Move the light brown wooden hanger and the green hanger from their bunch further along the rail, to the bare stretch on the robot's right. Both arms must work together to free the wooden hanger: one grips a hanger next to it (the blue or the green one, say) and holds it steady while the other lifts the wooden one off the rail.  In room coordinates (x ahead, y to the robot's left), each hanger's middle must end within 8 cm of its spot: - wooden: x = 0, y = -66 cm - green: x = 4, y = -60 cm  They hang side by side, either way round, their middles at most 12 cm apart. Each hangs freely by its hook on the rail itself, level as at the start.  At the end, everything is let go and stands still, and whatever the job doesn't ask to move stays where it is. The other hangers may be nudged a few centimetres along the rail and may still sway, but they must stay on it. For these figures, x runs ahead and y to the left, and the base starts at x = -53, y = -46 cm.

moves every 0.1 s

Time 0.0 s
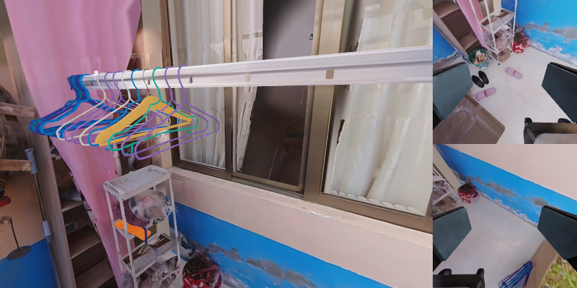C516 R602678372502567574600497500082e606641255 L404692361501568574600501498082e398644244 E500515

L497499500e498500500
R497497502 L488499499500500504500e491499498
R497497502 L478495499501501508500e482498498
R498498501 L468491500502501511500e474496497
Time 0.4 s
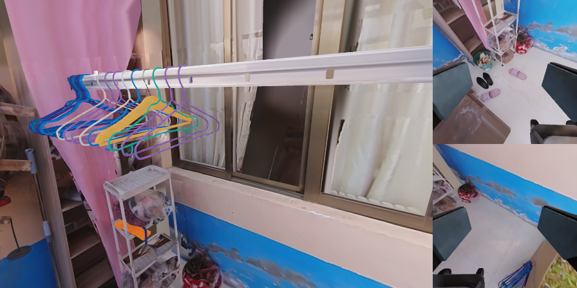C516 R602678372502567574600497500082e606641255 L398690361496566575600508498082e393643244 E500515

R498498501 L461486500503502514500e466494497
R499498502 L456481501504503517500e459490497
L454475502504503519500e453486499
L454469503505504520500e450481500
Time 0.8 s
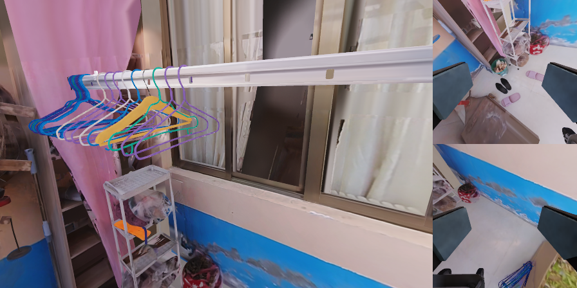C516 R602678372502567574600497500082e606641255 L380680363484558580595532496082e375638244 E500515

L457463504506506521500e447475500
L462459504507508522500e445469502
L469456505507510523500e446463504
L476455504507511522500e448457507
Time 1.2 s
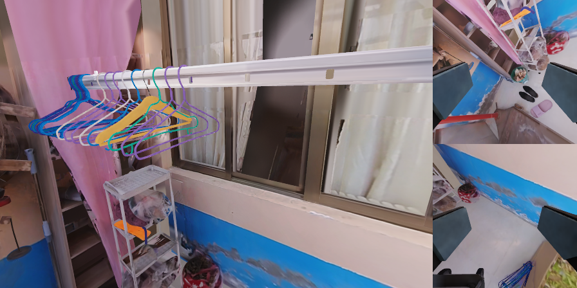C516 R602678372502567574600497500082e606641255 L366661366478542588579561491082e353624246 E500515

L485454503507513521500e451452509
L494455502507515521500e456447511
L502459500506516520500e461444514
L508464497505517518500e468442516
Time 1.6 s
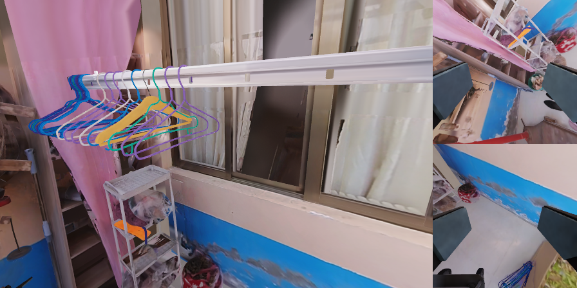C516 R602678372502567574600497500082e606641255 L365643366489527596555582484082e335602252 E500515

L514468494503518517500e474440518
L518475491501518516500e481441520
L520480489501518513500e487443520
L520484487500517512500e493446520
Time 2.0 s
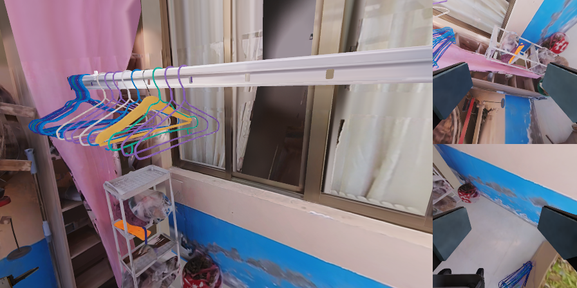C516 R602678372502567574600497500082e606641255 L374632362510523597531592475082e328578260 E500515

L519489485498516511500e497450520
L518493484497515509500e501454518
L515495484497513508500e504461516
L512495487497510507500e506467514
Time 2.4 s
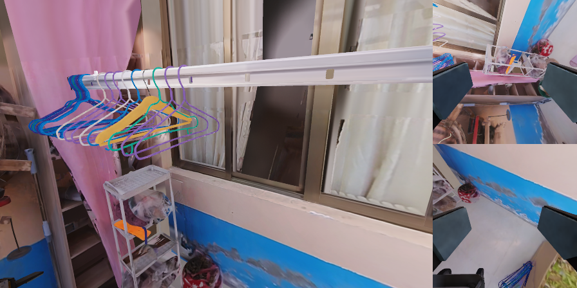C516 R602678372502567574600497500082e606641255 L381629355526530592514593466082e328560267 E500515

L510500488497508506500e506474513
L507500491498506504500e505482509
L504501494498504502500e503490505
L502499499e501496501
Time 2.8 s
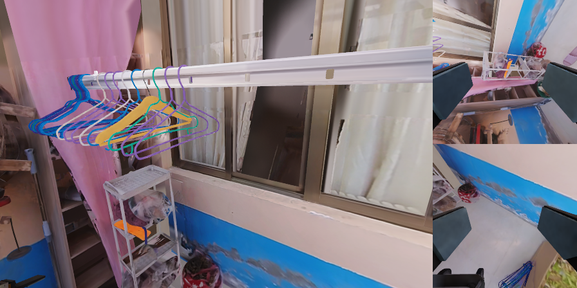C516 R602678372502567574600497500082e606641255 L383629352531533589507593463082e330553270 E500515

hold
hold
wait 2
L498498502502501502500e501499501
L493492507505502508500e503493504
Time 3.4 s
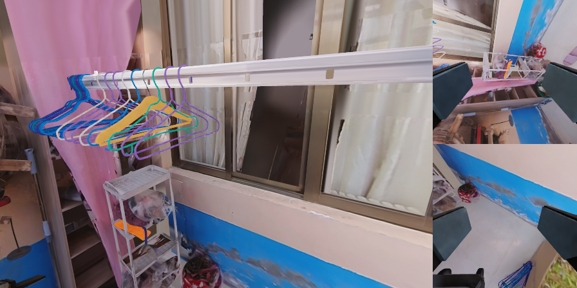C516 R602678372502567574600497500082e606641255 L383628353532533589504593464082e330551271 E500515

L489484515508503515500e506485509
L488474523512505521500e511478515
L492465529516508525500e516474521
L503458534519511529500e522472527
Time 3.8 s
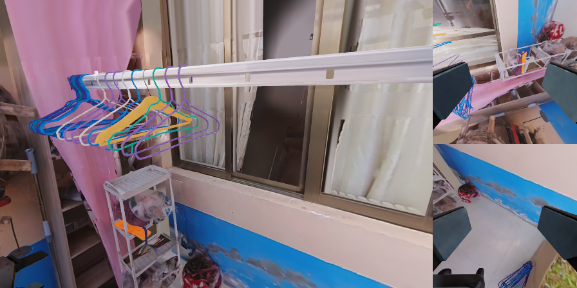C516 R602678372502567574600497500082e606641256 L379615363531523592471595486082e336542278 E500515

L520453538522514532500e528473533
L541450538525517532500e535476538
L563451534527520530500e542480542
L585455527528523527500e548487544
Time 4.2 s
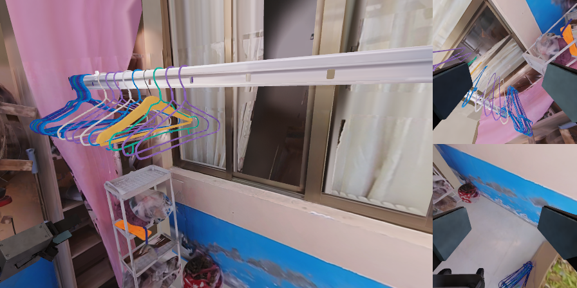C516 R602678372502567574600497500082e606641255 L400593378548504588434568533082e352533294 E500515

L604461515529524522500e553495545
L617466501530525516500e557503543
L622472485529524510500e559511540
L620476470527523504500e559517534
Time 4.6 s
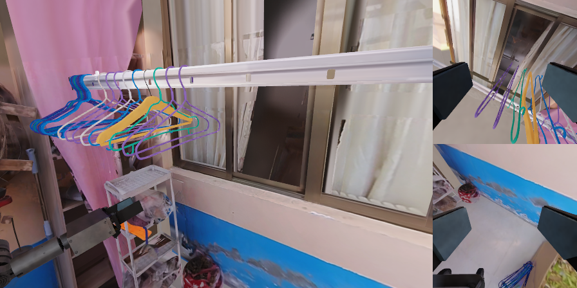C516 R602678372502567574600497500082e606641255 L449577376576481562444528578082e375535310 E500515

L613478458525521498500e557522528
L599478452521517494500e554524522
L583480450517514491500e549524516
L566481452514511489500e542524511
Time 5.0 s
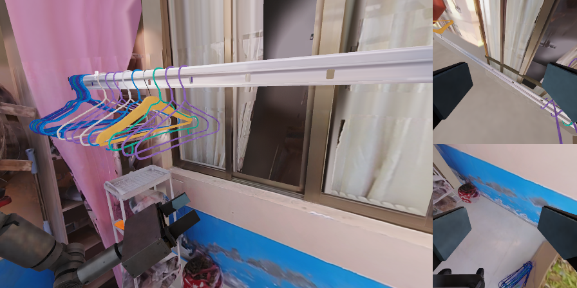C516 R602678372502567574600497500082e606641256 L487568356585458533465505594082e397543319 E500515

L549484459510508490500e534521507
L533487470506505492500e524515504
L518492483503503495500e514509502
L507497494e506504501
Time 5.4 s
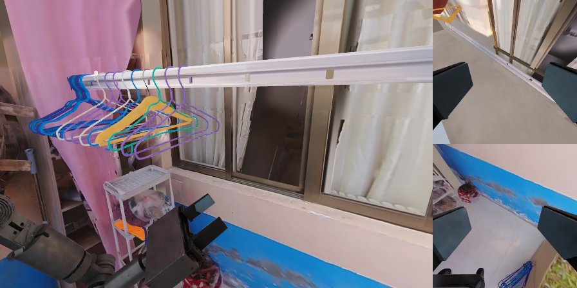C516 R602678372502567574600497500082e606641256 L499563345582448524472500596082e406549320 E500515

hold
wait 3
R500499500e500500500
R502497502500500496500e500499502
R504493504501499492500e501499505
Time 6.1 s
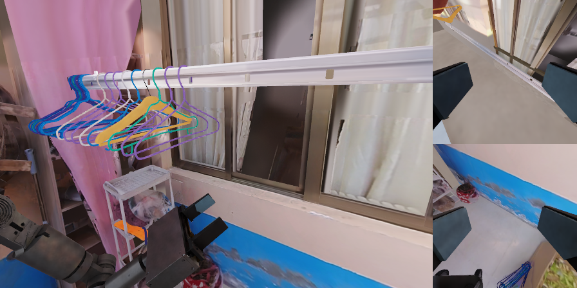C516 R603676373504566575600493501082e606641256 L499563345582447524472500596082e406549320 E500515

R505489506501499489500e502498507
R508485508502499486500e503497510
R510478511503500482500e504496512
R511472513504500480500e504495514
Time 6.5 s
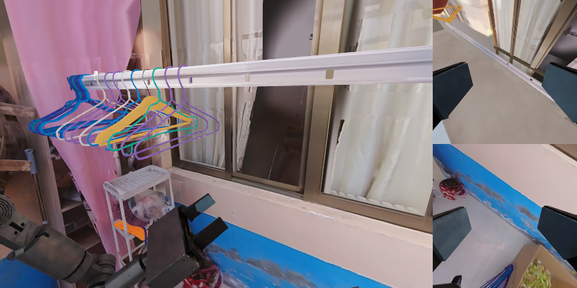C516 R606669376518561577596470501082e607639261 L499563345582447524472500596082e406549320 E500515

R511464514506500478500e504494515
R510456514509501476500e504494515
R507447514511502475500e504493516
R503439512513502474500e504492518
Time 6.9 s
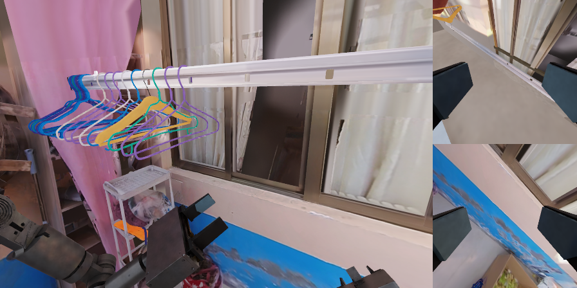C516 R610648382539539583578438492082e609636267 L499563345582447524472500596082e406549320 E500515

R497431510516502473500e505491518
R490427505519502474500e505491518
R483423499521501475500e504490517
R475421492523500476500e504490517
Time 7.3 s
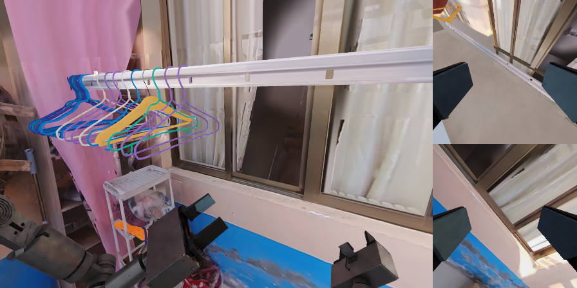C516 R605616383548496587549418469082e611632274 L499563345582447524472500596082e406549320 E500515

R467423485525499477500e503490517
R461427477526498479500e503490516
R456434470527497481500e502489516
R453442463527495482500e502490515
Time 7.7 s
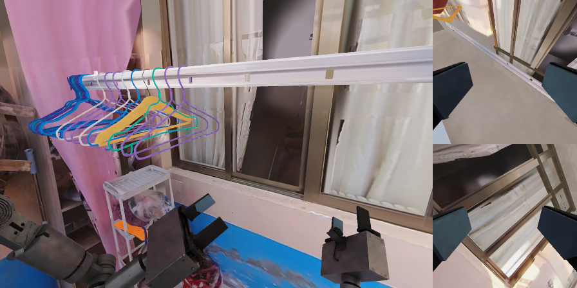C516 R587585372537448577525426438082e612628281 L499563345582447524472500596082e406549320 E500515

R453452458526493484500e503490513
R455462455525492486500e503491512
R457471455523492487500e501492511
R462479456520492489500e501492509
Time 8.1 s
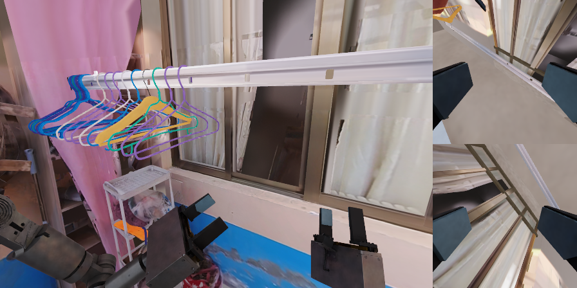C516 R568570353514418556520447417082e613624286 L499563345582447524472500596082e406549320 E500515

R468486459518492491500e501493508
R473492464515492493500e501494507
R479496470512493494500e501495505
R486498478509495496500e501497503
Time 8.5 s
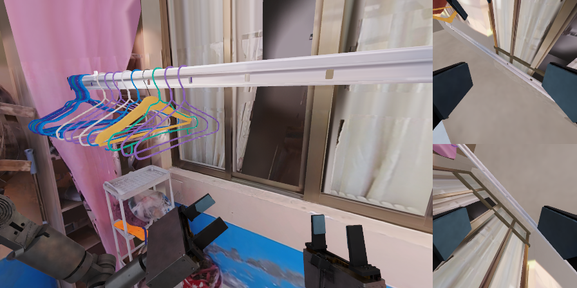C516 R557566338500408538525463410082e614622288 L499563345582447524472500596082e406549320 E500515

R493500488505497498500e501498502
R497500496e501499501
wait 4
B504500505
B508500511
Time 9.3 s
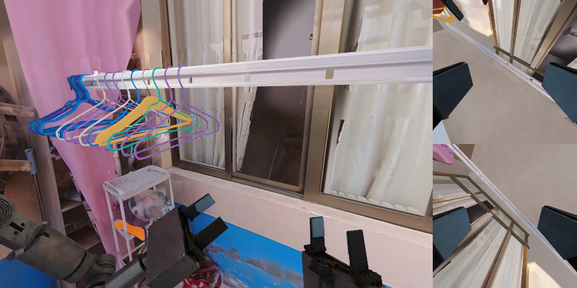C516 R556566337498407535526465410082e614622290 L499563345582447524472500596082e406549321 E500515

B512499516
B515499518
B516499520
B516499520
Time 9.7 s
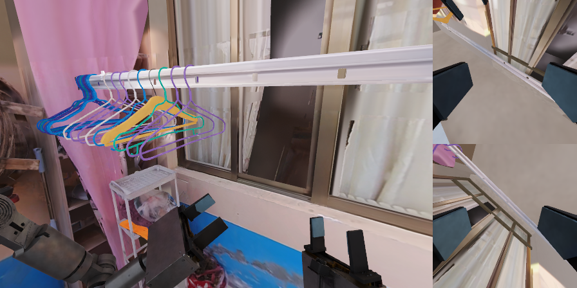C516 R556566336498407535527465410082e614621289 L499562344582447524471500596082e406548319 E500515

B516498520
B516498520
B516498520
B515498521
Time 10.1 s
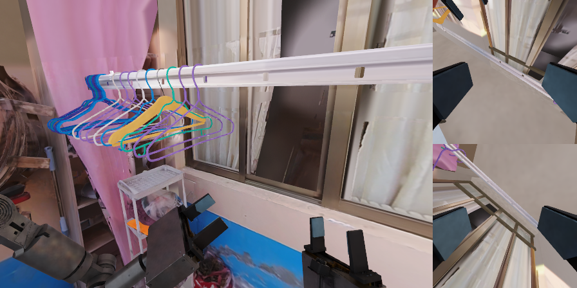C516 R554566337498407535526465410082e612621289 L498562346582447523473500596082e404549321 E500515

B515498521
B515498521
B516498521
B516498520
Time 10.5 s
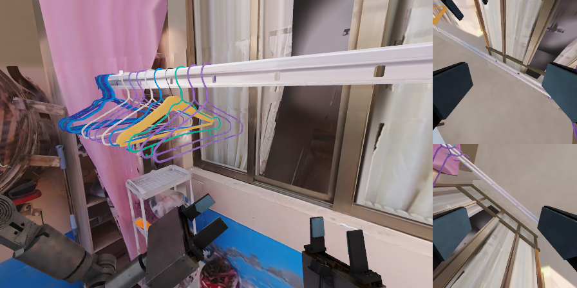C516 R555569336498407535526465410082e613624288 L499565345582447523473500596082e405552320 E500515

B516498520
B516499520
B515499520
B515499520
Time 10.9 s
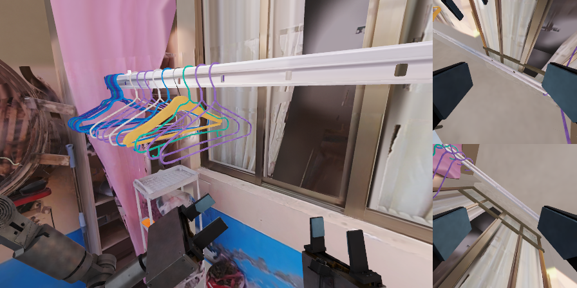C515 R554565337498407535527465410082e612620289 L497561345582447524472500596082e404547319 E500515

B515499521
B516499521
B516500521
B516500520
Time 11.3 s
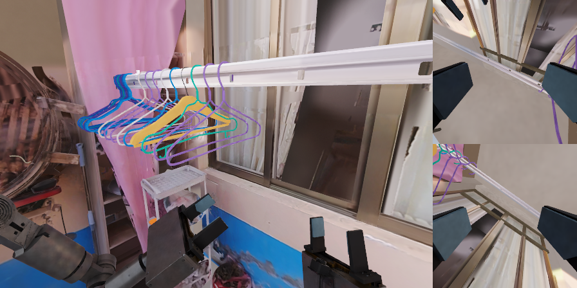C516 R555567337498406535526465410082e613622289 L499563346582447523473500596082e405550321 E500515

B516500520
B516500520
B516500520
B516500521
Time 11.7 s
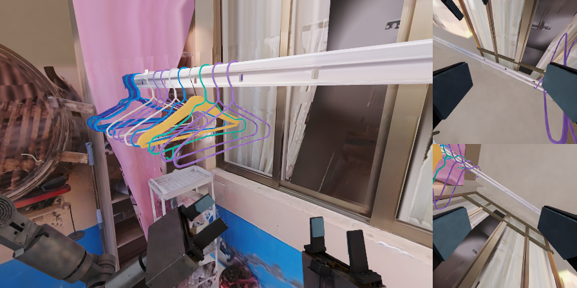C516 R559564336498406535527465410082e617619288 L503560344582447524471500596082e409546318 E500515

B516500521
B516500521
B516500520
B516500520
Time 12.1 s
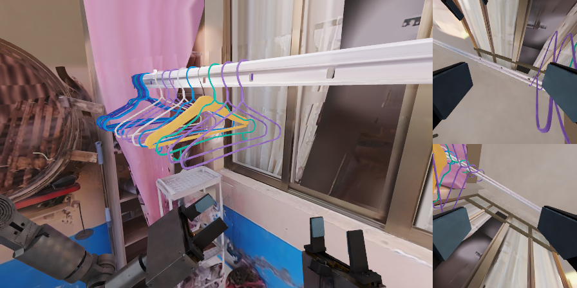C516 R555566335498406535527465410082e614622288 L499563344582447524472500596082e406549318 E500515

B515500520
B515500521
B515500521
B516500521
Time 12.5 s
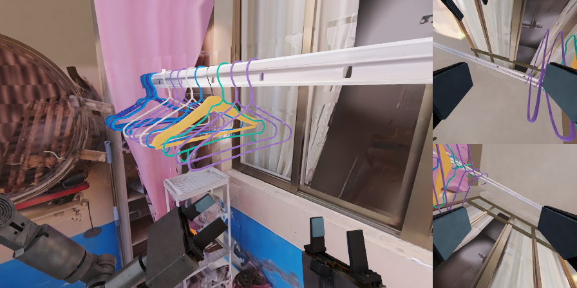C516 R552565334498406535528465410082e611620287 L496562342581447525471500596082e402548316 E500515

B516500521
B516500520
B516499520
B516499520
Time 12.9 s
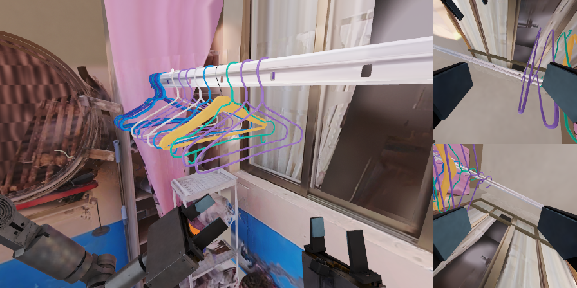C516 R557565335498406535526465410082e615621288 L500562344582447524472500596082e407548319 E500515

B516499520
B516500521
B516500521
B516500521
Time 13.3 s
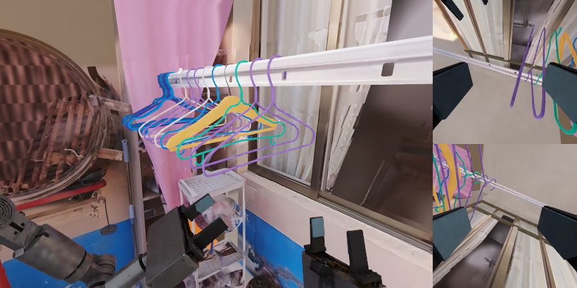C516 R554566337498406535527465410082e612622290 L497563345582447524472500596082e404549320 E500515

B516500521
B516500520
B516500520
B516499520
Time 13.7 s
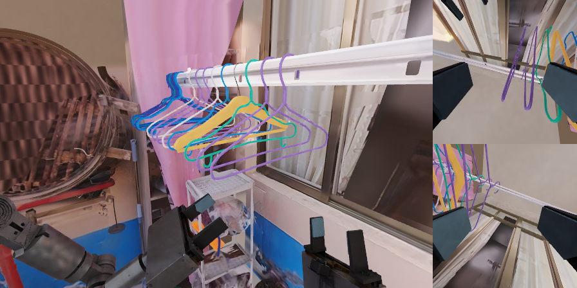C516 R555567336498406535527465410082e613622288 L499563344582447524472500596082e405549319 E500515

B516499520
B516499521
B516500521
B516500521
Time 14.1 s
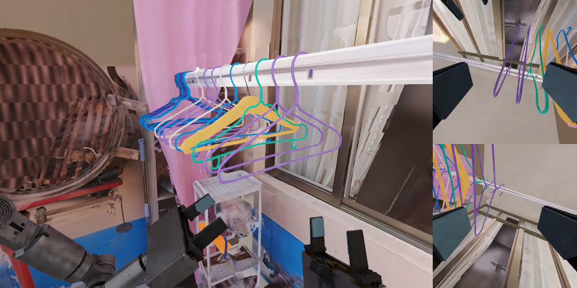C516 R556566335498406535527465410082e615622287 L500563343582447524472500596082e407549318 E500515

B516500521
B516499521
B516499520
B516499520
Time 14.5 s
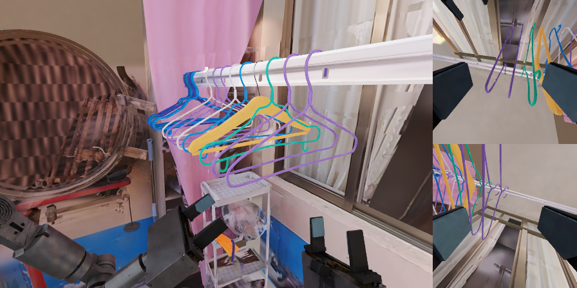C516 R554567338498406535527465410082e613622291 L498564346582447524471500596082e405550321 E500515

B516500520
B516500520
B516500521
B516499521
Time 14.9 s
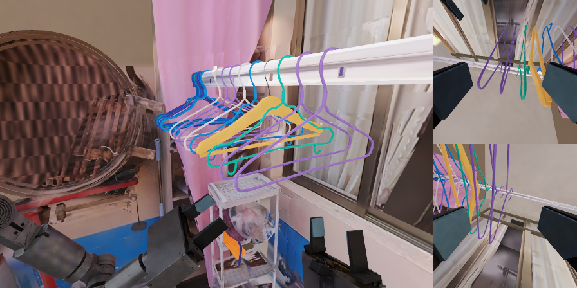C516 R554565338498406535527465410082e612621291 L497562347582447524472500596082e404548321 E500515

B516499521
B516499521
B516499520
B516499520
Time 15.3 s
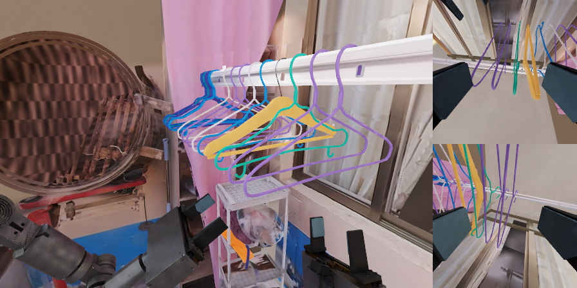C516 R556564339498406535528465410082e615619292 L500561347581447525471500596082e407547321 E500515

B516500520
B516500520
B516500521
B516499521
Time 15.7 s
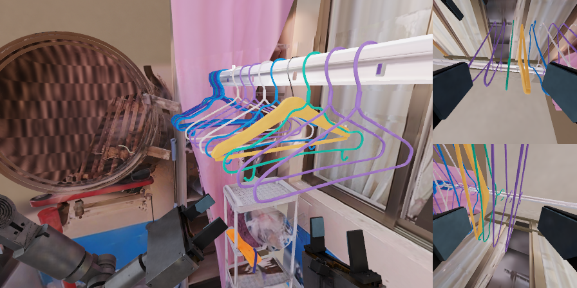C516 R554566337498406535528465410082e613621290 L497562345581447525471500596082e404548319 E500515

B516499521
B516499521
B516499521
B516499520
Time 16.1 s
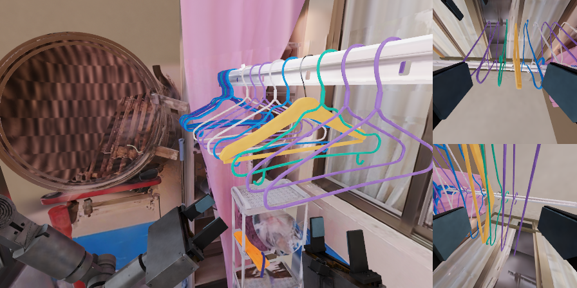C516 R551567339498406535527465410082e610622291 L495563347582447524472500596082e402549322 E500515

B516499520
B516499520
B512500515
B508500509
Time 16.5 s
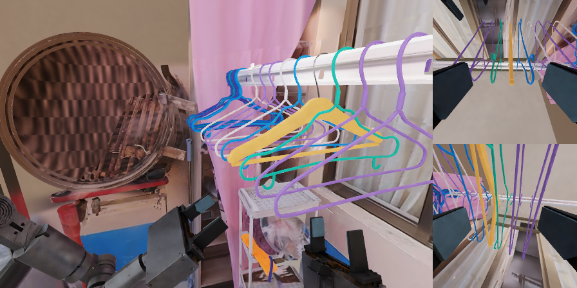C516 R556565337499406535525465410082e614620288 L500561346582447522474500596082e406548323 E500515

hold
hold
hold
hold
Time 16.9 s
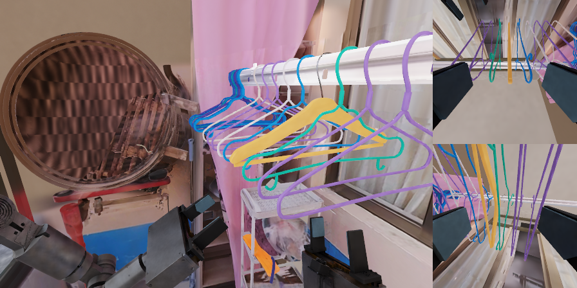C516 R556565336499406535525465410082e614620288 L500561346582447522474500597082e406547323 E500515

hold
R500498502500500500460 L499495502500499500460
R499495505499500500460 L499489503500499500460
R498493505500500500460 L499486504500499499460
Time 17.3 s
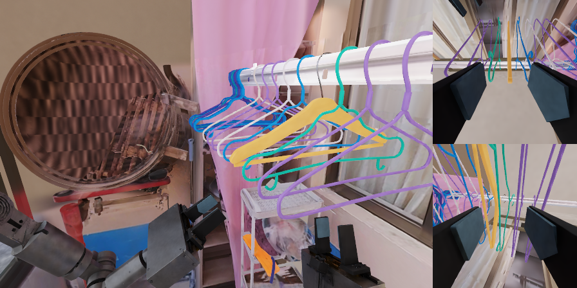C516 R556564337499406535525465410044e614620288 L501559347582447523473499596044e406545322 E500515

R498493505500499500470 L499486505500499499475
R498493505500499500481 L499486504500499500487
R498493505500500500492 L499486504500499500495
R498493505 L498486504
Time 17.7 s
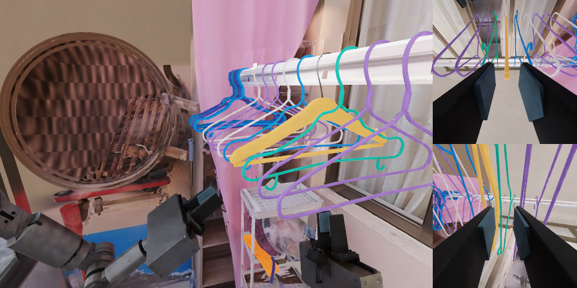C516 R556561340498407536525465410021e614618290 L500553348581447524472500596026e405541321 E500515

R499496503 L499491503
R496488509500499500500 L503484502
R493479517500498499500 L507474503
R496483511 L505481501
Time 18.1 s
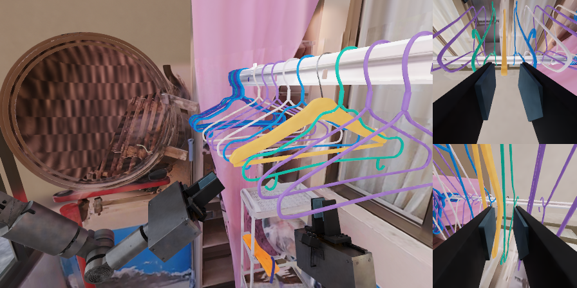C516 R554555344497407536526465410020e613616293 L501545350581447524471500596026e404536320 E500515

R500491503 L501494500
R500495502
R500496502
R500496501
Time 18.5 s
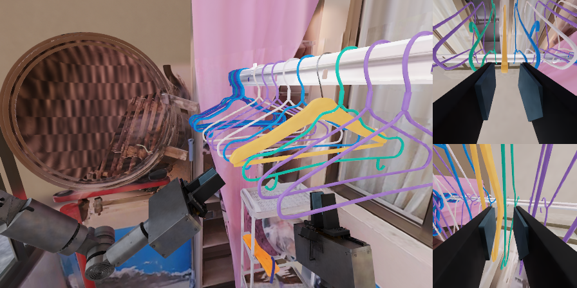C516 R554553345497407536526465410020e613614294 L502544350581446524471500596026e404535319 E500515

R500496501
R500497501
R500497501
R500497501
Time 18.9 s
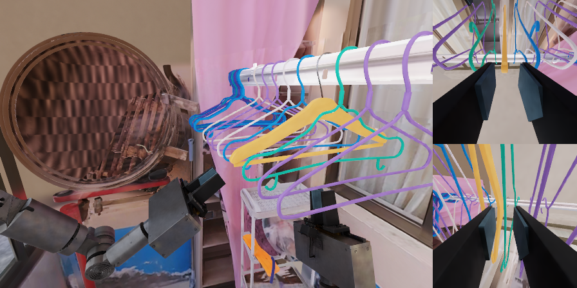C516 R554552346497407536526465410020e613614295 L501544350581446524471500596026e404535319 E500515

R500498501
R500498501
R500497501
R500497501
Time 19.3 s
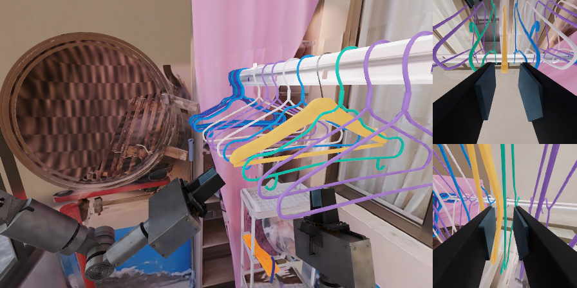C516 R554551346497407536526465410020e613613295 L502544350581446524471500596026e404535319 E500515

R500498501
R500498501
R500497501
R500497501
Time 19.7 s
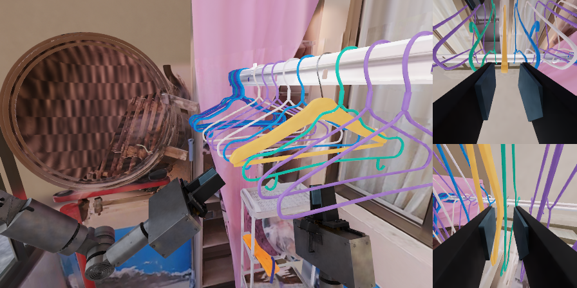C516 R554550346497407536526465410020e613613296 L502544350581446524471500596026e404535319 E500515

R500498500
hold
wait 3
R499494502 L505499500
R497488503500500501500 L510498500500499500500
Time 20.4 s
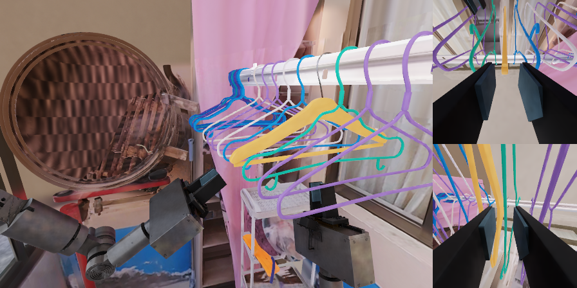C516 R554548347497407536526465410020e613612296 L503544350581447525471500596026e405535319 E500515

R498490502 L509499499
R499487504 L513492502
R499482506 L518485506
R500481506 L519483505
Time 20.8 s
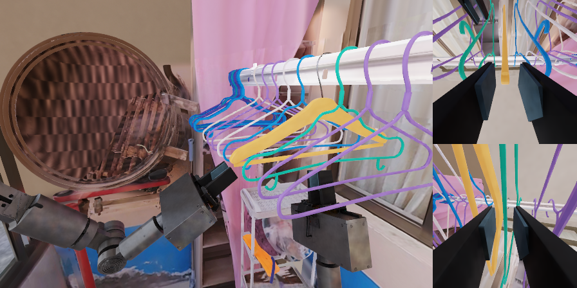C516 R553541349498407536526465410020e612610299 L509541352581447526470500595026e409533318 E500515

R500483506 L518485505
R500486505 L515488504
R500489503 L512490503
R499494501500500500495 L507495501500500501495
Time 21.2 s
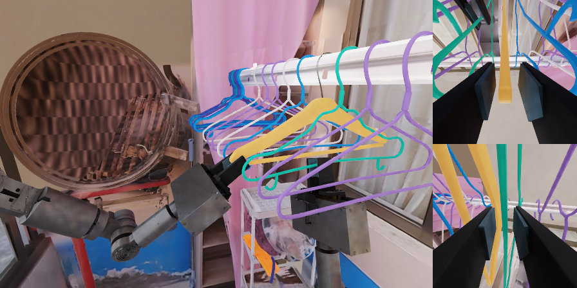C516 R553536351498407536526465410019e612607301 L514536353581447525470500595025e413531317 E500515

R499499500500500500495e497504498 L502499500500500501495
R500500500500500500494e497504498 L500500500500500500494
R501501500500500500494 L500500500500500500494
R500501500500500500495 L500500500500500500494
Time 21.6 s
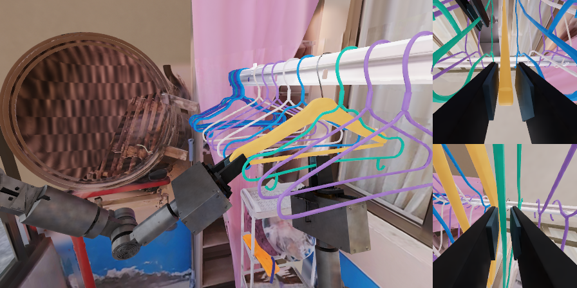C516 R553535351498407535526465410012e612608300 L515536353581447525470500595017e413531317 E500515

R500500501500500500495 L500499500501500500494
R500500500500500500495 L500500500500500500494
R500500500500500500495 L500500500500500500495
R500500500500500500495 L500500500500500500495
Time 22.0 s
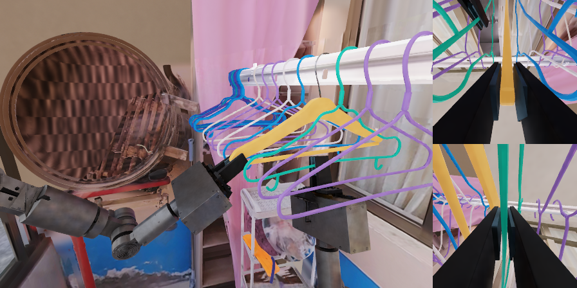C516 R553536351498407536526465410006e612608300 L515535353581447525470500595012e413531317 E500515

R500500500500500500495 L500500500500500500495
R500500500500500500495 L500500500500500500495
R500500500500500500507 L500500500500500500507
hold
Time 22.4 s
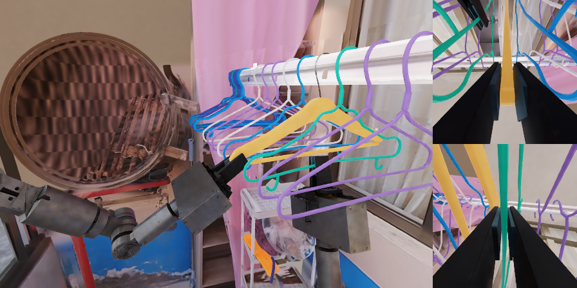C516 R553536351498407536526465410007e612608300 L515535353581447525470500595012e413531317 E500515

hold
hold
hold
L496493498500501501490
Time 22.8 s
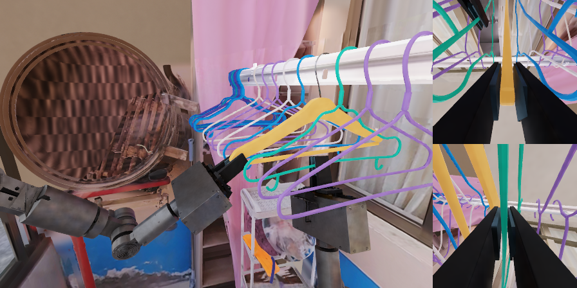C516 R553536351498407536526465410007e612608300 L515535353582448525471500596012e412529316 E500515

L493486497499501503490
L488476497497500508490
L485469496496500512490
L483463494497500513490
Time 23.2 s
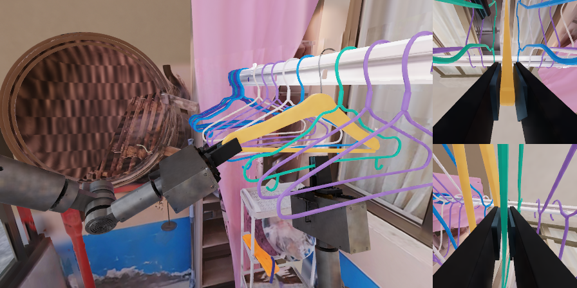C516 R553536351498407536526465410007e612608300 L510525351588461526472501596012e404514307 E500515

L483461494497500514490
L484459494497500515490
L485457495497499515490
L489459496498499513490
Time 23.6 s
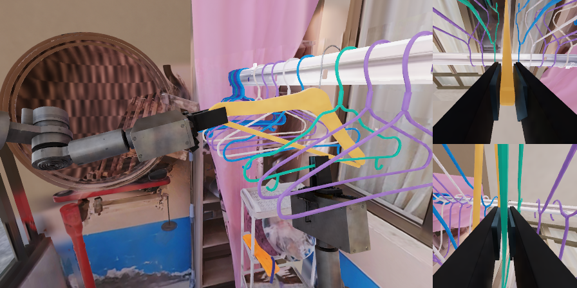C516 R553536351498407536526465410007e612608300 L504510349595484528472501596012e397496288 E500515

L492461496498500511490
L494471497499500507490
L496480498501499503490
L496486499
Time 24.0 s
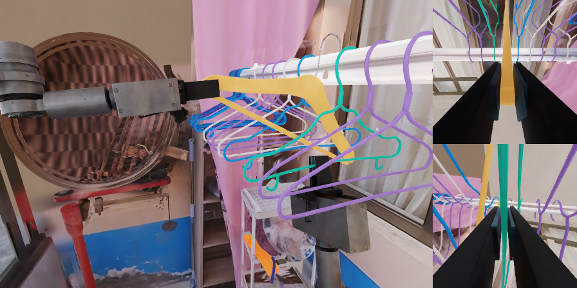C516 R553536351498407536526465410007e612608300 L501499348596493529471500596012e398489277 E500515

L496488498
L494489498
L492488497
L489493497
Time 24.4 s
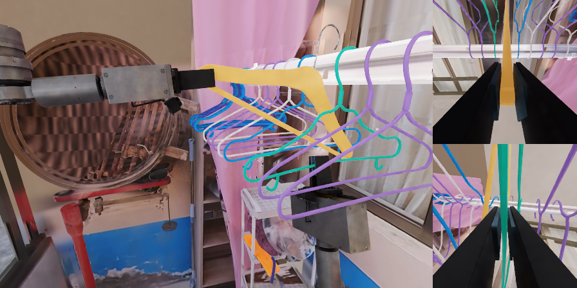C516 R553536351498407536526465410007e612608300 L499495347596493529471500596012e397488274 E500515

L488499496501500498490
L490501497
L492504498500500498490
L493506498
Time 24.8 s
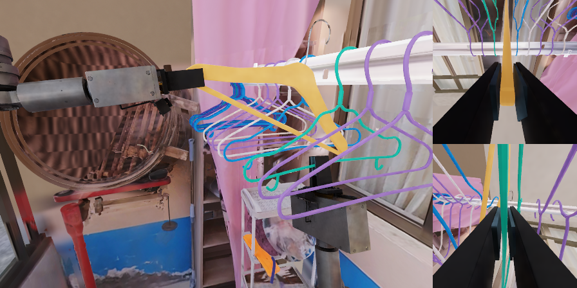C516 R553536351498407536526465410007e612608300 L495496347595491529471500596012e393489274 E500515

L493506498500500498490
L494506498
L495506499501500498490
L497503499
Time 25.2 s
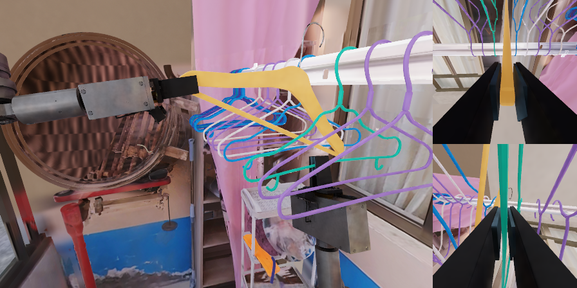C516 R553536351498407536526465410007e612608300 L492498346595488529470499596012e389490275 E500515

L498503499
L498504499
L497505499500500499490
L497504500
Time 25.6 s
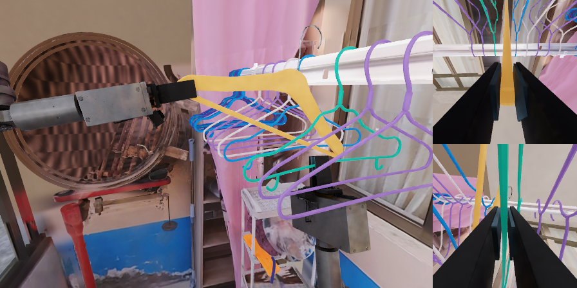C516 R553536351498407536526465410007e612608300 L491500346595487529470500596012e387491276 E500515

L498504500500500498490
L498503499
L498503499
L499503500
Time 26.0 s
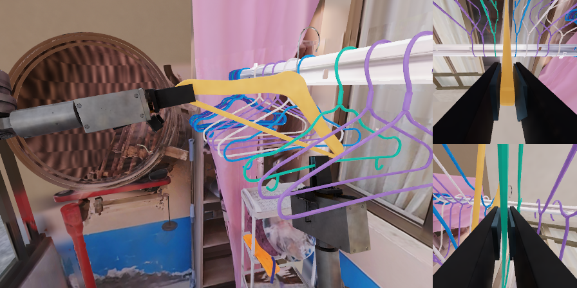C516 R553536351498407536526465410007e612608300 L491502346595486529471500596012e386492277 E500515

L499503500
L499502499501500499490
L498502499
L498503500
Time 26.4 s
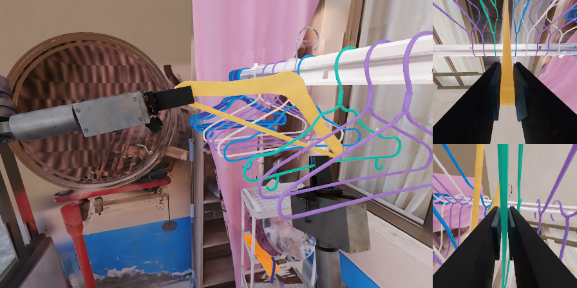C516 R553536351498407536526465410007e612608300 L490503346594485529471500596012e385492278 E500515

L499502500
L499502500500500499490
L499502500
L499502500
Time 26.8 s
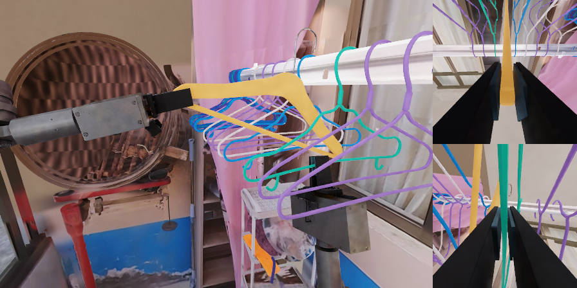C516 R553536351498407536526465410007e612608300 L489504346594484529470500596012e384493279 E500515

L499502499
L499502499
L499502499500500499490
hold
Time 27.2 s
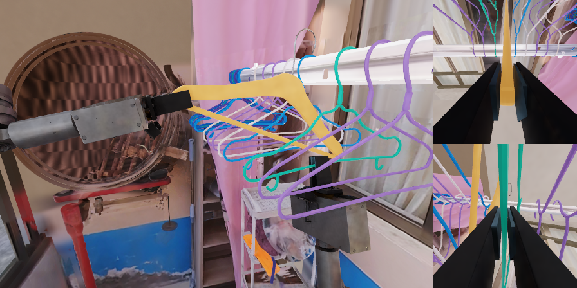C516 R553536351498407536526465410007e612608300 L489504345594483529470500596012e384493279 E500515

hold
hold
hold
R500500500500500500520
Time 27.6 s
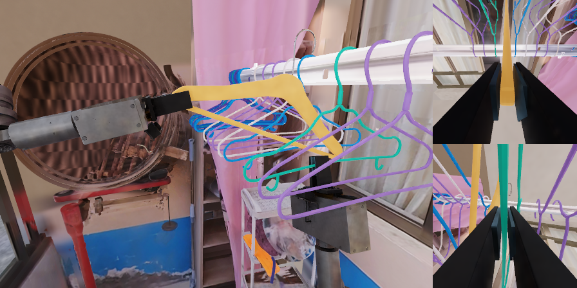C516 R553536351498407536526465410012e612608300 L489504345594483529471500596012e383493279 E500515

R500500500500500500520
R500500500500500500509
hold
hold
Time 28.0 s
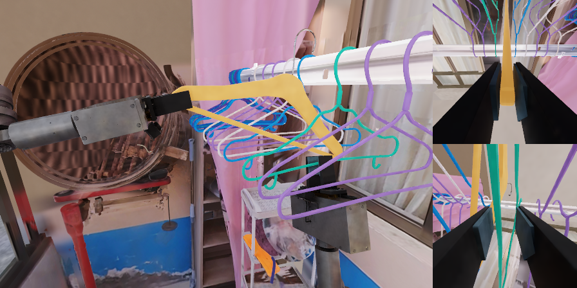C516 R553536351498407536526465410026e612608300 L489504345594483529471500596012e383493279 E500515

hold
hold
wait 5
R501511495501501500500e501506496
R504539479501502499500e505519484
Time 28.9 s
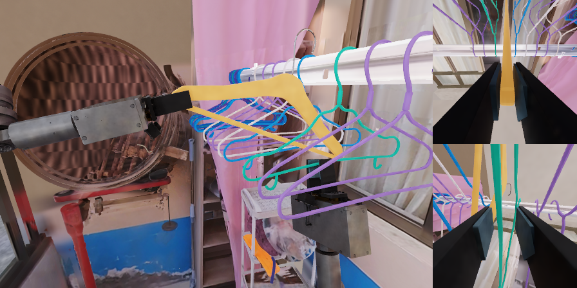C516 R553540349498406535526466409026e612610298 L489504345594483529470500596012e383493279 E500515

R507568459500502498500e512533468
R511583442e515539456
R514581432e515536452
R514565437498498501500e513528456
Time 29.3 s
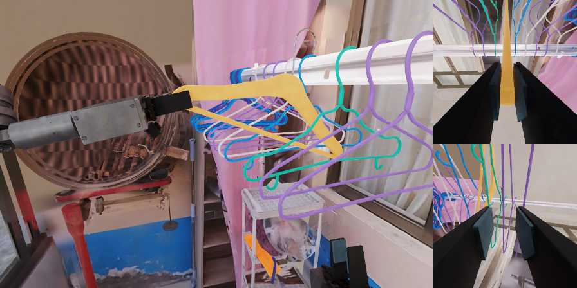C516 R557571323498406534525466409026e617624282 L489504345594483529471500596012e383493279 E500515

R510539458498497501500e508517470
R504515484e504506488
R501503497
hold
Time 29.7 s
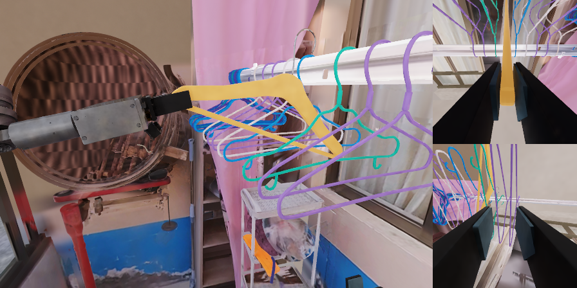C516 R559578315497407536527465410026e618627275 L489504345594483529471500596012e384494280 E500515

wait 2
L500508502e502502504
L501528506500502502490e506505514
L502554509498503504490e513510525
L500576509497502505490e518516534
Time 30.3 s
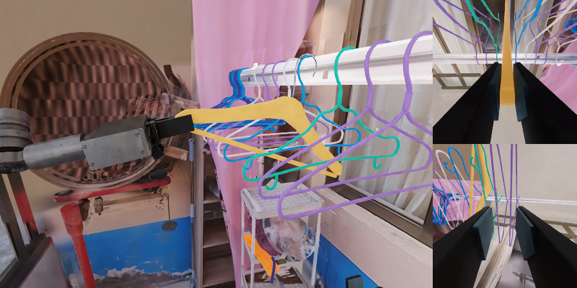C516 R559578315497407536527465410026e618627275 L489519347596486526474500597012e387497287 E500515

L497588506497502505490e521522540
L494592501496502504490e524529544
L491591496497501502490e525534544
L488584491498499502490e525538541
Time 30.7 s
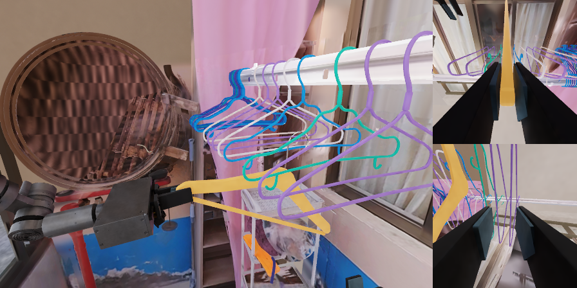C516 R559578315497407536527465410026e618627275 L486556347597490524476501597012e397509304 E500515

L486572489498497502490e522537533
L486557489500496502490e518534526
L489543490500497502490e514528519
L493525494e509517511
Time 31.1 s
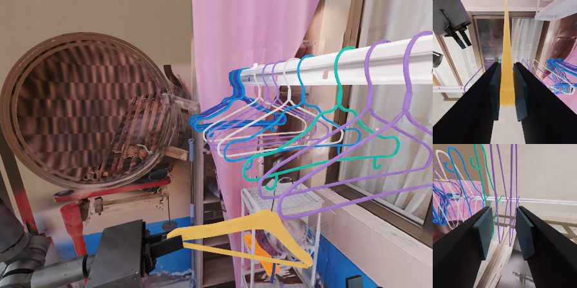C516 R559578315497407536527465410026e618627275 L481578343596493529471500596012e404521314 E500515

L498510498e504507504
L500502500
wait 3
B496500495
B491501490
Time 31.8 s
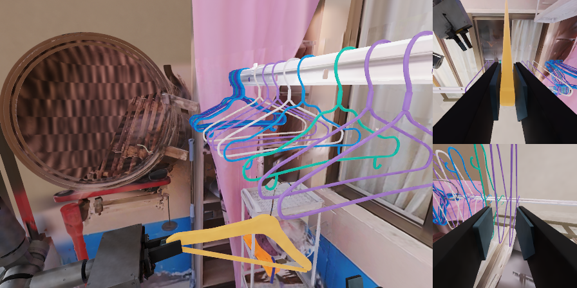C516 R559578315497407536527465410026e618627275 L480580343596493529471500596012e405523315 E500515

B486501486
B482501484
B481501482
B481502482
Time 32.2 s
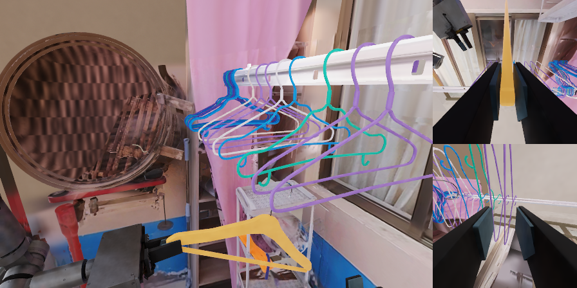C516 R555579316497407535528465411026e615629277 L476581343595493530470500595012e401524313 E500515

B481502482
B480502482
B480502482
B480501482
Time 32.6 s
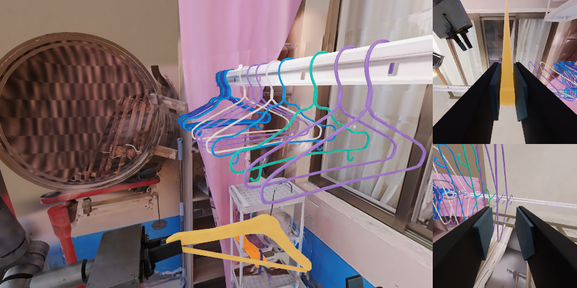C516 R558580315497407535528465411026e618630276 L479582342595493530470500595012e405525313 E500515

B480501482
B480501482
B480502482
B480502482
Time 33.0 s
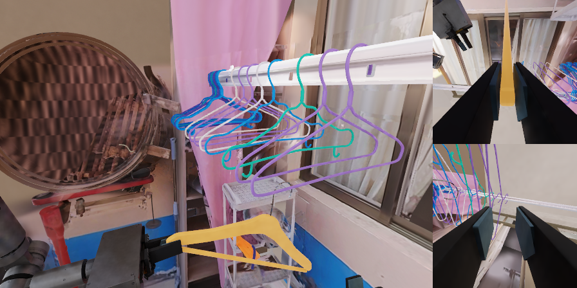C516 R560577317497407535529465411026e620626278 L481579342595493531469500595012e406522313 E500515

B480502482
B481501482
B481501482
B481501482
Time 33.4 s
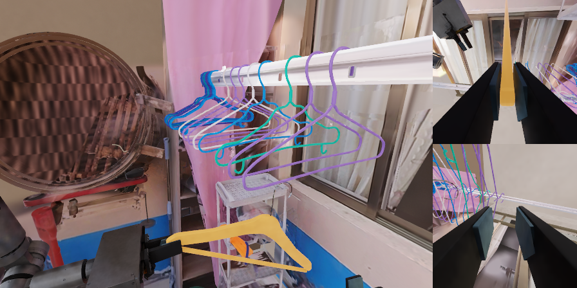C516 R558579316497407535528465411026e618629277 L479581342595493530470500595012e405524313 E500515

B480501481
B480502482
B480502482
B480502482
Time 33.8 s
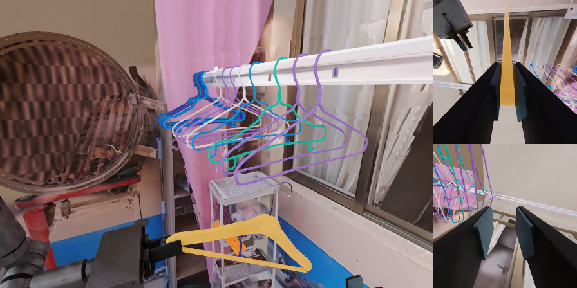C517 R557581313497407535528465411026e617631274 L479583340595493530470500595012e404526310 E500515

B480501482
B480501482
B480501482
B481501482
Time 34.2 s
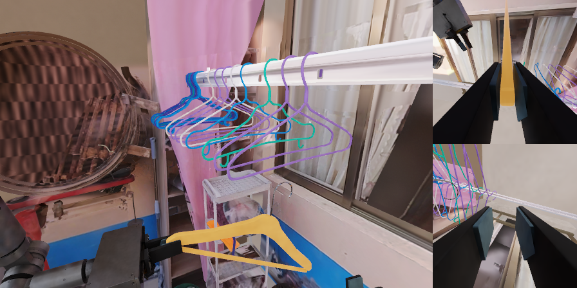C516 R559579313497407535528465411026e618629274 L480581340595493530470500595012e405524311 E500515

B481501481
B481501482
B480501481
B480502482
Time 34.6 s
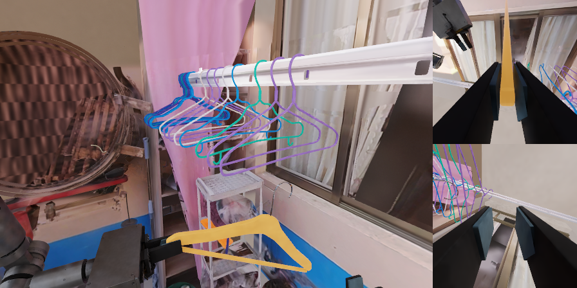C516 R557579315497407535528465411026e617628275 L479581341595493530470500595012e404524312 E500515

B480502482
B480502482
B480501482
B480501481
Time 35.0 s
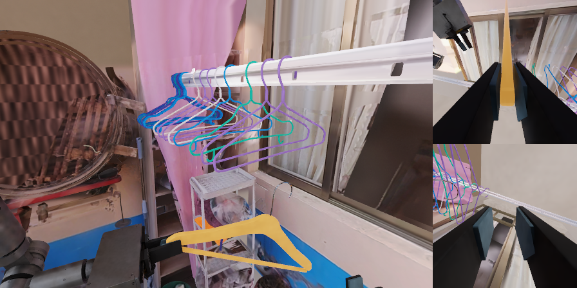C516 R558581314497407535528465410026e617630274 L479582340595493530470500595012e404525312 E500515

B480501481
B481501482
B481501482
B481501482
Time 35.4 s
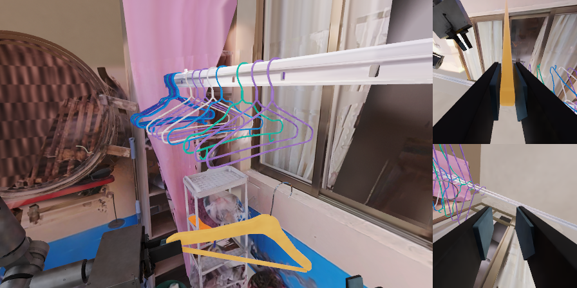C516 R559580315497407535528465411026e619630276 L480582341595493530470500595012e405525312 E500515

B480501482
B480501482
B480501482
B480501482
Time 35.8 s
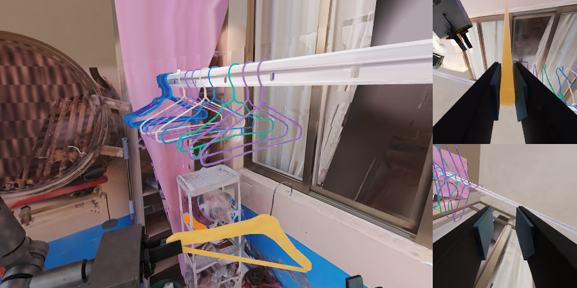C516 R558577314497407536527465410026e617627274 L479579341595493529471500596012e404522313 E500515

B481501482
B481501482
B481501482
B480501482
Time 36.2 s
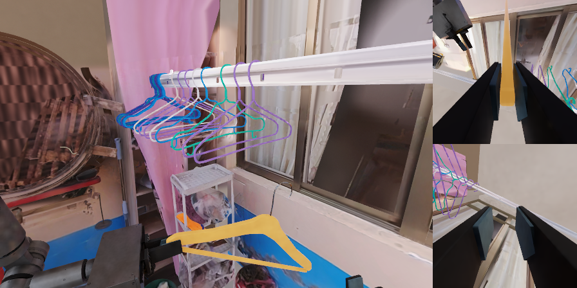C516 R558580314497407536527465410026e618629274 L480581341595493529471500596012e405524313 E500515

B480501482
B480501482
B480501482
B481501482
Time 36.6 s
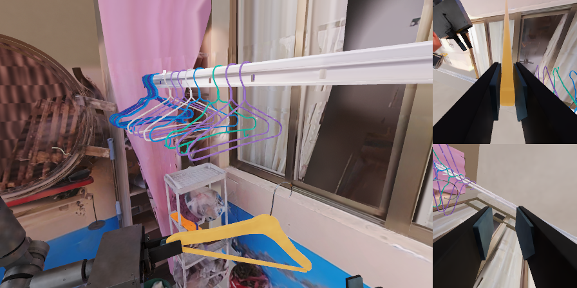C516 R556580313497407536527465410026e616630274 L478582340595493529471500596012e402525312 E500515

B481501481
B481501482
B480501482
B480501482
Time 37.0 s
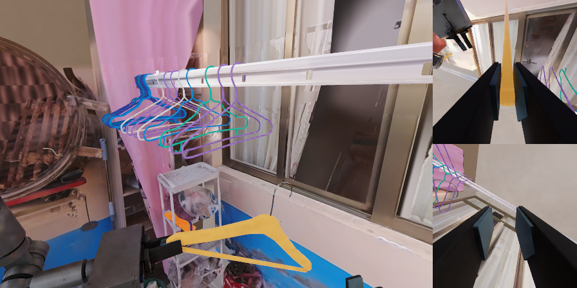C516 R559580311497407536527465410026e619630271 L481582338595493529471500596012e406525310 E500515

B480501482
B480501482
B481501482
B481501481
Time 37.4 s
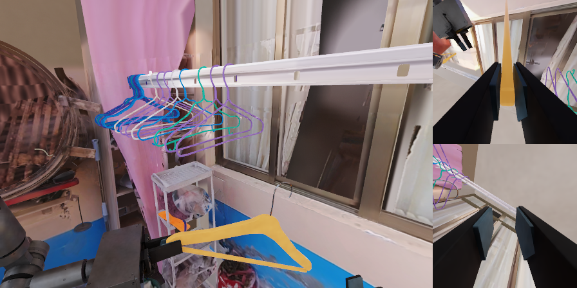C516 R558577315497407535528465411026e618626275 L479578341595493530470500595012e405521312 E500515

B481501481
B481501482
B480501482
B480501482
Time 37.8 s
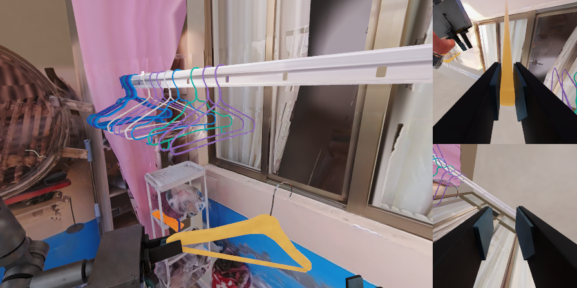C516 R558582316497407535528465410026e618631277 L480583343595493529471500596012e405526315 E500515

B480501482
B480501482
B481500482
B481500482
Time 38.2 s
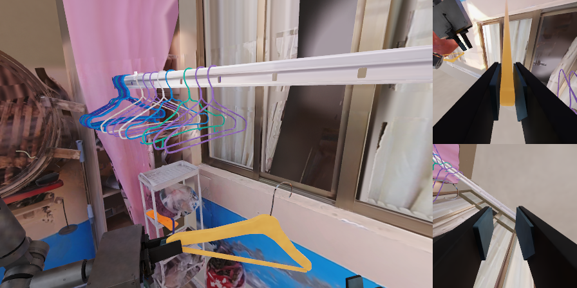C516 R557577316497407535528465410026e616626276 L478578343595493530470500596012e403521314 E500515

B481500482
B481501482
B480501482
B480501482
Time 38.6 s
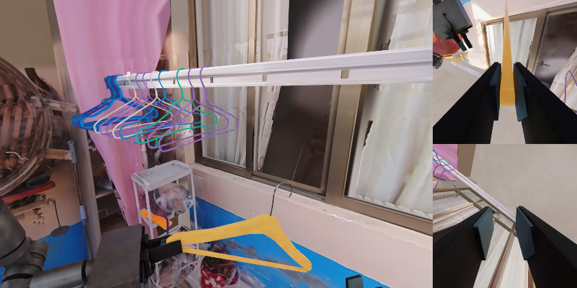C516 R558578314497407536527465410026e617627274 L479580341595493529471500596012e404523313 E500515

B480501482
B481501482
B481501482
B481501482
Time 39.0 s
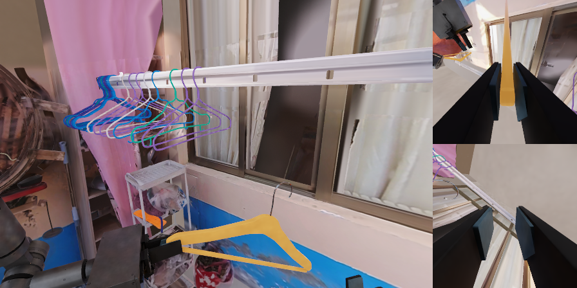C516 R558579314497407535528465411026e618628275 L480580341595493530470500595012e405523312 E500515

B481501481
B480501481
B481501482
B481501482
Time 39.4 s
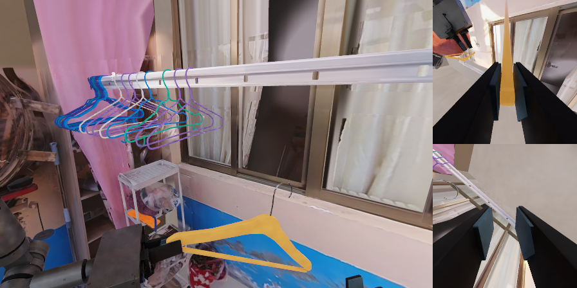C516 R557579314497407535528465411026e617628275 L478581341595493530470500595012e403523312 E500515

B481501482
B481501482
B480501482
B480501482
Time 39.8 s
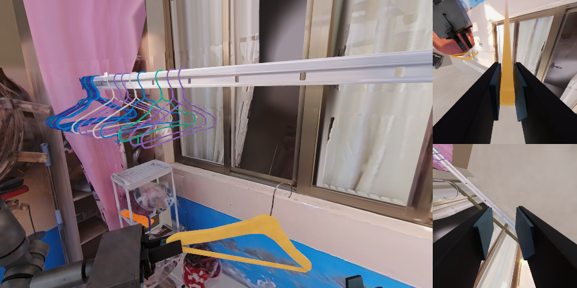C516 R559581312497407536527465410026e619631272 L481583339595493529471500596012e405526310 E500515

B480501482
B481502482
B481502482
B481502481
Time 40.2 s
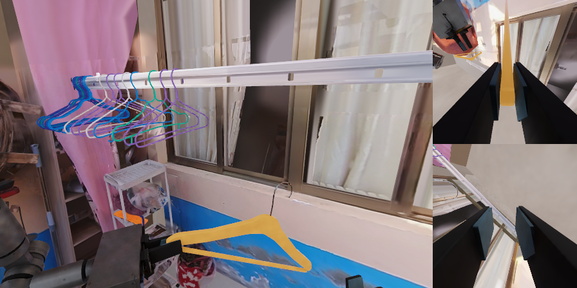C516 R557579314497407535528465411026e617628275 L479581340595493530470500595012e404524311 E500515

B481503481
B481503482
B486502487
B490502492
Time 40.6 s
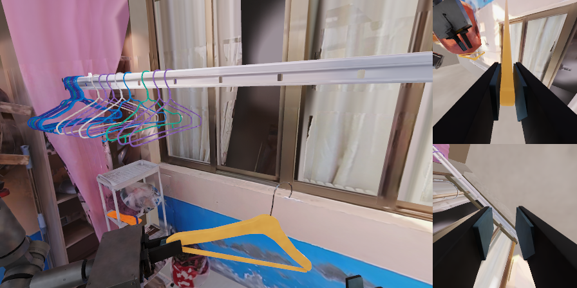C515 R560579318497407535528465411026e619629279 L481581345595493530470500595012e406524316 E500515

B495501496
hold
hold
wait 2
L502502499e500503501
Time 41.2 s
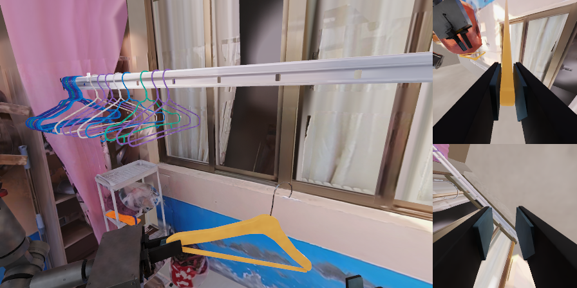C516 R558578313497407535528465411026e618628274 L479580339595493530470500595012e404524310 E500515

L508505496502501499490e502510505
L517509493505502497490e503521510
L524513490506502495490e504531513
L529514487506502493490e505539515
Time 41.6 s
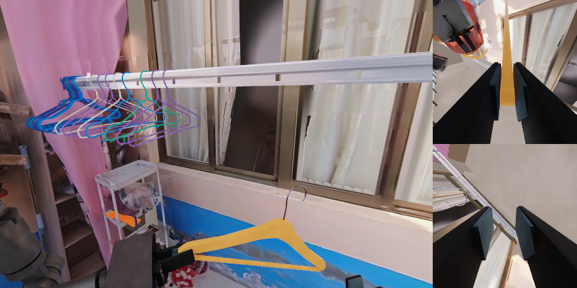C516 R558578313497407535528465411026e618628274 L487584335595486527472494596012e406533314 E500515

L533513485507501491490e506547515
L534511485508498489490e507554513
L532508487507494488490e506560509
L529505491506491487490e506563505
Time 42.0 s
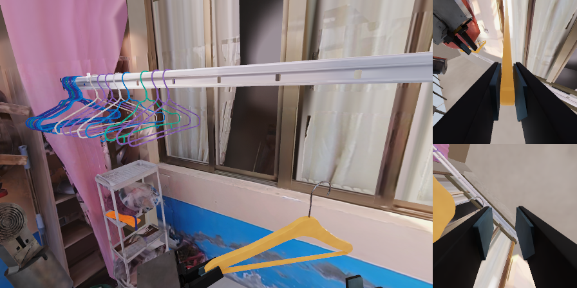C516 R558578313497407535528465411026e618628274 L501588330590467530465487593012e408556318 E500515

L524502496504487487490e506566500
L517502503502483488490e505566494
L509504510500480489490e504565488
L502507515498478492490e504561484
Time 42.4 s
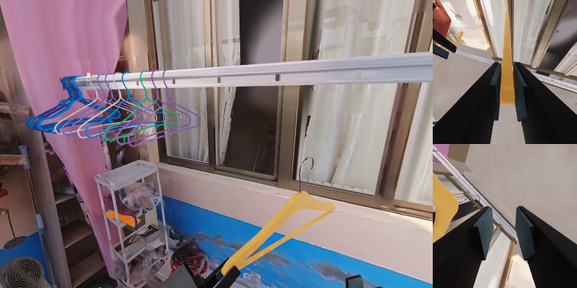C516 R558578313497407535528465411026e618628274 L507588332572452550440491579012e410582315 E500515

L496512519495477495490e503555481
L491515520494478497490e502549479
L488518519493481499490e501541479
L487519517493484500490e500532481
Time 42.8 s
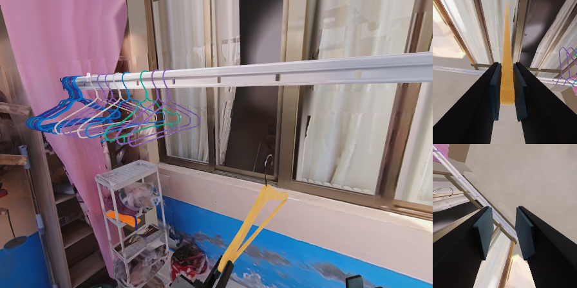C516 R558578313497407535528465411026e618628274 L503595341552456573418499557012e411602308 E500515

L489515513494488501490e500523485
L493510507496493501490e500513491
L497504502e500505497
hold
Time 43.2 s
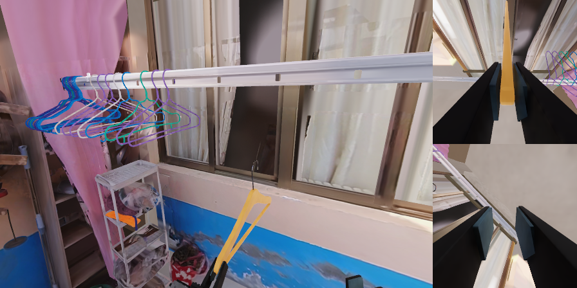C516 R558578313497407535528465411026e618628274 L501598344545460579413500550012e411607304 E500515

hold
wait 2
L499479501
L498457501500498500490
L497449502
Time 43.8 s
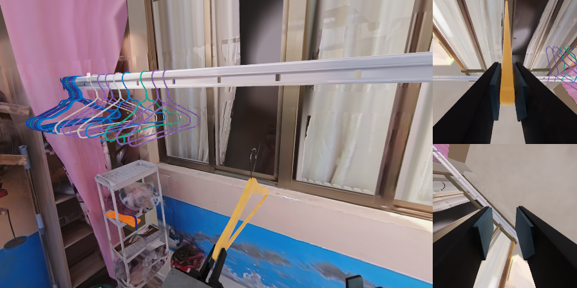C516 R558578313497407535528465411026e618628274 L500587344544460580412500548012e411603307 E500515

L497450501501498499490
L498455500500498500490
L499460498498500501490
L499462497497501501490
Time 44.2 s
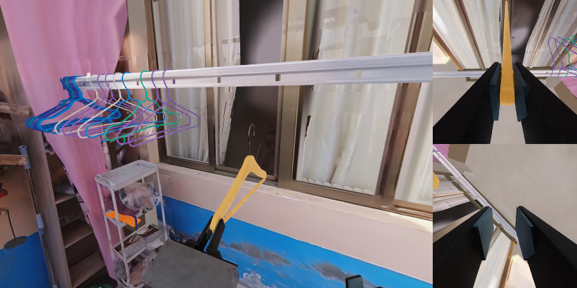C516 R558578313497407535528465411026e618628274 L499569344543462582411499546012e411594311 E500515

L499462497
L500463498498500501490
L499463498
L499461497497501501490
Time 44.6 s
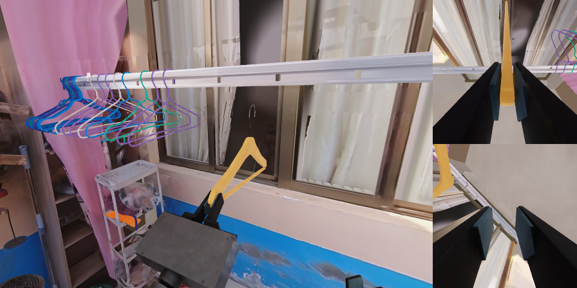C516 R558578313497407535528465411026e618628274 L499554344543466583411499546012e413585314 E500515

L499460497497500501490
L499459496497500501490e510479504
L500460496497501501490e510478503
L499459496497501500490
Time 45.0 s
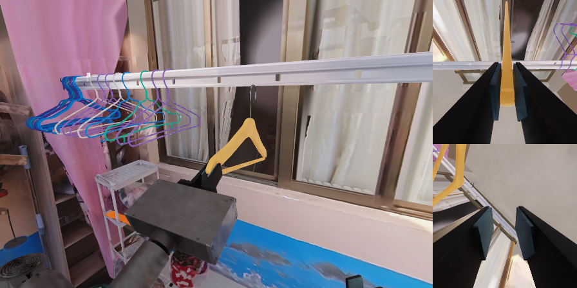C516 R558578313497407535528465411026e618628274 L498537343544471585411500546012e417575316 E500515

L499459497497500501490
L500459497497500501490
L501461498497500502490
L500461498497500502490
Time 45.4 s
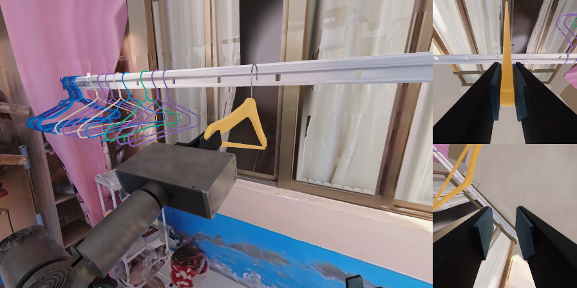C516 R558578313497407535528465411026e618628274 L499521342545477586411500546012e420561316 E500515

L500461499497501501490
L500461499497501501490e498456496
L500461499497500501490e496452493
L500475497
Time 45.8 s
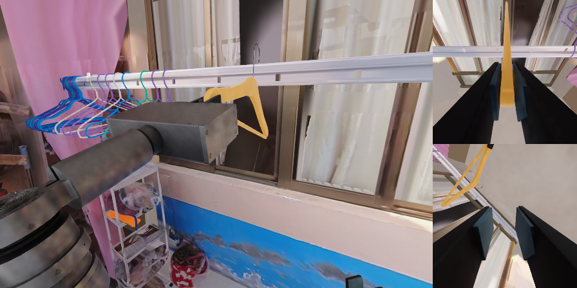C516 R558578313497407535528465411026e618628274 L499506341546482587411501547012e421545314 E500515

L499492498
hold
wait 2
L502492503494500503490
L504483506489500506490
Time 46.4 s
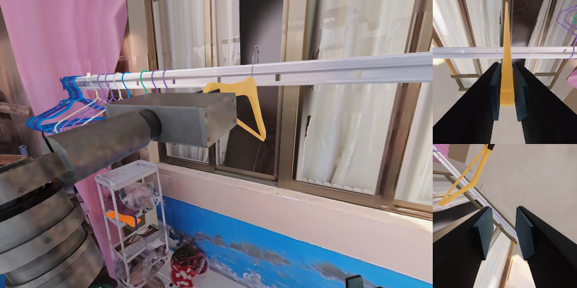C516 R558578313497407535528465411026e618628274 L499503343546490588411500546012e421540313 E500515

L505478508493500503490
L506481511496500501490e492470490
L506490513497500502490e489475492
L503493512
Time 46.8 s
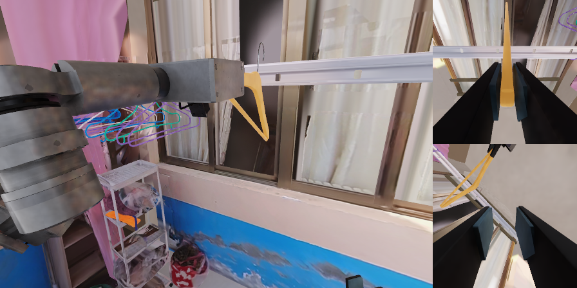C516 R558578313497407535528465411026e618628274 L502497347547496588412500547012e419530310 E500515

L504498509499500500490
L503504507
L503509507e493495499
L503507505e492491497
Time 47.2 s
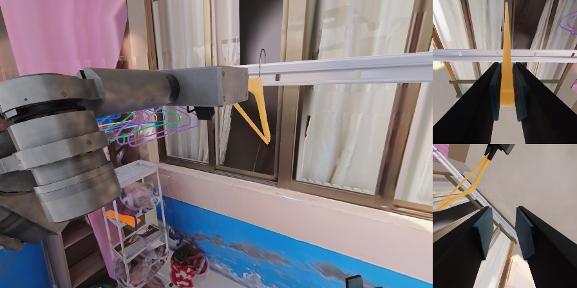C516 R558578313497407535528465411026e618628274 L504499350547498588412500547012e418530310 E500515

L500505504
L501509503
L501513504
L502514504501500500490e495503502
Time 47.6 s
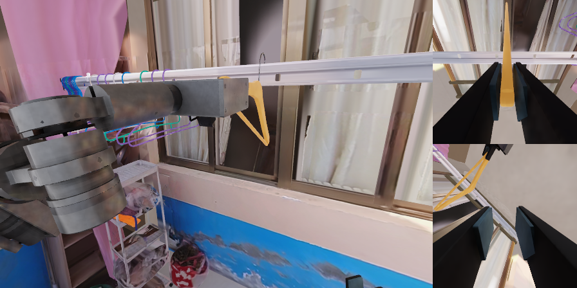C516 R558578313497407535528465411026e618628274 L504503352547497588412500547012e417531310 E500515

L501509502e495498500
L500508502503499499490
L501512502504500498490
L502516503503500498490
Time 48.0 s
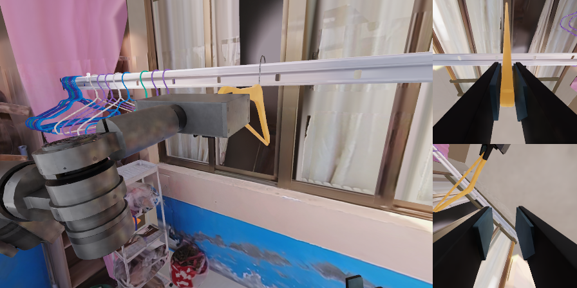C516 R558578313497407535528465411026e618628274 L505507353546492588411500546012e416534312 E500515

L501514504504500498490e496509504
L502514503504500498490e495508503
L500509502
L501509503503500499490
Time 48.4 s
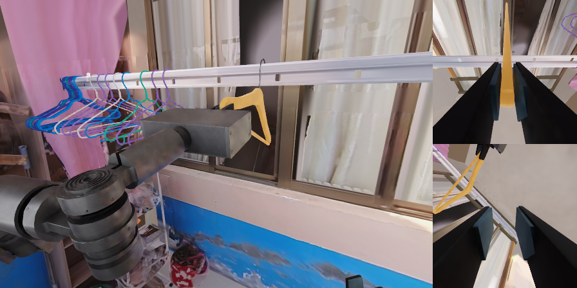C516 R558578313497407535528465411026e618628274 L505512354546486588411500546012e415538313 E500515

L502511504504500498490
L502515505504500498490
L502514505505500498490
L502514505504500498490
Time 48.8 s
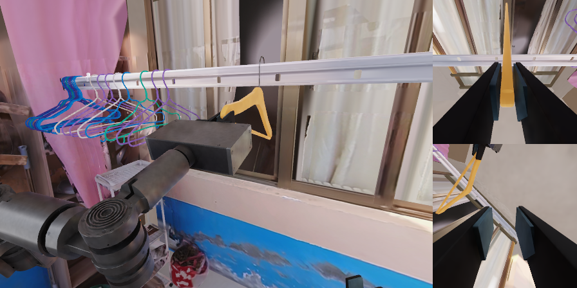C516 R558578313497407535528465411026e618628274 L506517355545478586411500546012e415544315 E500515

L502514505504500498490e499510502
L502509503503500499490e499503501
L502508504503500499490
L502510505504500498490
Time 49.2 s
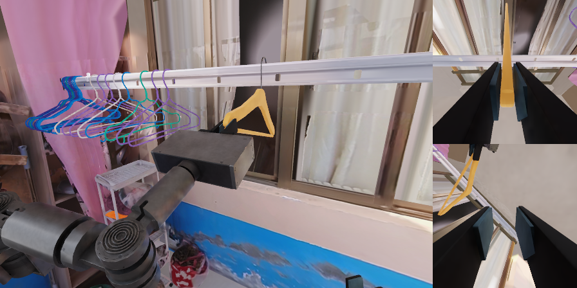C516 R558578313497407535528465411026e618628274 L508521356545472585412500547012e415548316 E500515

L502514506504500498490
L503513506505500497490
L503513507505500497490
L503513506504500498490
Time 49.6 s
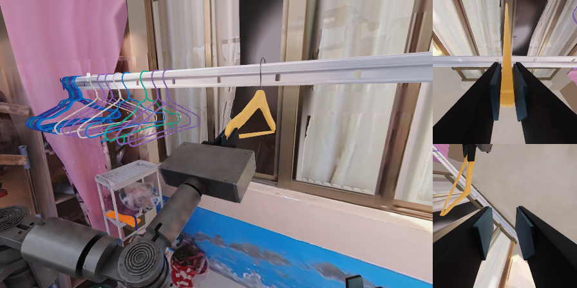C516 R558578313497407535528465411026e618628274 L509526359544464582412500547012e416554317 E500515

L502512505504499498490
L502511505504500498490
L502510504503500499490
L502508504502500499490
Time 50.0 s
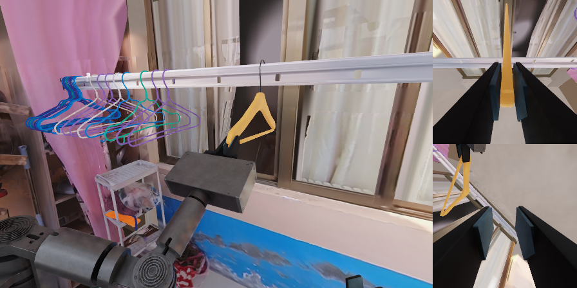C516 R558578313497407535528465411026e618628274 L509530361543459581412500547012e416559317 E500515

L502507504502500498490
L501507503503500499490
L501506502503500499490
L501506503
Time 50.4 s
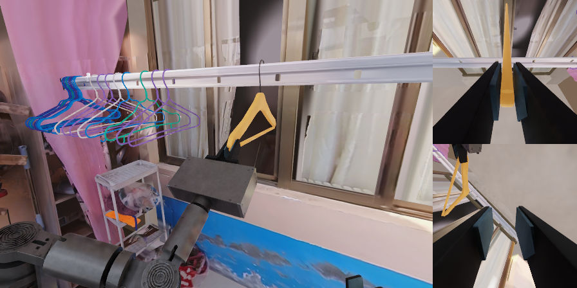C516 R558578313497407535528465411026e618628274 L510532363542455579412500547012e417562317 E500515

L501505503501500499490
L501503501
L501503501
L501504501501500500490
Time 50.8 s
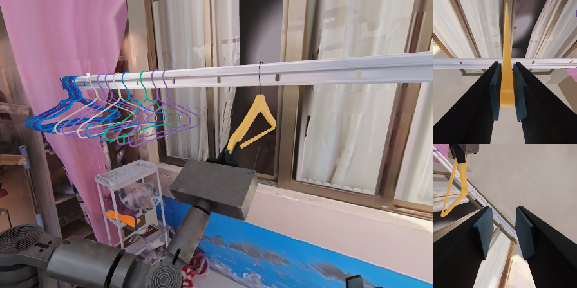C516 R558578313497407535528465411026e618628274 L510534363542454578412500547012e417563317 E500515

L501504501
L500504501
L500503501501500499490
L501503501
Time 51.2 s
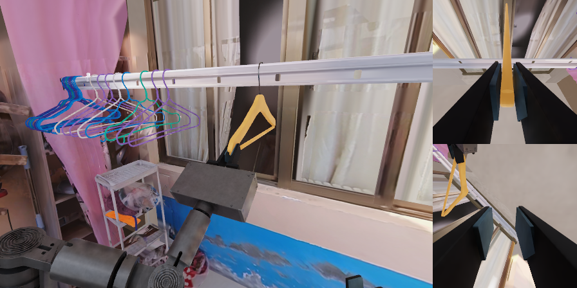C516 R558578313497407535528465411026e618628274 L510535364541453578412500547012e418564317 E500515

L501503501
L500502501
L500502501
L501503501501500500490
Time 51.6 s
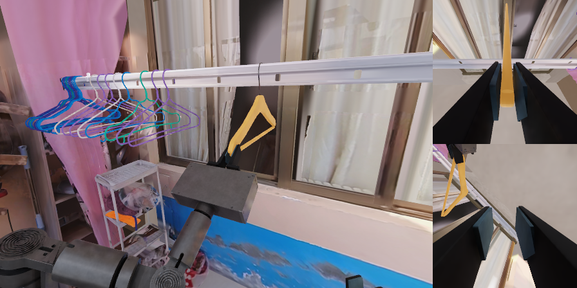C516 R558578313497407535528465411026e618628274 L510536364541452578412500547012e418565317 E500515

L501503501
L500503501
L500502501
L501503501501500499490
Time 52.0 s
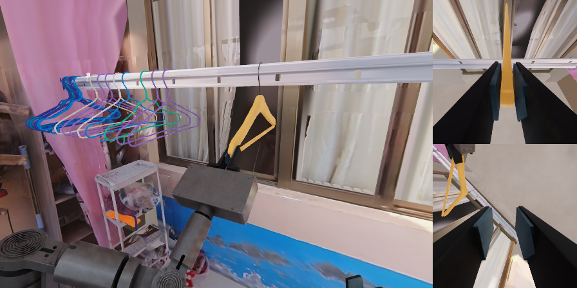C516 R558578313497407535528465411026e618628274 L510536364541451577412500547012e418566317 E500515

L501503501
L501502501e502497500
Le501495500
hold
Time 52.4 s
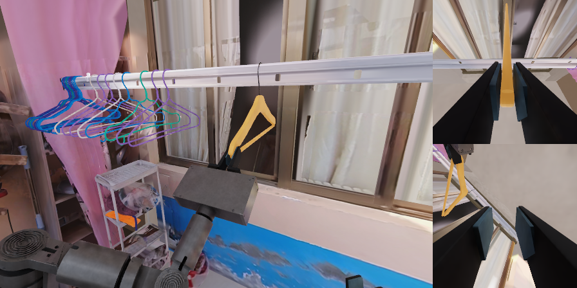C516 R558578313497407535528465411026e618628274 L510537365540450577411500546012e419565317 E500515

hold
hold
L500500500500500500515
L500500500500500500515
L500500500500500500509
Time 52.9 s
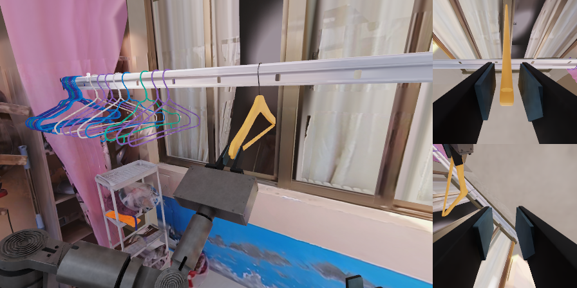C516 R558578313497407535528465411026e618628274 L510537365540450577411500546026e419566317 E500515

hold
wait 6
L496510489e498507500
L486530467501500501500e492522500
L477541452e489533498
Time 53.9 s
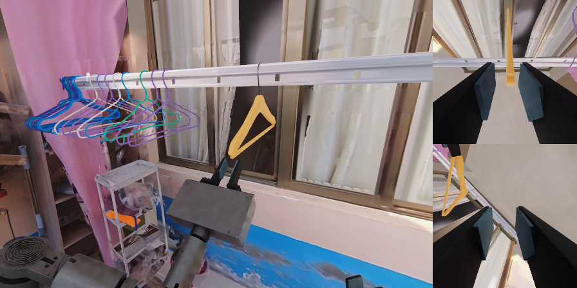C516 R558578313497407535528465411026e618628274 L507545355541449576412499547026e418570317 E500515

L478533462498500499500e491528498
L489516484e496513498
L498504497
hold
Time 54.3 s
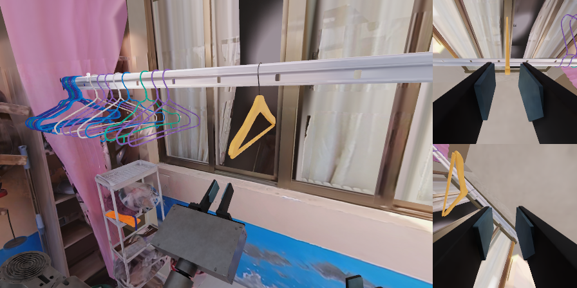C516 R558578313497407535528465411026e618628274 L503552348540451577412501547026e416576316 E500515

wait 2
L499500501e498498501
L497502504501500501500e496496501
L495505509502500501500e493493502
L491508514503500501500e491489503
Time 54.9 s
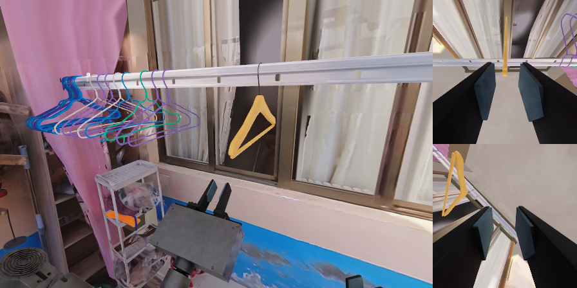C516 R558578313497407535528465411026e618628274 L501553351541449576412500547026e414574317 E500515

L487509518504501501500e488486503
L483510523504501501500e485483503
L477510527504500501500e484481503
L471509531504500502500e482479502
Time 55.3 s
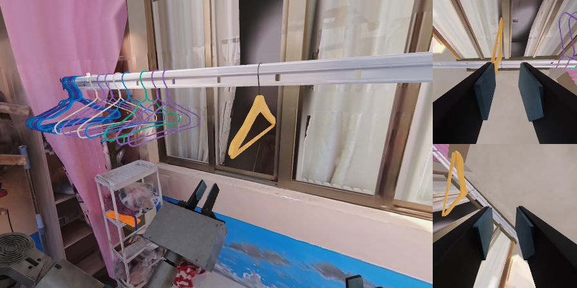C516 R558578313497407535528465411026e618628274 L493557361543446572413496549026e407567318 E500515

L464508535503500502500e479477502
L457506537503499502500e478477500
L451504538503499502500e477476499
L444501539e476476497
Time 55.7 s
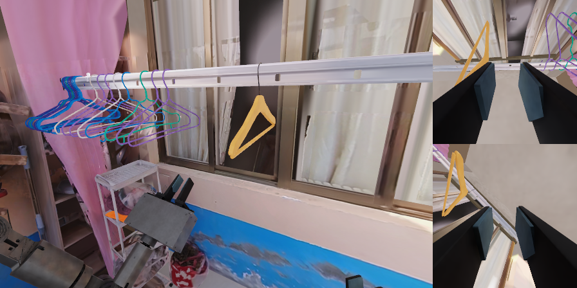C516 R558578313497407535528465411026e618628274 L475560377544444570413493549026e398557318 E500515

L438497538e475476496
L434494535e475477494
L431492531501498500500e476479493
L429491528500497500500e476481492
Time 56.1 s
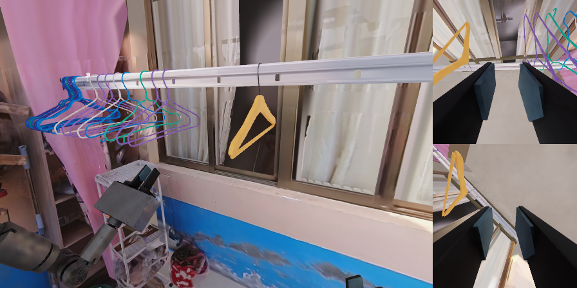C516 R558578313497407535528465411026e618628274 L447558391543444571412493548026e388548316 E500515

L430490523498498500500e476481491
L432488518498498499500e477482490
L436488514498497498500e479486490
L442489510498497498500e482488491
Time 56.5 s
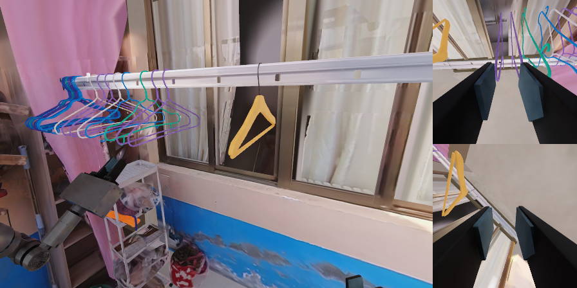C516 R558578313497407535528465411026e618628274 L420554399540446574411497545026e379542312 E500515

L450490506498498498500e485490492
L459492504498499498500e487493493
L470495502e491495495
L482497501500499499500e495498497
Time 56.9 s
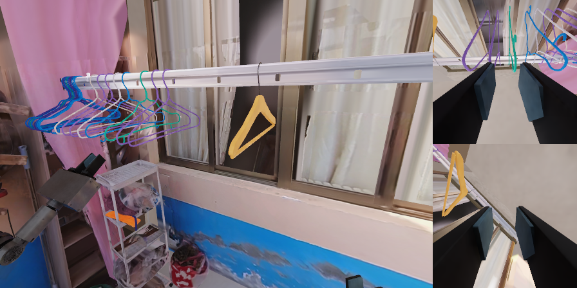C516 R558578313497407535528465411026e618628274 L405551401538447576410500544026e374539310 E500515

L494499501e498499499
L499499500
hold
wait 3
L499499502500500500493
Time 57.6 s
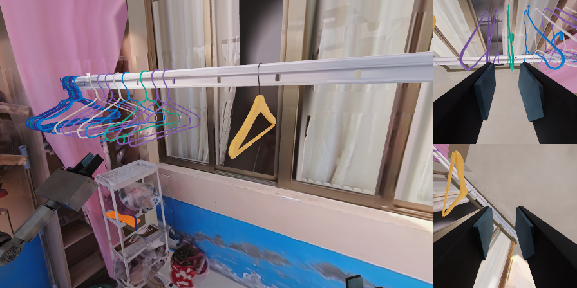C516 R558578313497407535528465411026e618628274 L404551401537447576410500544025e374539310 E500515

L498498504499500500493
L498498505
L499498504
L499499503
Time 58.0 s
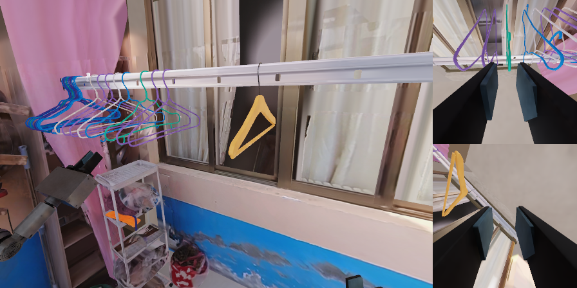C516 R558578313497407535528465411026e618628274 L403550403537447576410500544021e374538309 E500515

L499499503
L499498503
L499499503
L499499503
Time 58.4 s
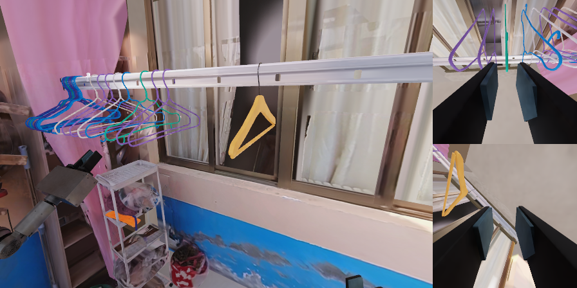C516 R558578313497407535528465411026e618628274 L402549404537447577410500543021e374539310 E500515

L499499502
L499499502
L499499502
L500499502
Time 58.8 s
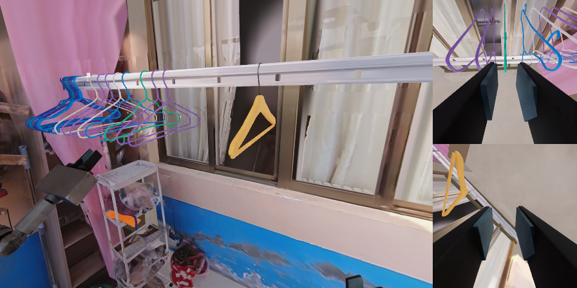C516 R558578313497407535528465411026e618628274 L402549405537447577410500543021e374539310 E500515

L500499502
L500499502
L499499502
L499500503
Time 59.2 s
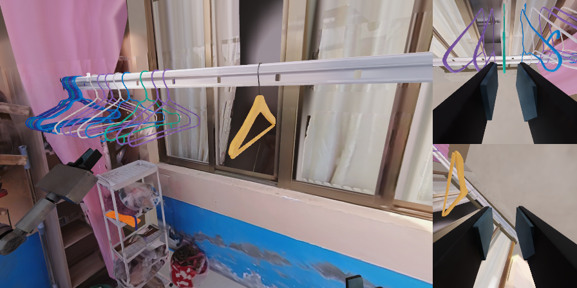C516 R558578313497407535528465411026e618628274 L401549406537447577410500543021e374539310 E500515

L500500503
L500500501
hold
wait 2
L504498502
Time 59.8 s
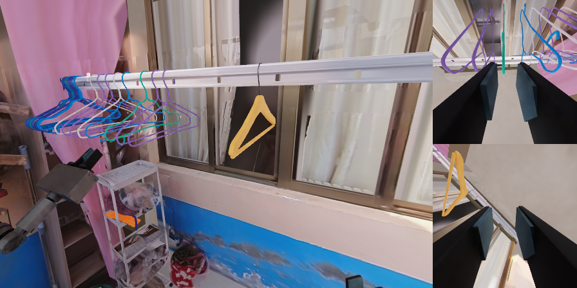C516 R558578313497407535528465411026e618628274 L401549407537447577410500543021e375539310 E500515

L507497503
L508493507
L507490512
L508486515
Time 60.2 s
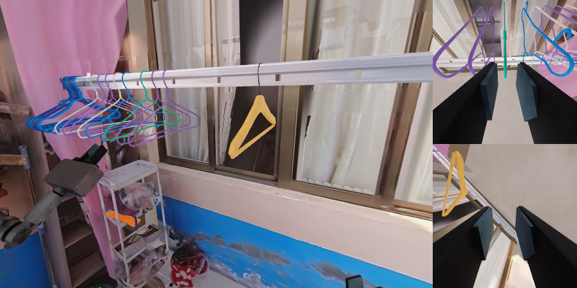C516 R558578313497407535528465411026e618628274 L404545411537448577410500543021e378538311 E500515

L509484517
L509484517
L509485516
L508489513
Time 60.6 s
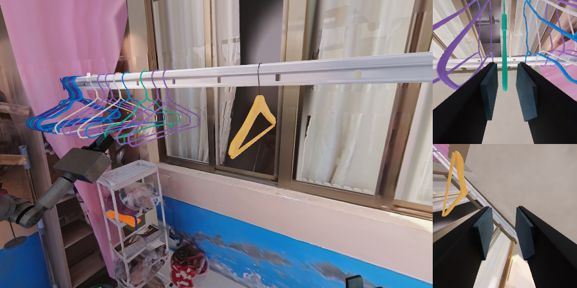C516 R558578313497407535528465411026e618628274 L408539418537447577410500543021e382538312 E500515

L506491510
L503495506501500500480
L501498501501500500480
L500501500500500500494
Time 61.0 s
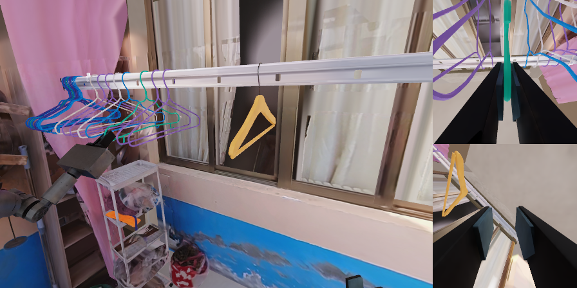C516 R558578313497407535528465411026e618628274 L409537420536447576410500543006e384538313 E500515

hold
hold
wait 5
L498493498498501501496
L497486495496502502496
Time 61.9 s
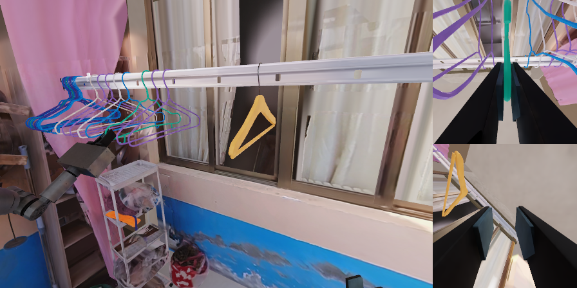C516 R558578313497407535528465411026e618628274 L410535419539449577411500545006e383535311 E500515

L494474489493502504496
L490468485489501505496
L488461483488500506496
L489459482487501507496
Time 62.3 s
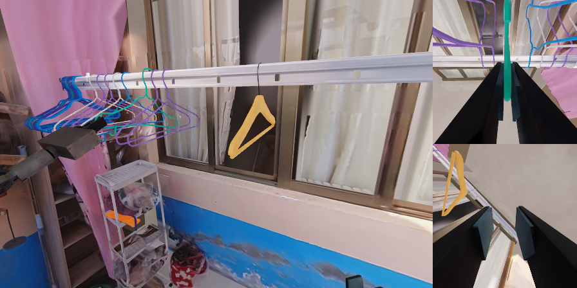C516 R558578313497407535528465411026e618628274 L406523413544467584412501547006e381515299 E500515

L490457484487501507496
L491456487488500508496
L495458490489500507496
L497461493491500506496
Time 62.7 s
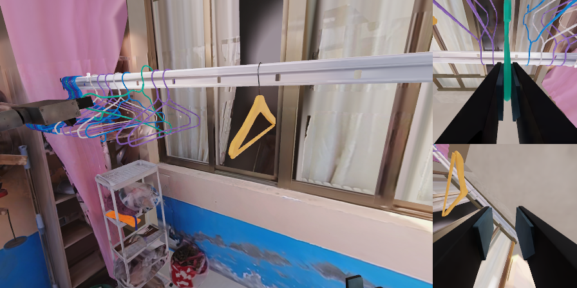C516 R558578313497407535528465411026e618628274 L402507408547488588412502547006e385500287 E500515

L499470497495500504496
L500478499498500503496
L500485499
L499486498
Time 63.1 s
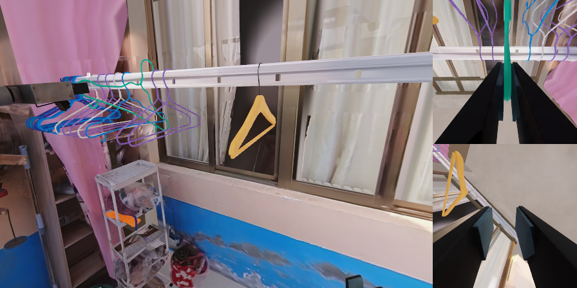C516 R558578313497407535528465411026e618628274 L402498408547493588412501547006e390497285 E500515

L497485494
L496483492
L495489489
L494497488501500499496
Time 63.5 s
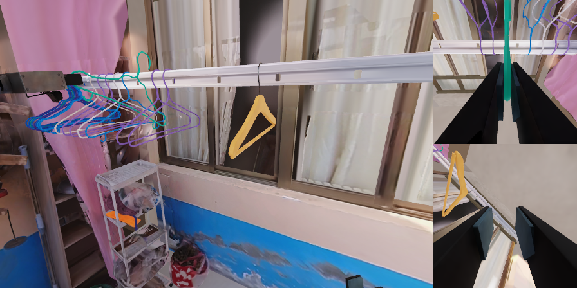C516 R558578313497407535528465411026e618628274 L400493404547492588412500547006e390495282 E500515

L494500488
L495503490502500499496
L496505492503500499496
L496507493
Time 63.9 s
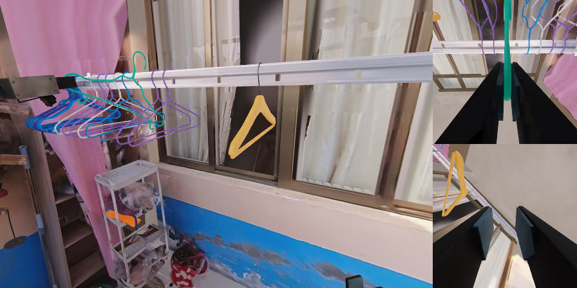C516 R558578313497407535528465411026e618628274 L398495400547490588412500547006e387494279 E500515

L497506494501500499496
L497505495502500499496
L498503497
L498503498
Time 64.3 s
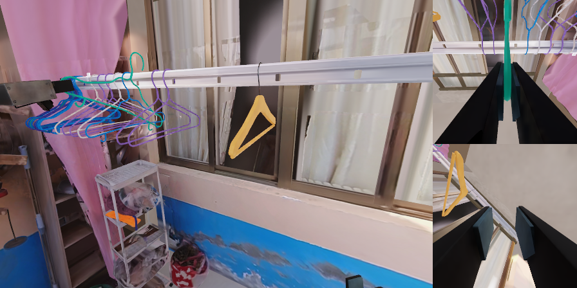C516 R558578313497407535528465411026e618628274 L397497399547488588412500547006e384494277 E500515

L499504497501500499496
L499505497
L499505498
L499504498501500499496
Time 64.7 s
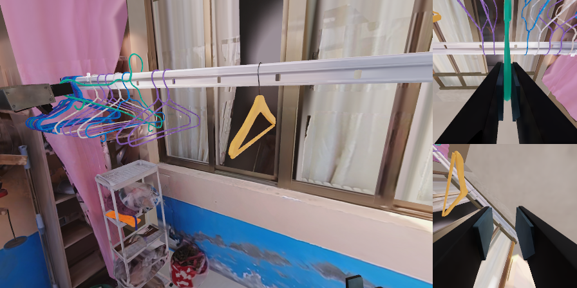C516 R558578313497407535528465411026e618628274 L396499398546486588412500547006e383494276 E500515

L499503498
L499503498
L499503498
L499503499501500500496
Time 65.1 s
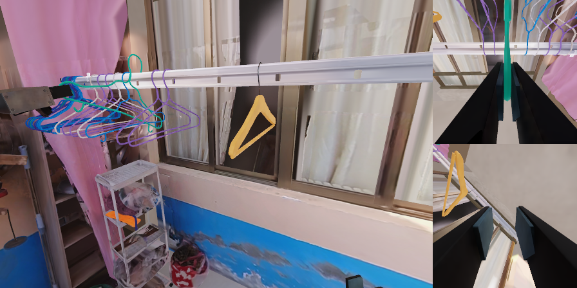C516 R558578313497407535528465411026e618628274 L396500397546485587412500547006e381494276 E500515

L499502499
L499502499
L499502499
L499503499501500499496
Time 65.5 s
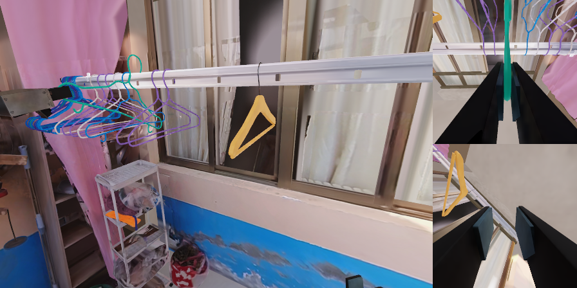C516 R558578313497407535528465411026e618628274 L396501396546485587412500547006e381494276 E500515

L500503499
L500502499
L499502498
L499502498
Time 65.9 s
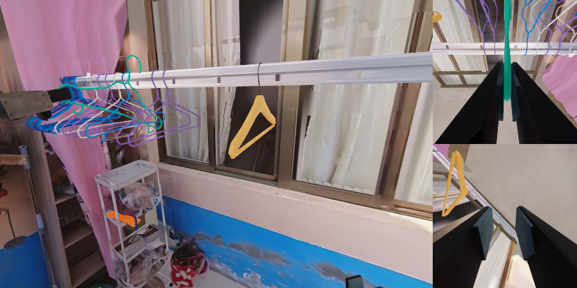C516 R558578313497407535528465411026e618628274 L396502396546484587412500547006e380494275 E500515

L499502499
L500502499501500500496
L500502499
hold
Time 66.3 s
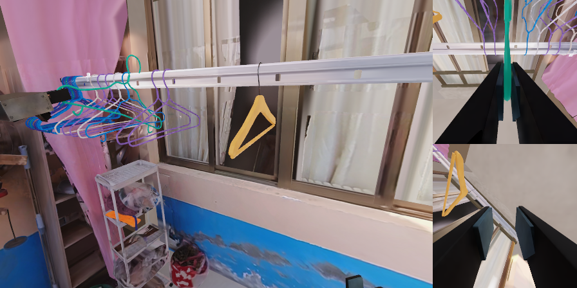C516 R558578313497407535528465411026e618628274 L396503395546483587412500547006e379495275 E500515

hold
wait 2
L499507501e498502502
L498528503498501501496e494508509
L497555503496502502496e487515517
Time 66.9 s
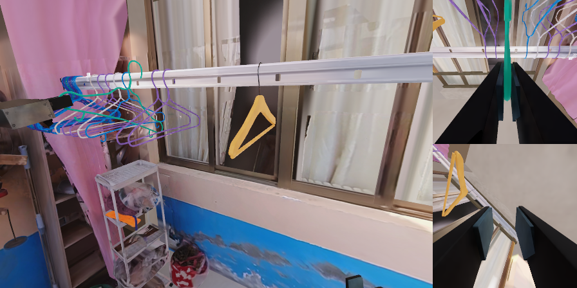C516 R558578313497407535528465411026e618628274 L396511396548485586413499548006e377497278 E500515

L496576501496503502496e482523523
L494588496496503501496e478530526
L492595490495501501496e475535526
L491593483496500500496e475538523
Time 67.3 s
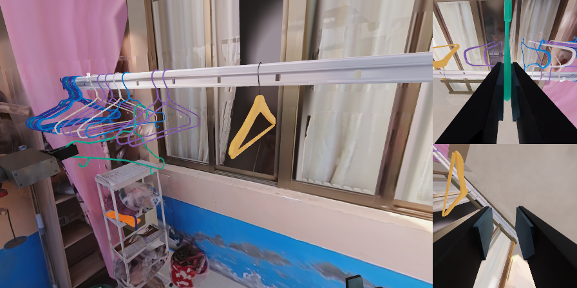C516 R558578313497407535528465411026e618628274 L393547393551490585414499551006e368510288 E500515

L490586478497499499496e476540521
L490576476498497500496e478538516
L491561477498496500496e481534511
L492545481498496500496e486526507
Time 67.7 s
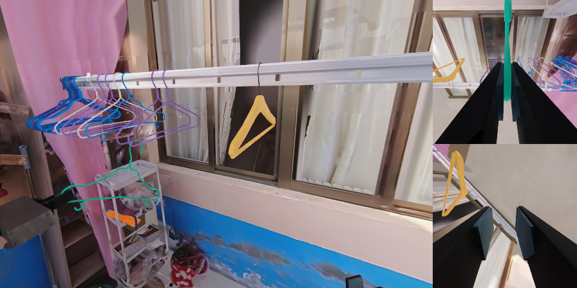C516 R558578313497407535528465411026e618628274 L389576384548493588412500548006e360524295 E500515

L494526488e492516504
L498510495e497507501
L500502499
hold
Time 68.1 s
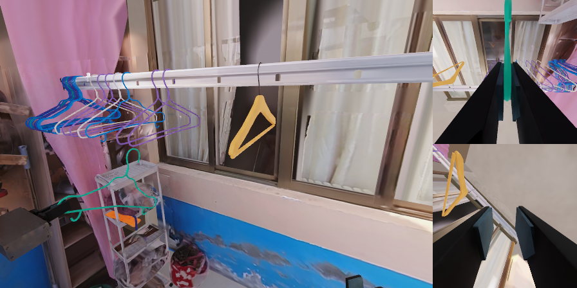C516 R558578313497407535528465411026e618628274 L388581381546494588411500547006e358528296 E500515

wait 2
L502501501e500501501
L508504501500502501496e501504503
L517508501501504502496e503507506
L526512502501505503496e505510509
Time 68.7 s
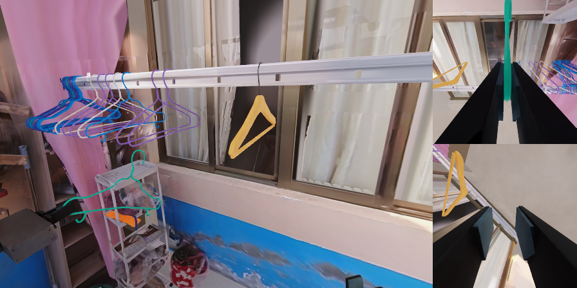C516 R558578313497407535528465411026e618628274 L393584382550494587413499550006e358530297 E500515

L534517501501506504496e507513511
L542519499502508504496e508517513
L548522497502510503496e509521515
L554524495502510503496e510524515
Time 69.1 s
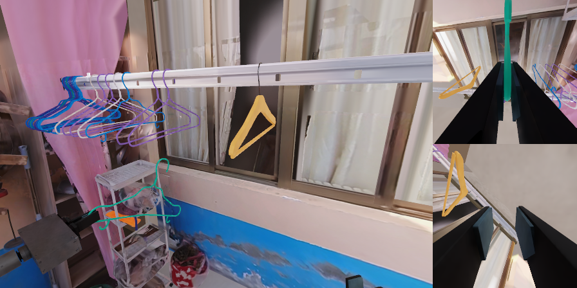C516 R558578313497407535528465411026e618628274 L412591381560494580420492560006e362537303 E500515

L559525492503510503496e510527515
L562524487504511502496e511531515
L564523483504511500496e511534514
L564521480504510498496e511538512
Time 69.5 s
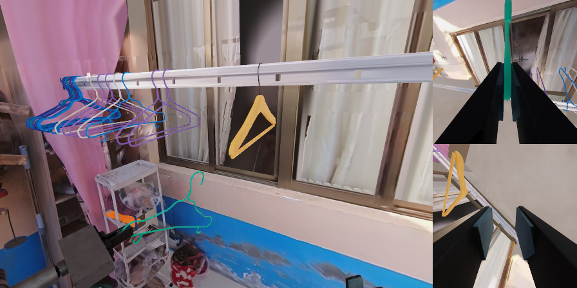C516 R558578313497407535528465411026e618628274 L438601375572490569431486571006e367551308 E500515

L563517477504509497496e511540509
L561513474505508496496e511542507
L557508473505506494496e511545504
L552503474505504493496e510546500
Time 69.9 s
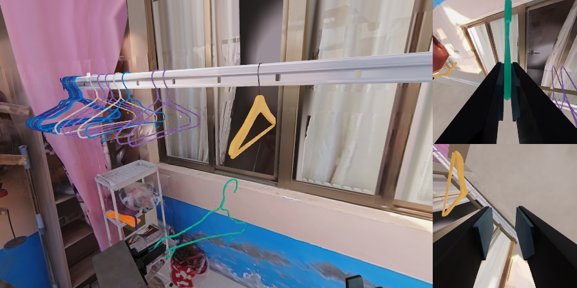C516 R558578313497407535528465411026e618628274 L463605364578480560437484576006e371568311 E500515

L545498476505502492496e509547496
L537495479504499491496e509547493
L529492483503497491496e508546490
L522490487502495491496e507545486
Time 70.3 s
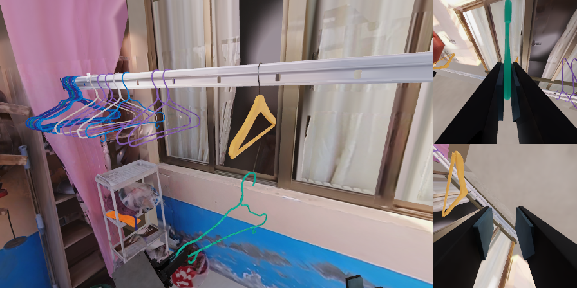C516 R558578313497407535528465411026e618628274 L478602356573467560434486574006e375588307 E500515

L513490492501493492496e506543483
L506491496501492492496e506541481
L499493500500490493496e506538479
L493496504499489494496e505535478
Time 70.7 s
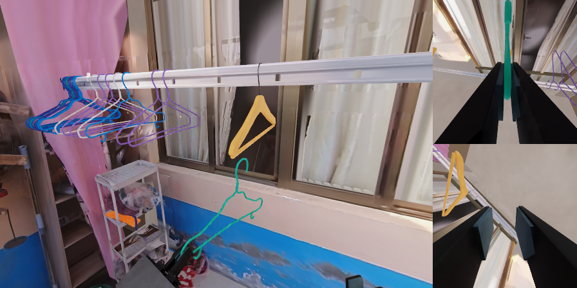C516 R558578313497407535528465411026e618628274 L480598355561459568423492564006e377604300 E500515

L489498506498490495496e504531478
L487501506498490496496e503527478
L485502507498490497496e504523480
L486504506497492498496e503519482
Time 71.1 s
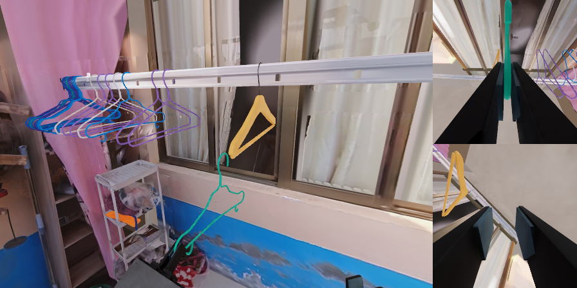C516 R558578313497407535528465411026e618628274 L474598358548458577415498552006e378615291 E500515

L487504505498493498496e502515485
L490503504499495498496e502510489
L495502502499497499496e501506494
L498501501e500502498
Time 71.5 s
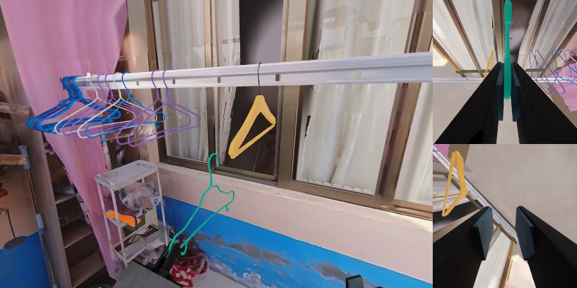C516 R558578313497407535528465411026e618628274 L471599359543459581412500547006e379619287 E500515

hold
hold
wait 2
L506478497
L512457494
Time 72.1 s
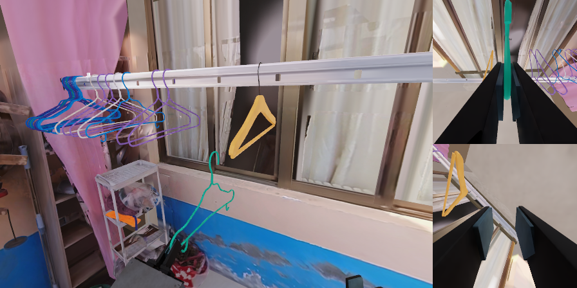C516 R558578313497407535528465411026e618628274 L472594359542460581411500546006e380619288 E500515

L514448493
L514449493
L511455493499501500496
L509461493498501501496
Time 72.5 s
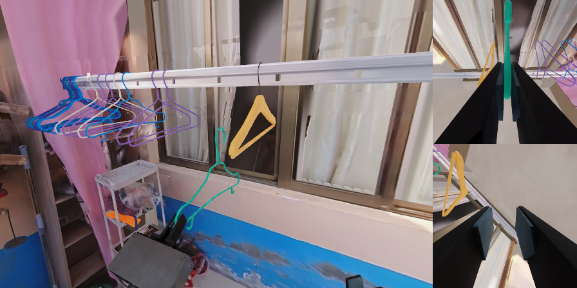C516 R558578313497407535528465411026e618628274 L477574356543461582411499546006e385616293 E500515

L508462492498501501496
L508462492498501500496
L507462493498500500496
L508461492498500501496
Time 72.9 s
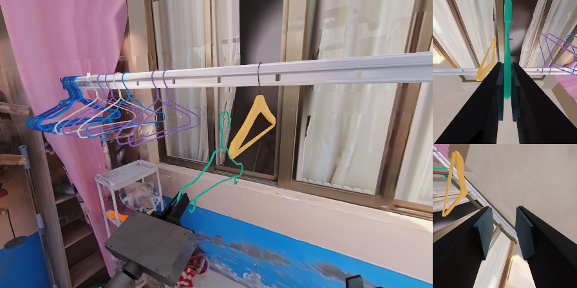C516 R558578313497407535528465411026e618628274 L480559353543465583411500546006e392611299 E500515

L506460493498501501496
L504460494497501501496
L503459495497500501496
L503458494498501501496
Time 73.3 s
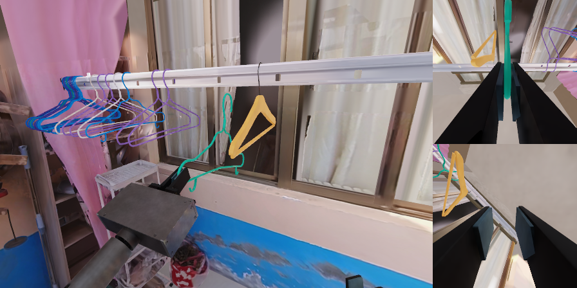C516 R558578313497407535528465411026e618628274 L482543352544470585411500546006e401600308 E500515

L503458494498501501496e524470517
L502458494498500501496e525467515
L502457494497501501496
L500455495497501502496
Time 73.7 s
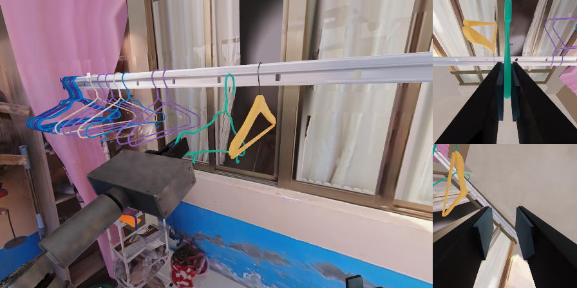C516 R558578313497407535528465411026e618628274 L482525350545476586412500547006e410584314 E500515

L499455496497500502496
L499455496497500501496
L499455495498500501496
L498455495497500502496e500444502
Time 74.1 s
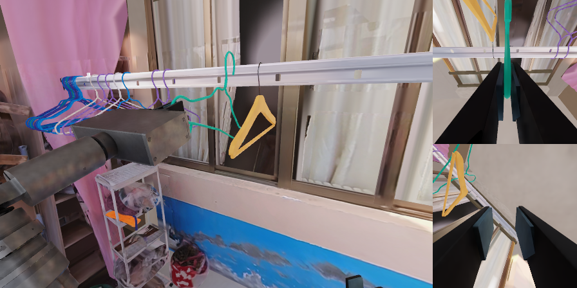C516 R558578313497407535528465411026e618628274 L482508348546482587412500547006e414565317 E500515

L499474497e496464500
L499490498
hold
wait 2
L503488507498500501496
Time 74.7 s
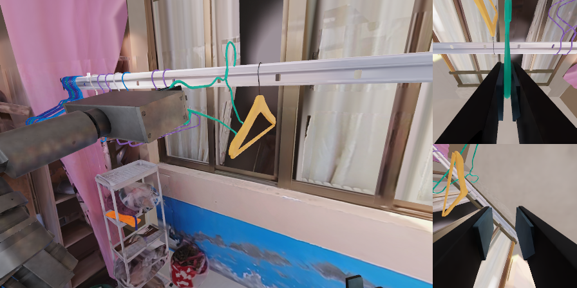C516 R558578313497407535528465411026e618628274 L482502348546484587412500547006e414555317 E500515

L507476514496500502496
L507475515496500501496
L507481514496500501496e493470495
L507490513497500501496e490477496
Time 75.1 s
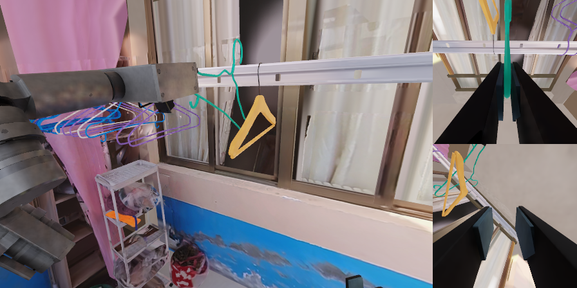C516 R558578313497407535528465411026e618628274 L486494354547490588412501547006e414546316 E500515

L503495513
L505499512499500501496
L505505509
L503510507e493501500
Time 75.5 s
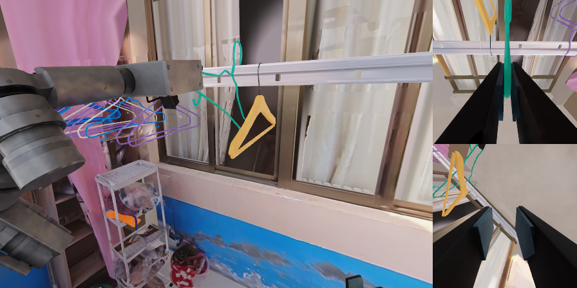C516 R558578313497407535528465411026e618628274 L488495359547492588412501547006e413544316 E500515

L503512507e491501501
L501512505
L501513503
L500514502
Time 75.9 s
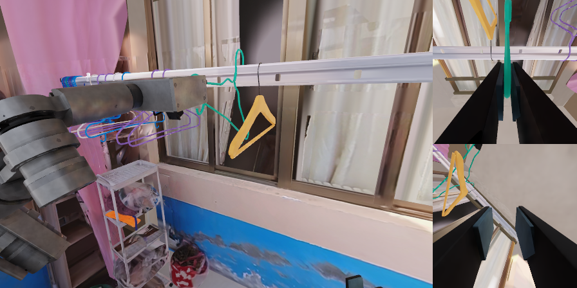C516 R558578313497407535528465411026e618628274 L488500361547492588412501547006e410547316 E500515

L500514501501500499496
L501512500
L501512501502500499496e492507501
L501513502504500498496e491510501
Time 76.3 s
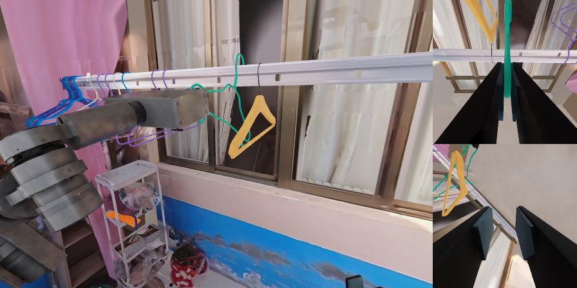C516 R558578313497407535528465411026e618628274 L489505361546488588412501547006e409552317 E500515

L500515503504499499496
L501515502504500499496
L501514502504500498496
L500510502
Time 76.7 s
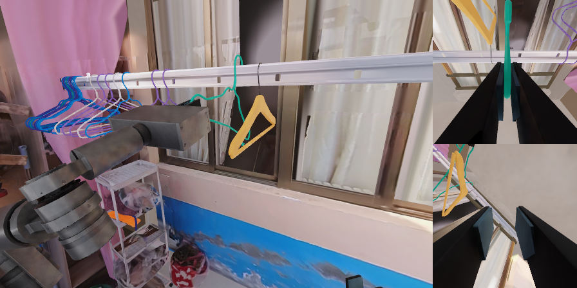C516 R558578313497407535528465411026e618628274 L489511362546482587411500546006e407559318 E500515

L501510503502500499496
L501511504504500498496
L502515505504500498496
L502515504504500497496
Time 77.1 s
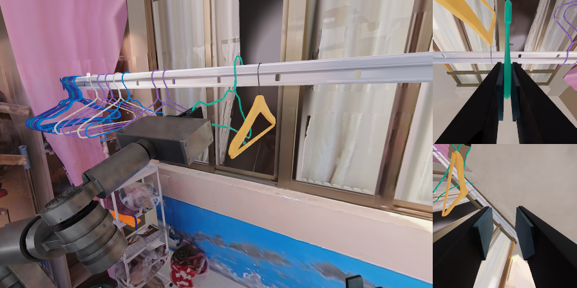C516 R558578313497407535528465411026e618628274 L490515363545475586412501547006e406567318 E500515

L502514504505500497496
L502514505505500498496
L501510504
L501509504502500499496
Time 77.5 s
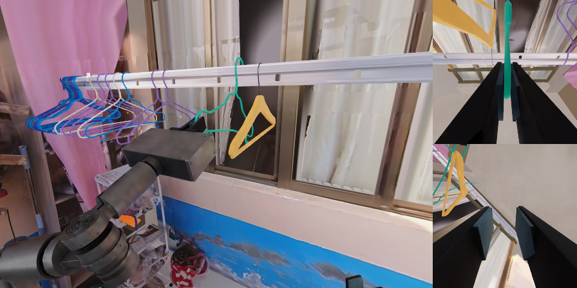C516 R558578313497407535528465411026e618628274 L491519364545469584412500547006e405575317 E500515

L502510505504500498496
L503514507504500498496
L503514506504500498496
L502513506504500498496
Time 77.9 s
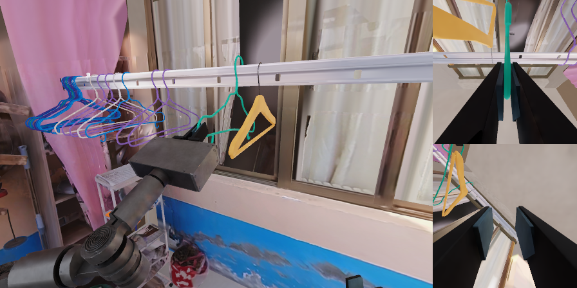C516 R558578313497407535528465411026e618628274 L492524366544462581412500547006e405581316 E500515

L503513506504500498496
L501509504503499499496
L501508504502499499496
L502508505503500498496
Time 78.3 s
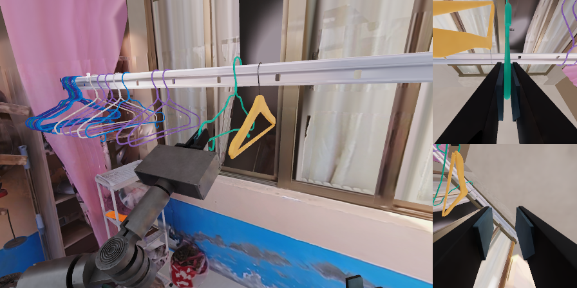C516 R558578313497407535528465411026e618628274 L492527368542457580412500547006e405586314 E500515

L502509505503500498496
L502509504503500499496
L502508504502500499496
L501507504502500499496
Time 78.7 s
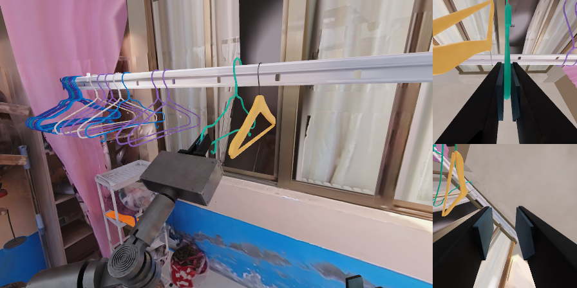C516 R558578313497407535528465411026e618628274 L493531370541452578412501547006e405590313 E500515

L501506503502500499496
L501505502502500499496
L501504502
L501504502501500499496
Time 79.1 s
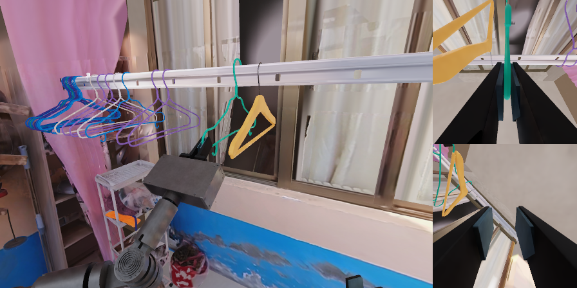C516 R558578313497407535528465411026e618628274 L493532371540450577412501547006e405592312 E500515

L501503502
L501503502501500500496
L500503501
L500503501
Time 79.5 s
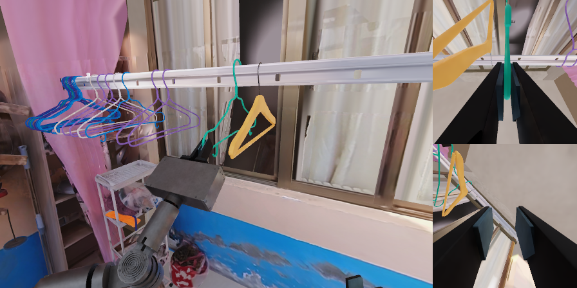C516 R558578313497407535528465411026e618628274 L494534372540449576412501547006e405593312 E500515

L501503501501500499496
L501503501
L501503501
L500502501
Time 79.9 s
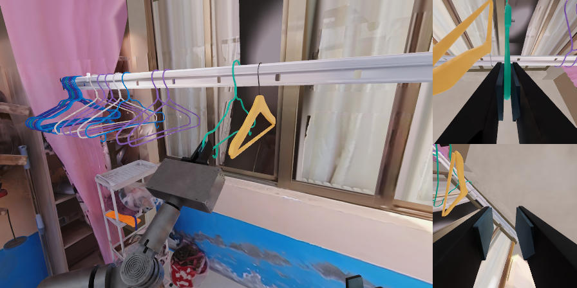C516 R558578313497407535528465411026e618628274 L494535372540448576412501547006e405593312 E500515

L500502501
L501502501501500500496
L501503501
L500503501
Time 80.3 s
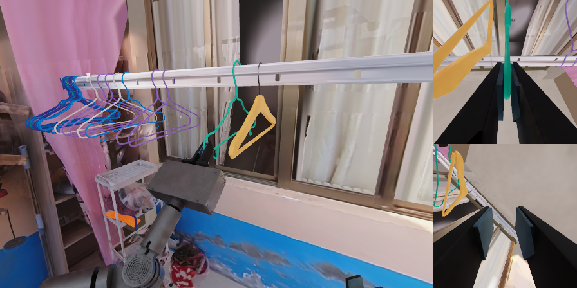C516 R558578313497407535528465411026e618628274 L494536373540447575412500547006e405594311 E500515

L500502501501500499496
L500502501
L501503501
hold
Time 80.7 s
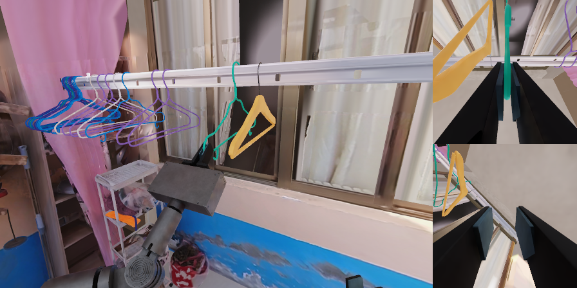C516 R558578313497407535528465411026e618628274 L494537373539446575412501547006e405594311 E500515

hold
hold
hold
L500500500500500500522
L500500500500500500522
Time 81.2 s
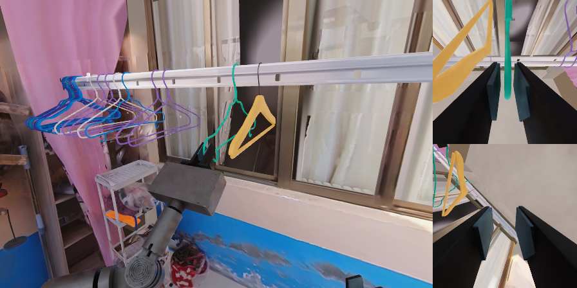C516 R558578313497407535528465411026e618628274 L494537373539446575412501547021e405594311 E500515

L500500500500500500512
hold
hold
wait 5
L496509491e495508496
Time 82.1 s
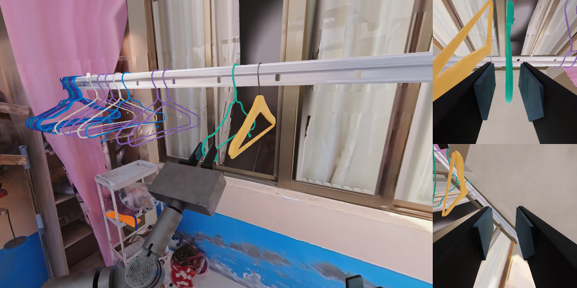C516 R558578313497407535528465411026e618628274 L494538372539446575412501547027e405596310 E500515

L486530470501500501500e483527486
L478543454e475539477
L480535463498500500500e480531479
L490516484e492514490
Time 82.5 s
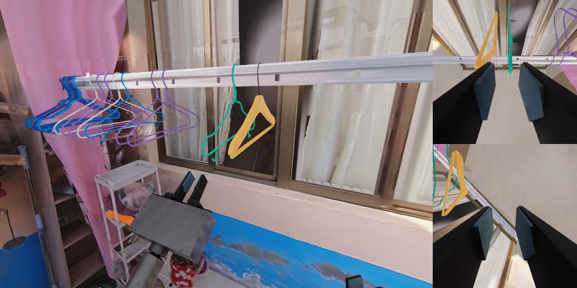C516 R558578313497407535528465411026e618628274 L488551358540447575412500547027e398607304 E500515

L498504497
hold
hold
hold
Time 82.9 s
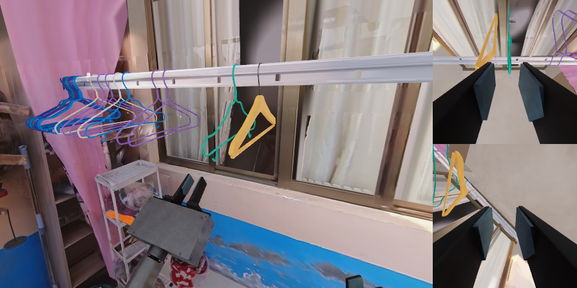C516 R558578313497407535528465411026e618628274 L488552357540447575412500547027e397607303 E500515

hold
hold
hold
hold
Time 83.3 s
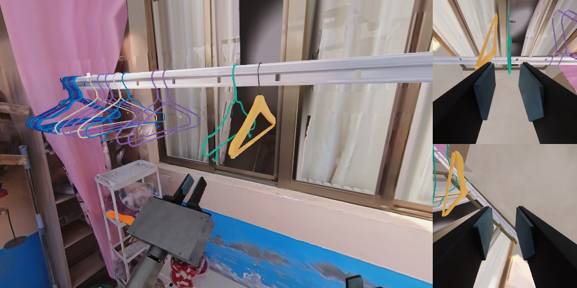C516 R558578313497407535528465411026e618628274 L488552357540447575412500547027e397607303 E500515

hold
hold
hold
hold
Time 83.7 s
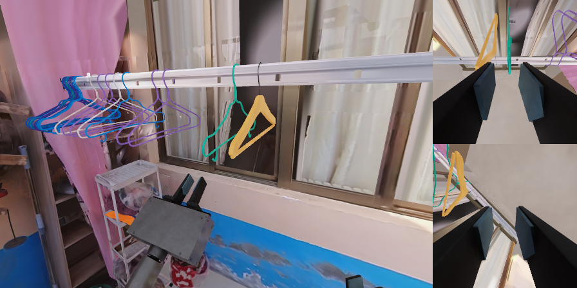C516 R558578313497407535528465411026e618628274 L488552357540447575412500547027e397607303 E500515

done
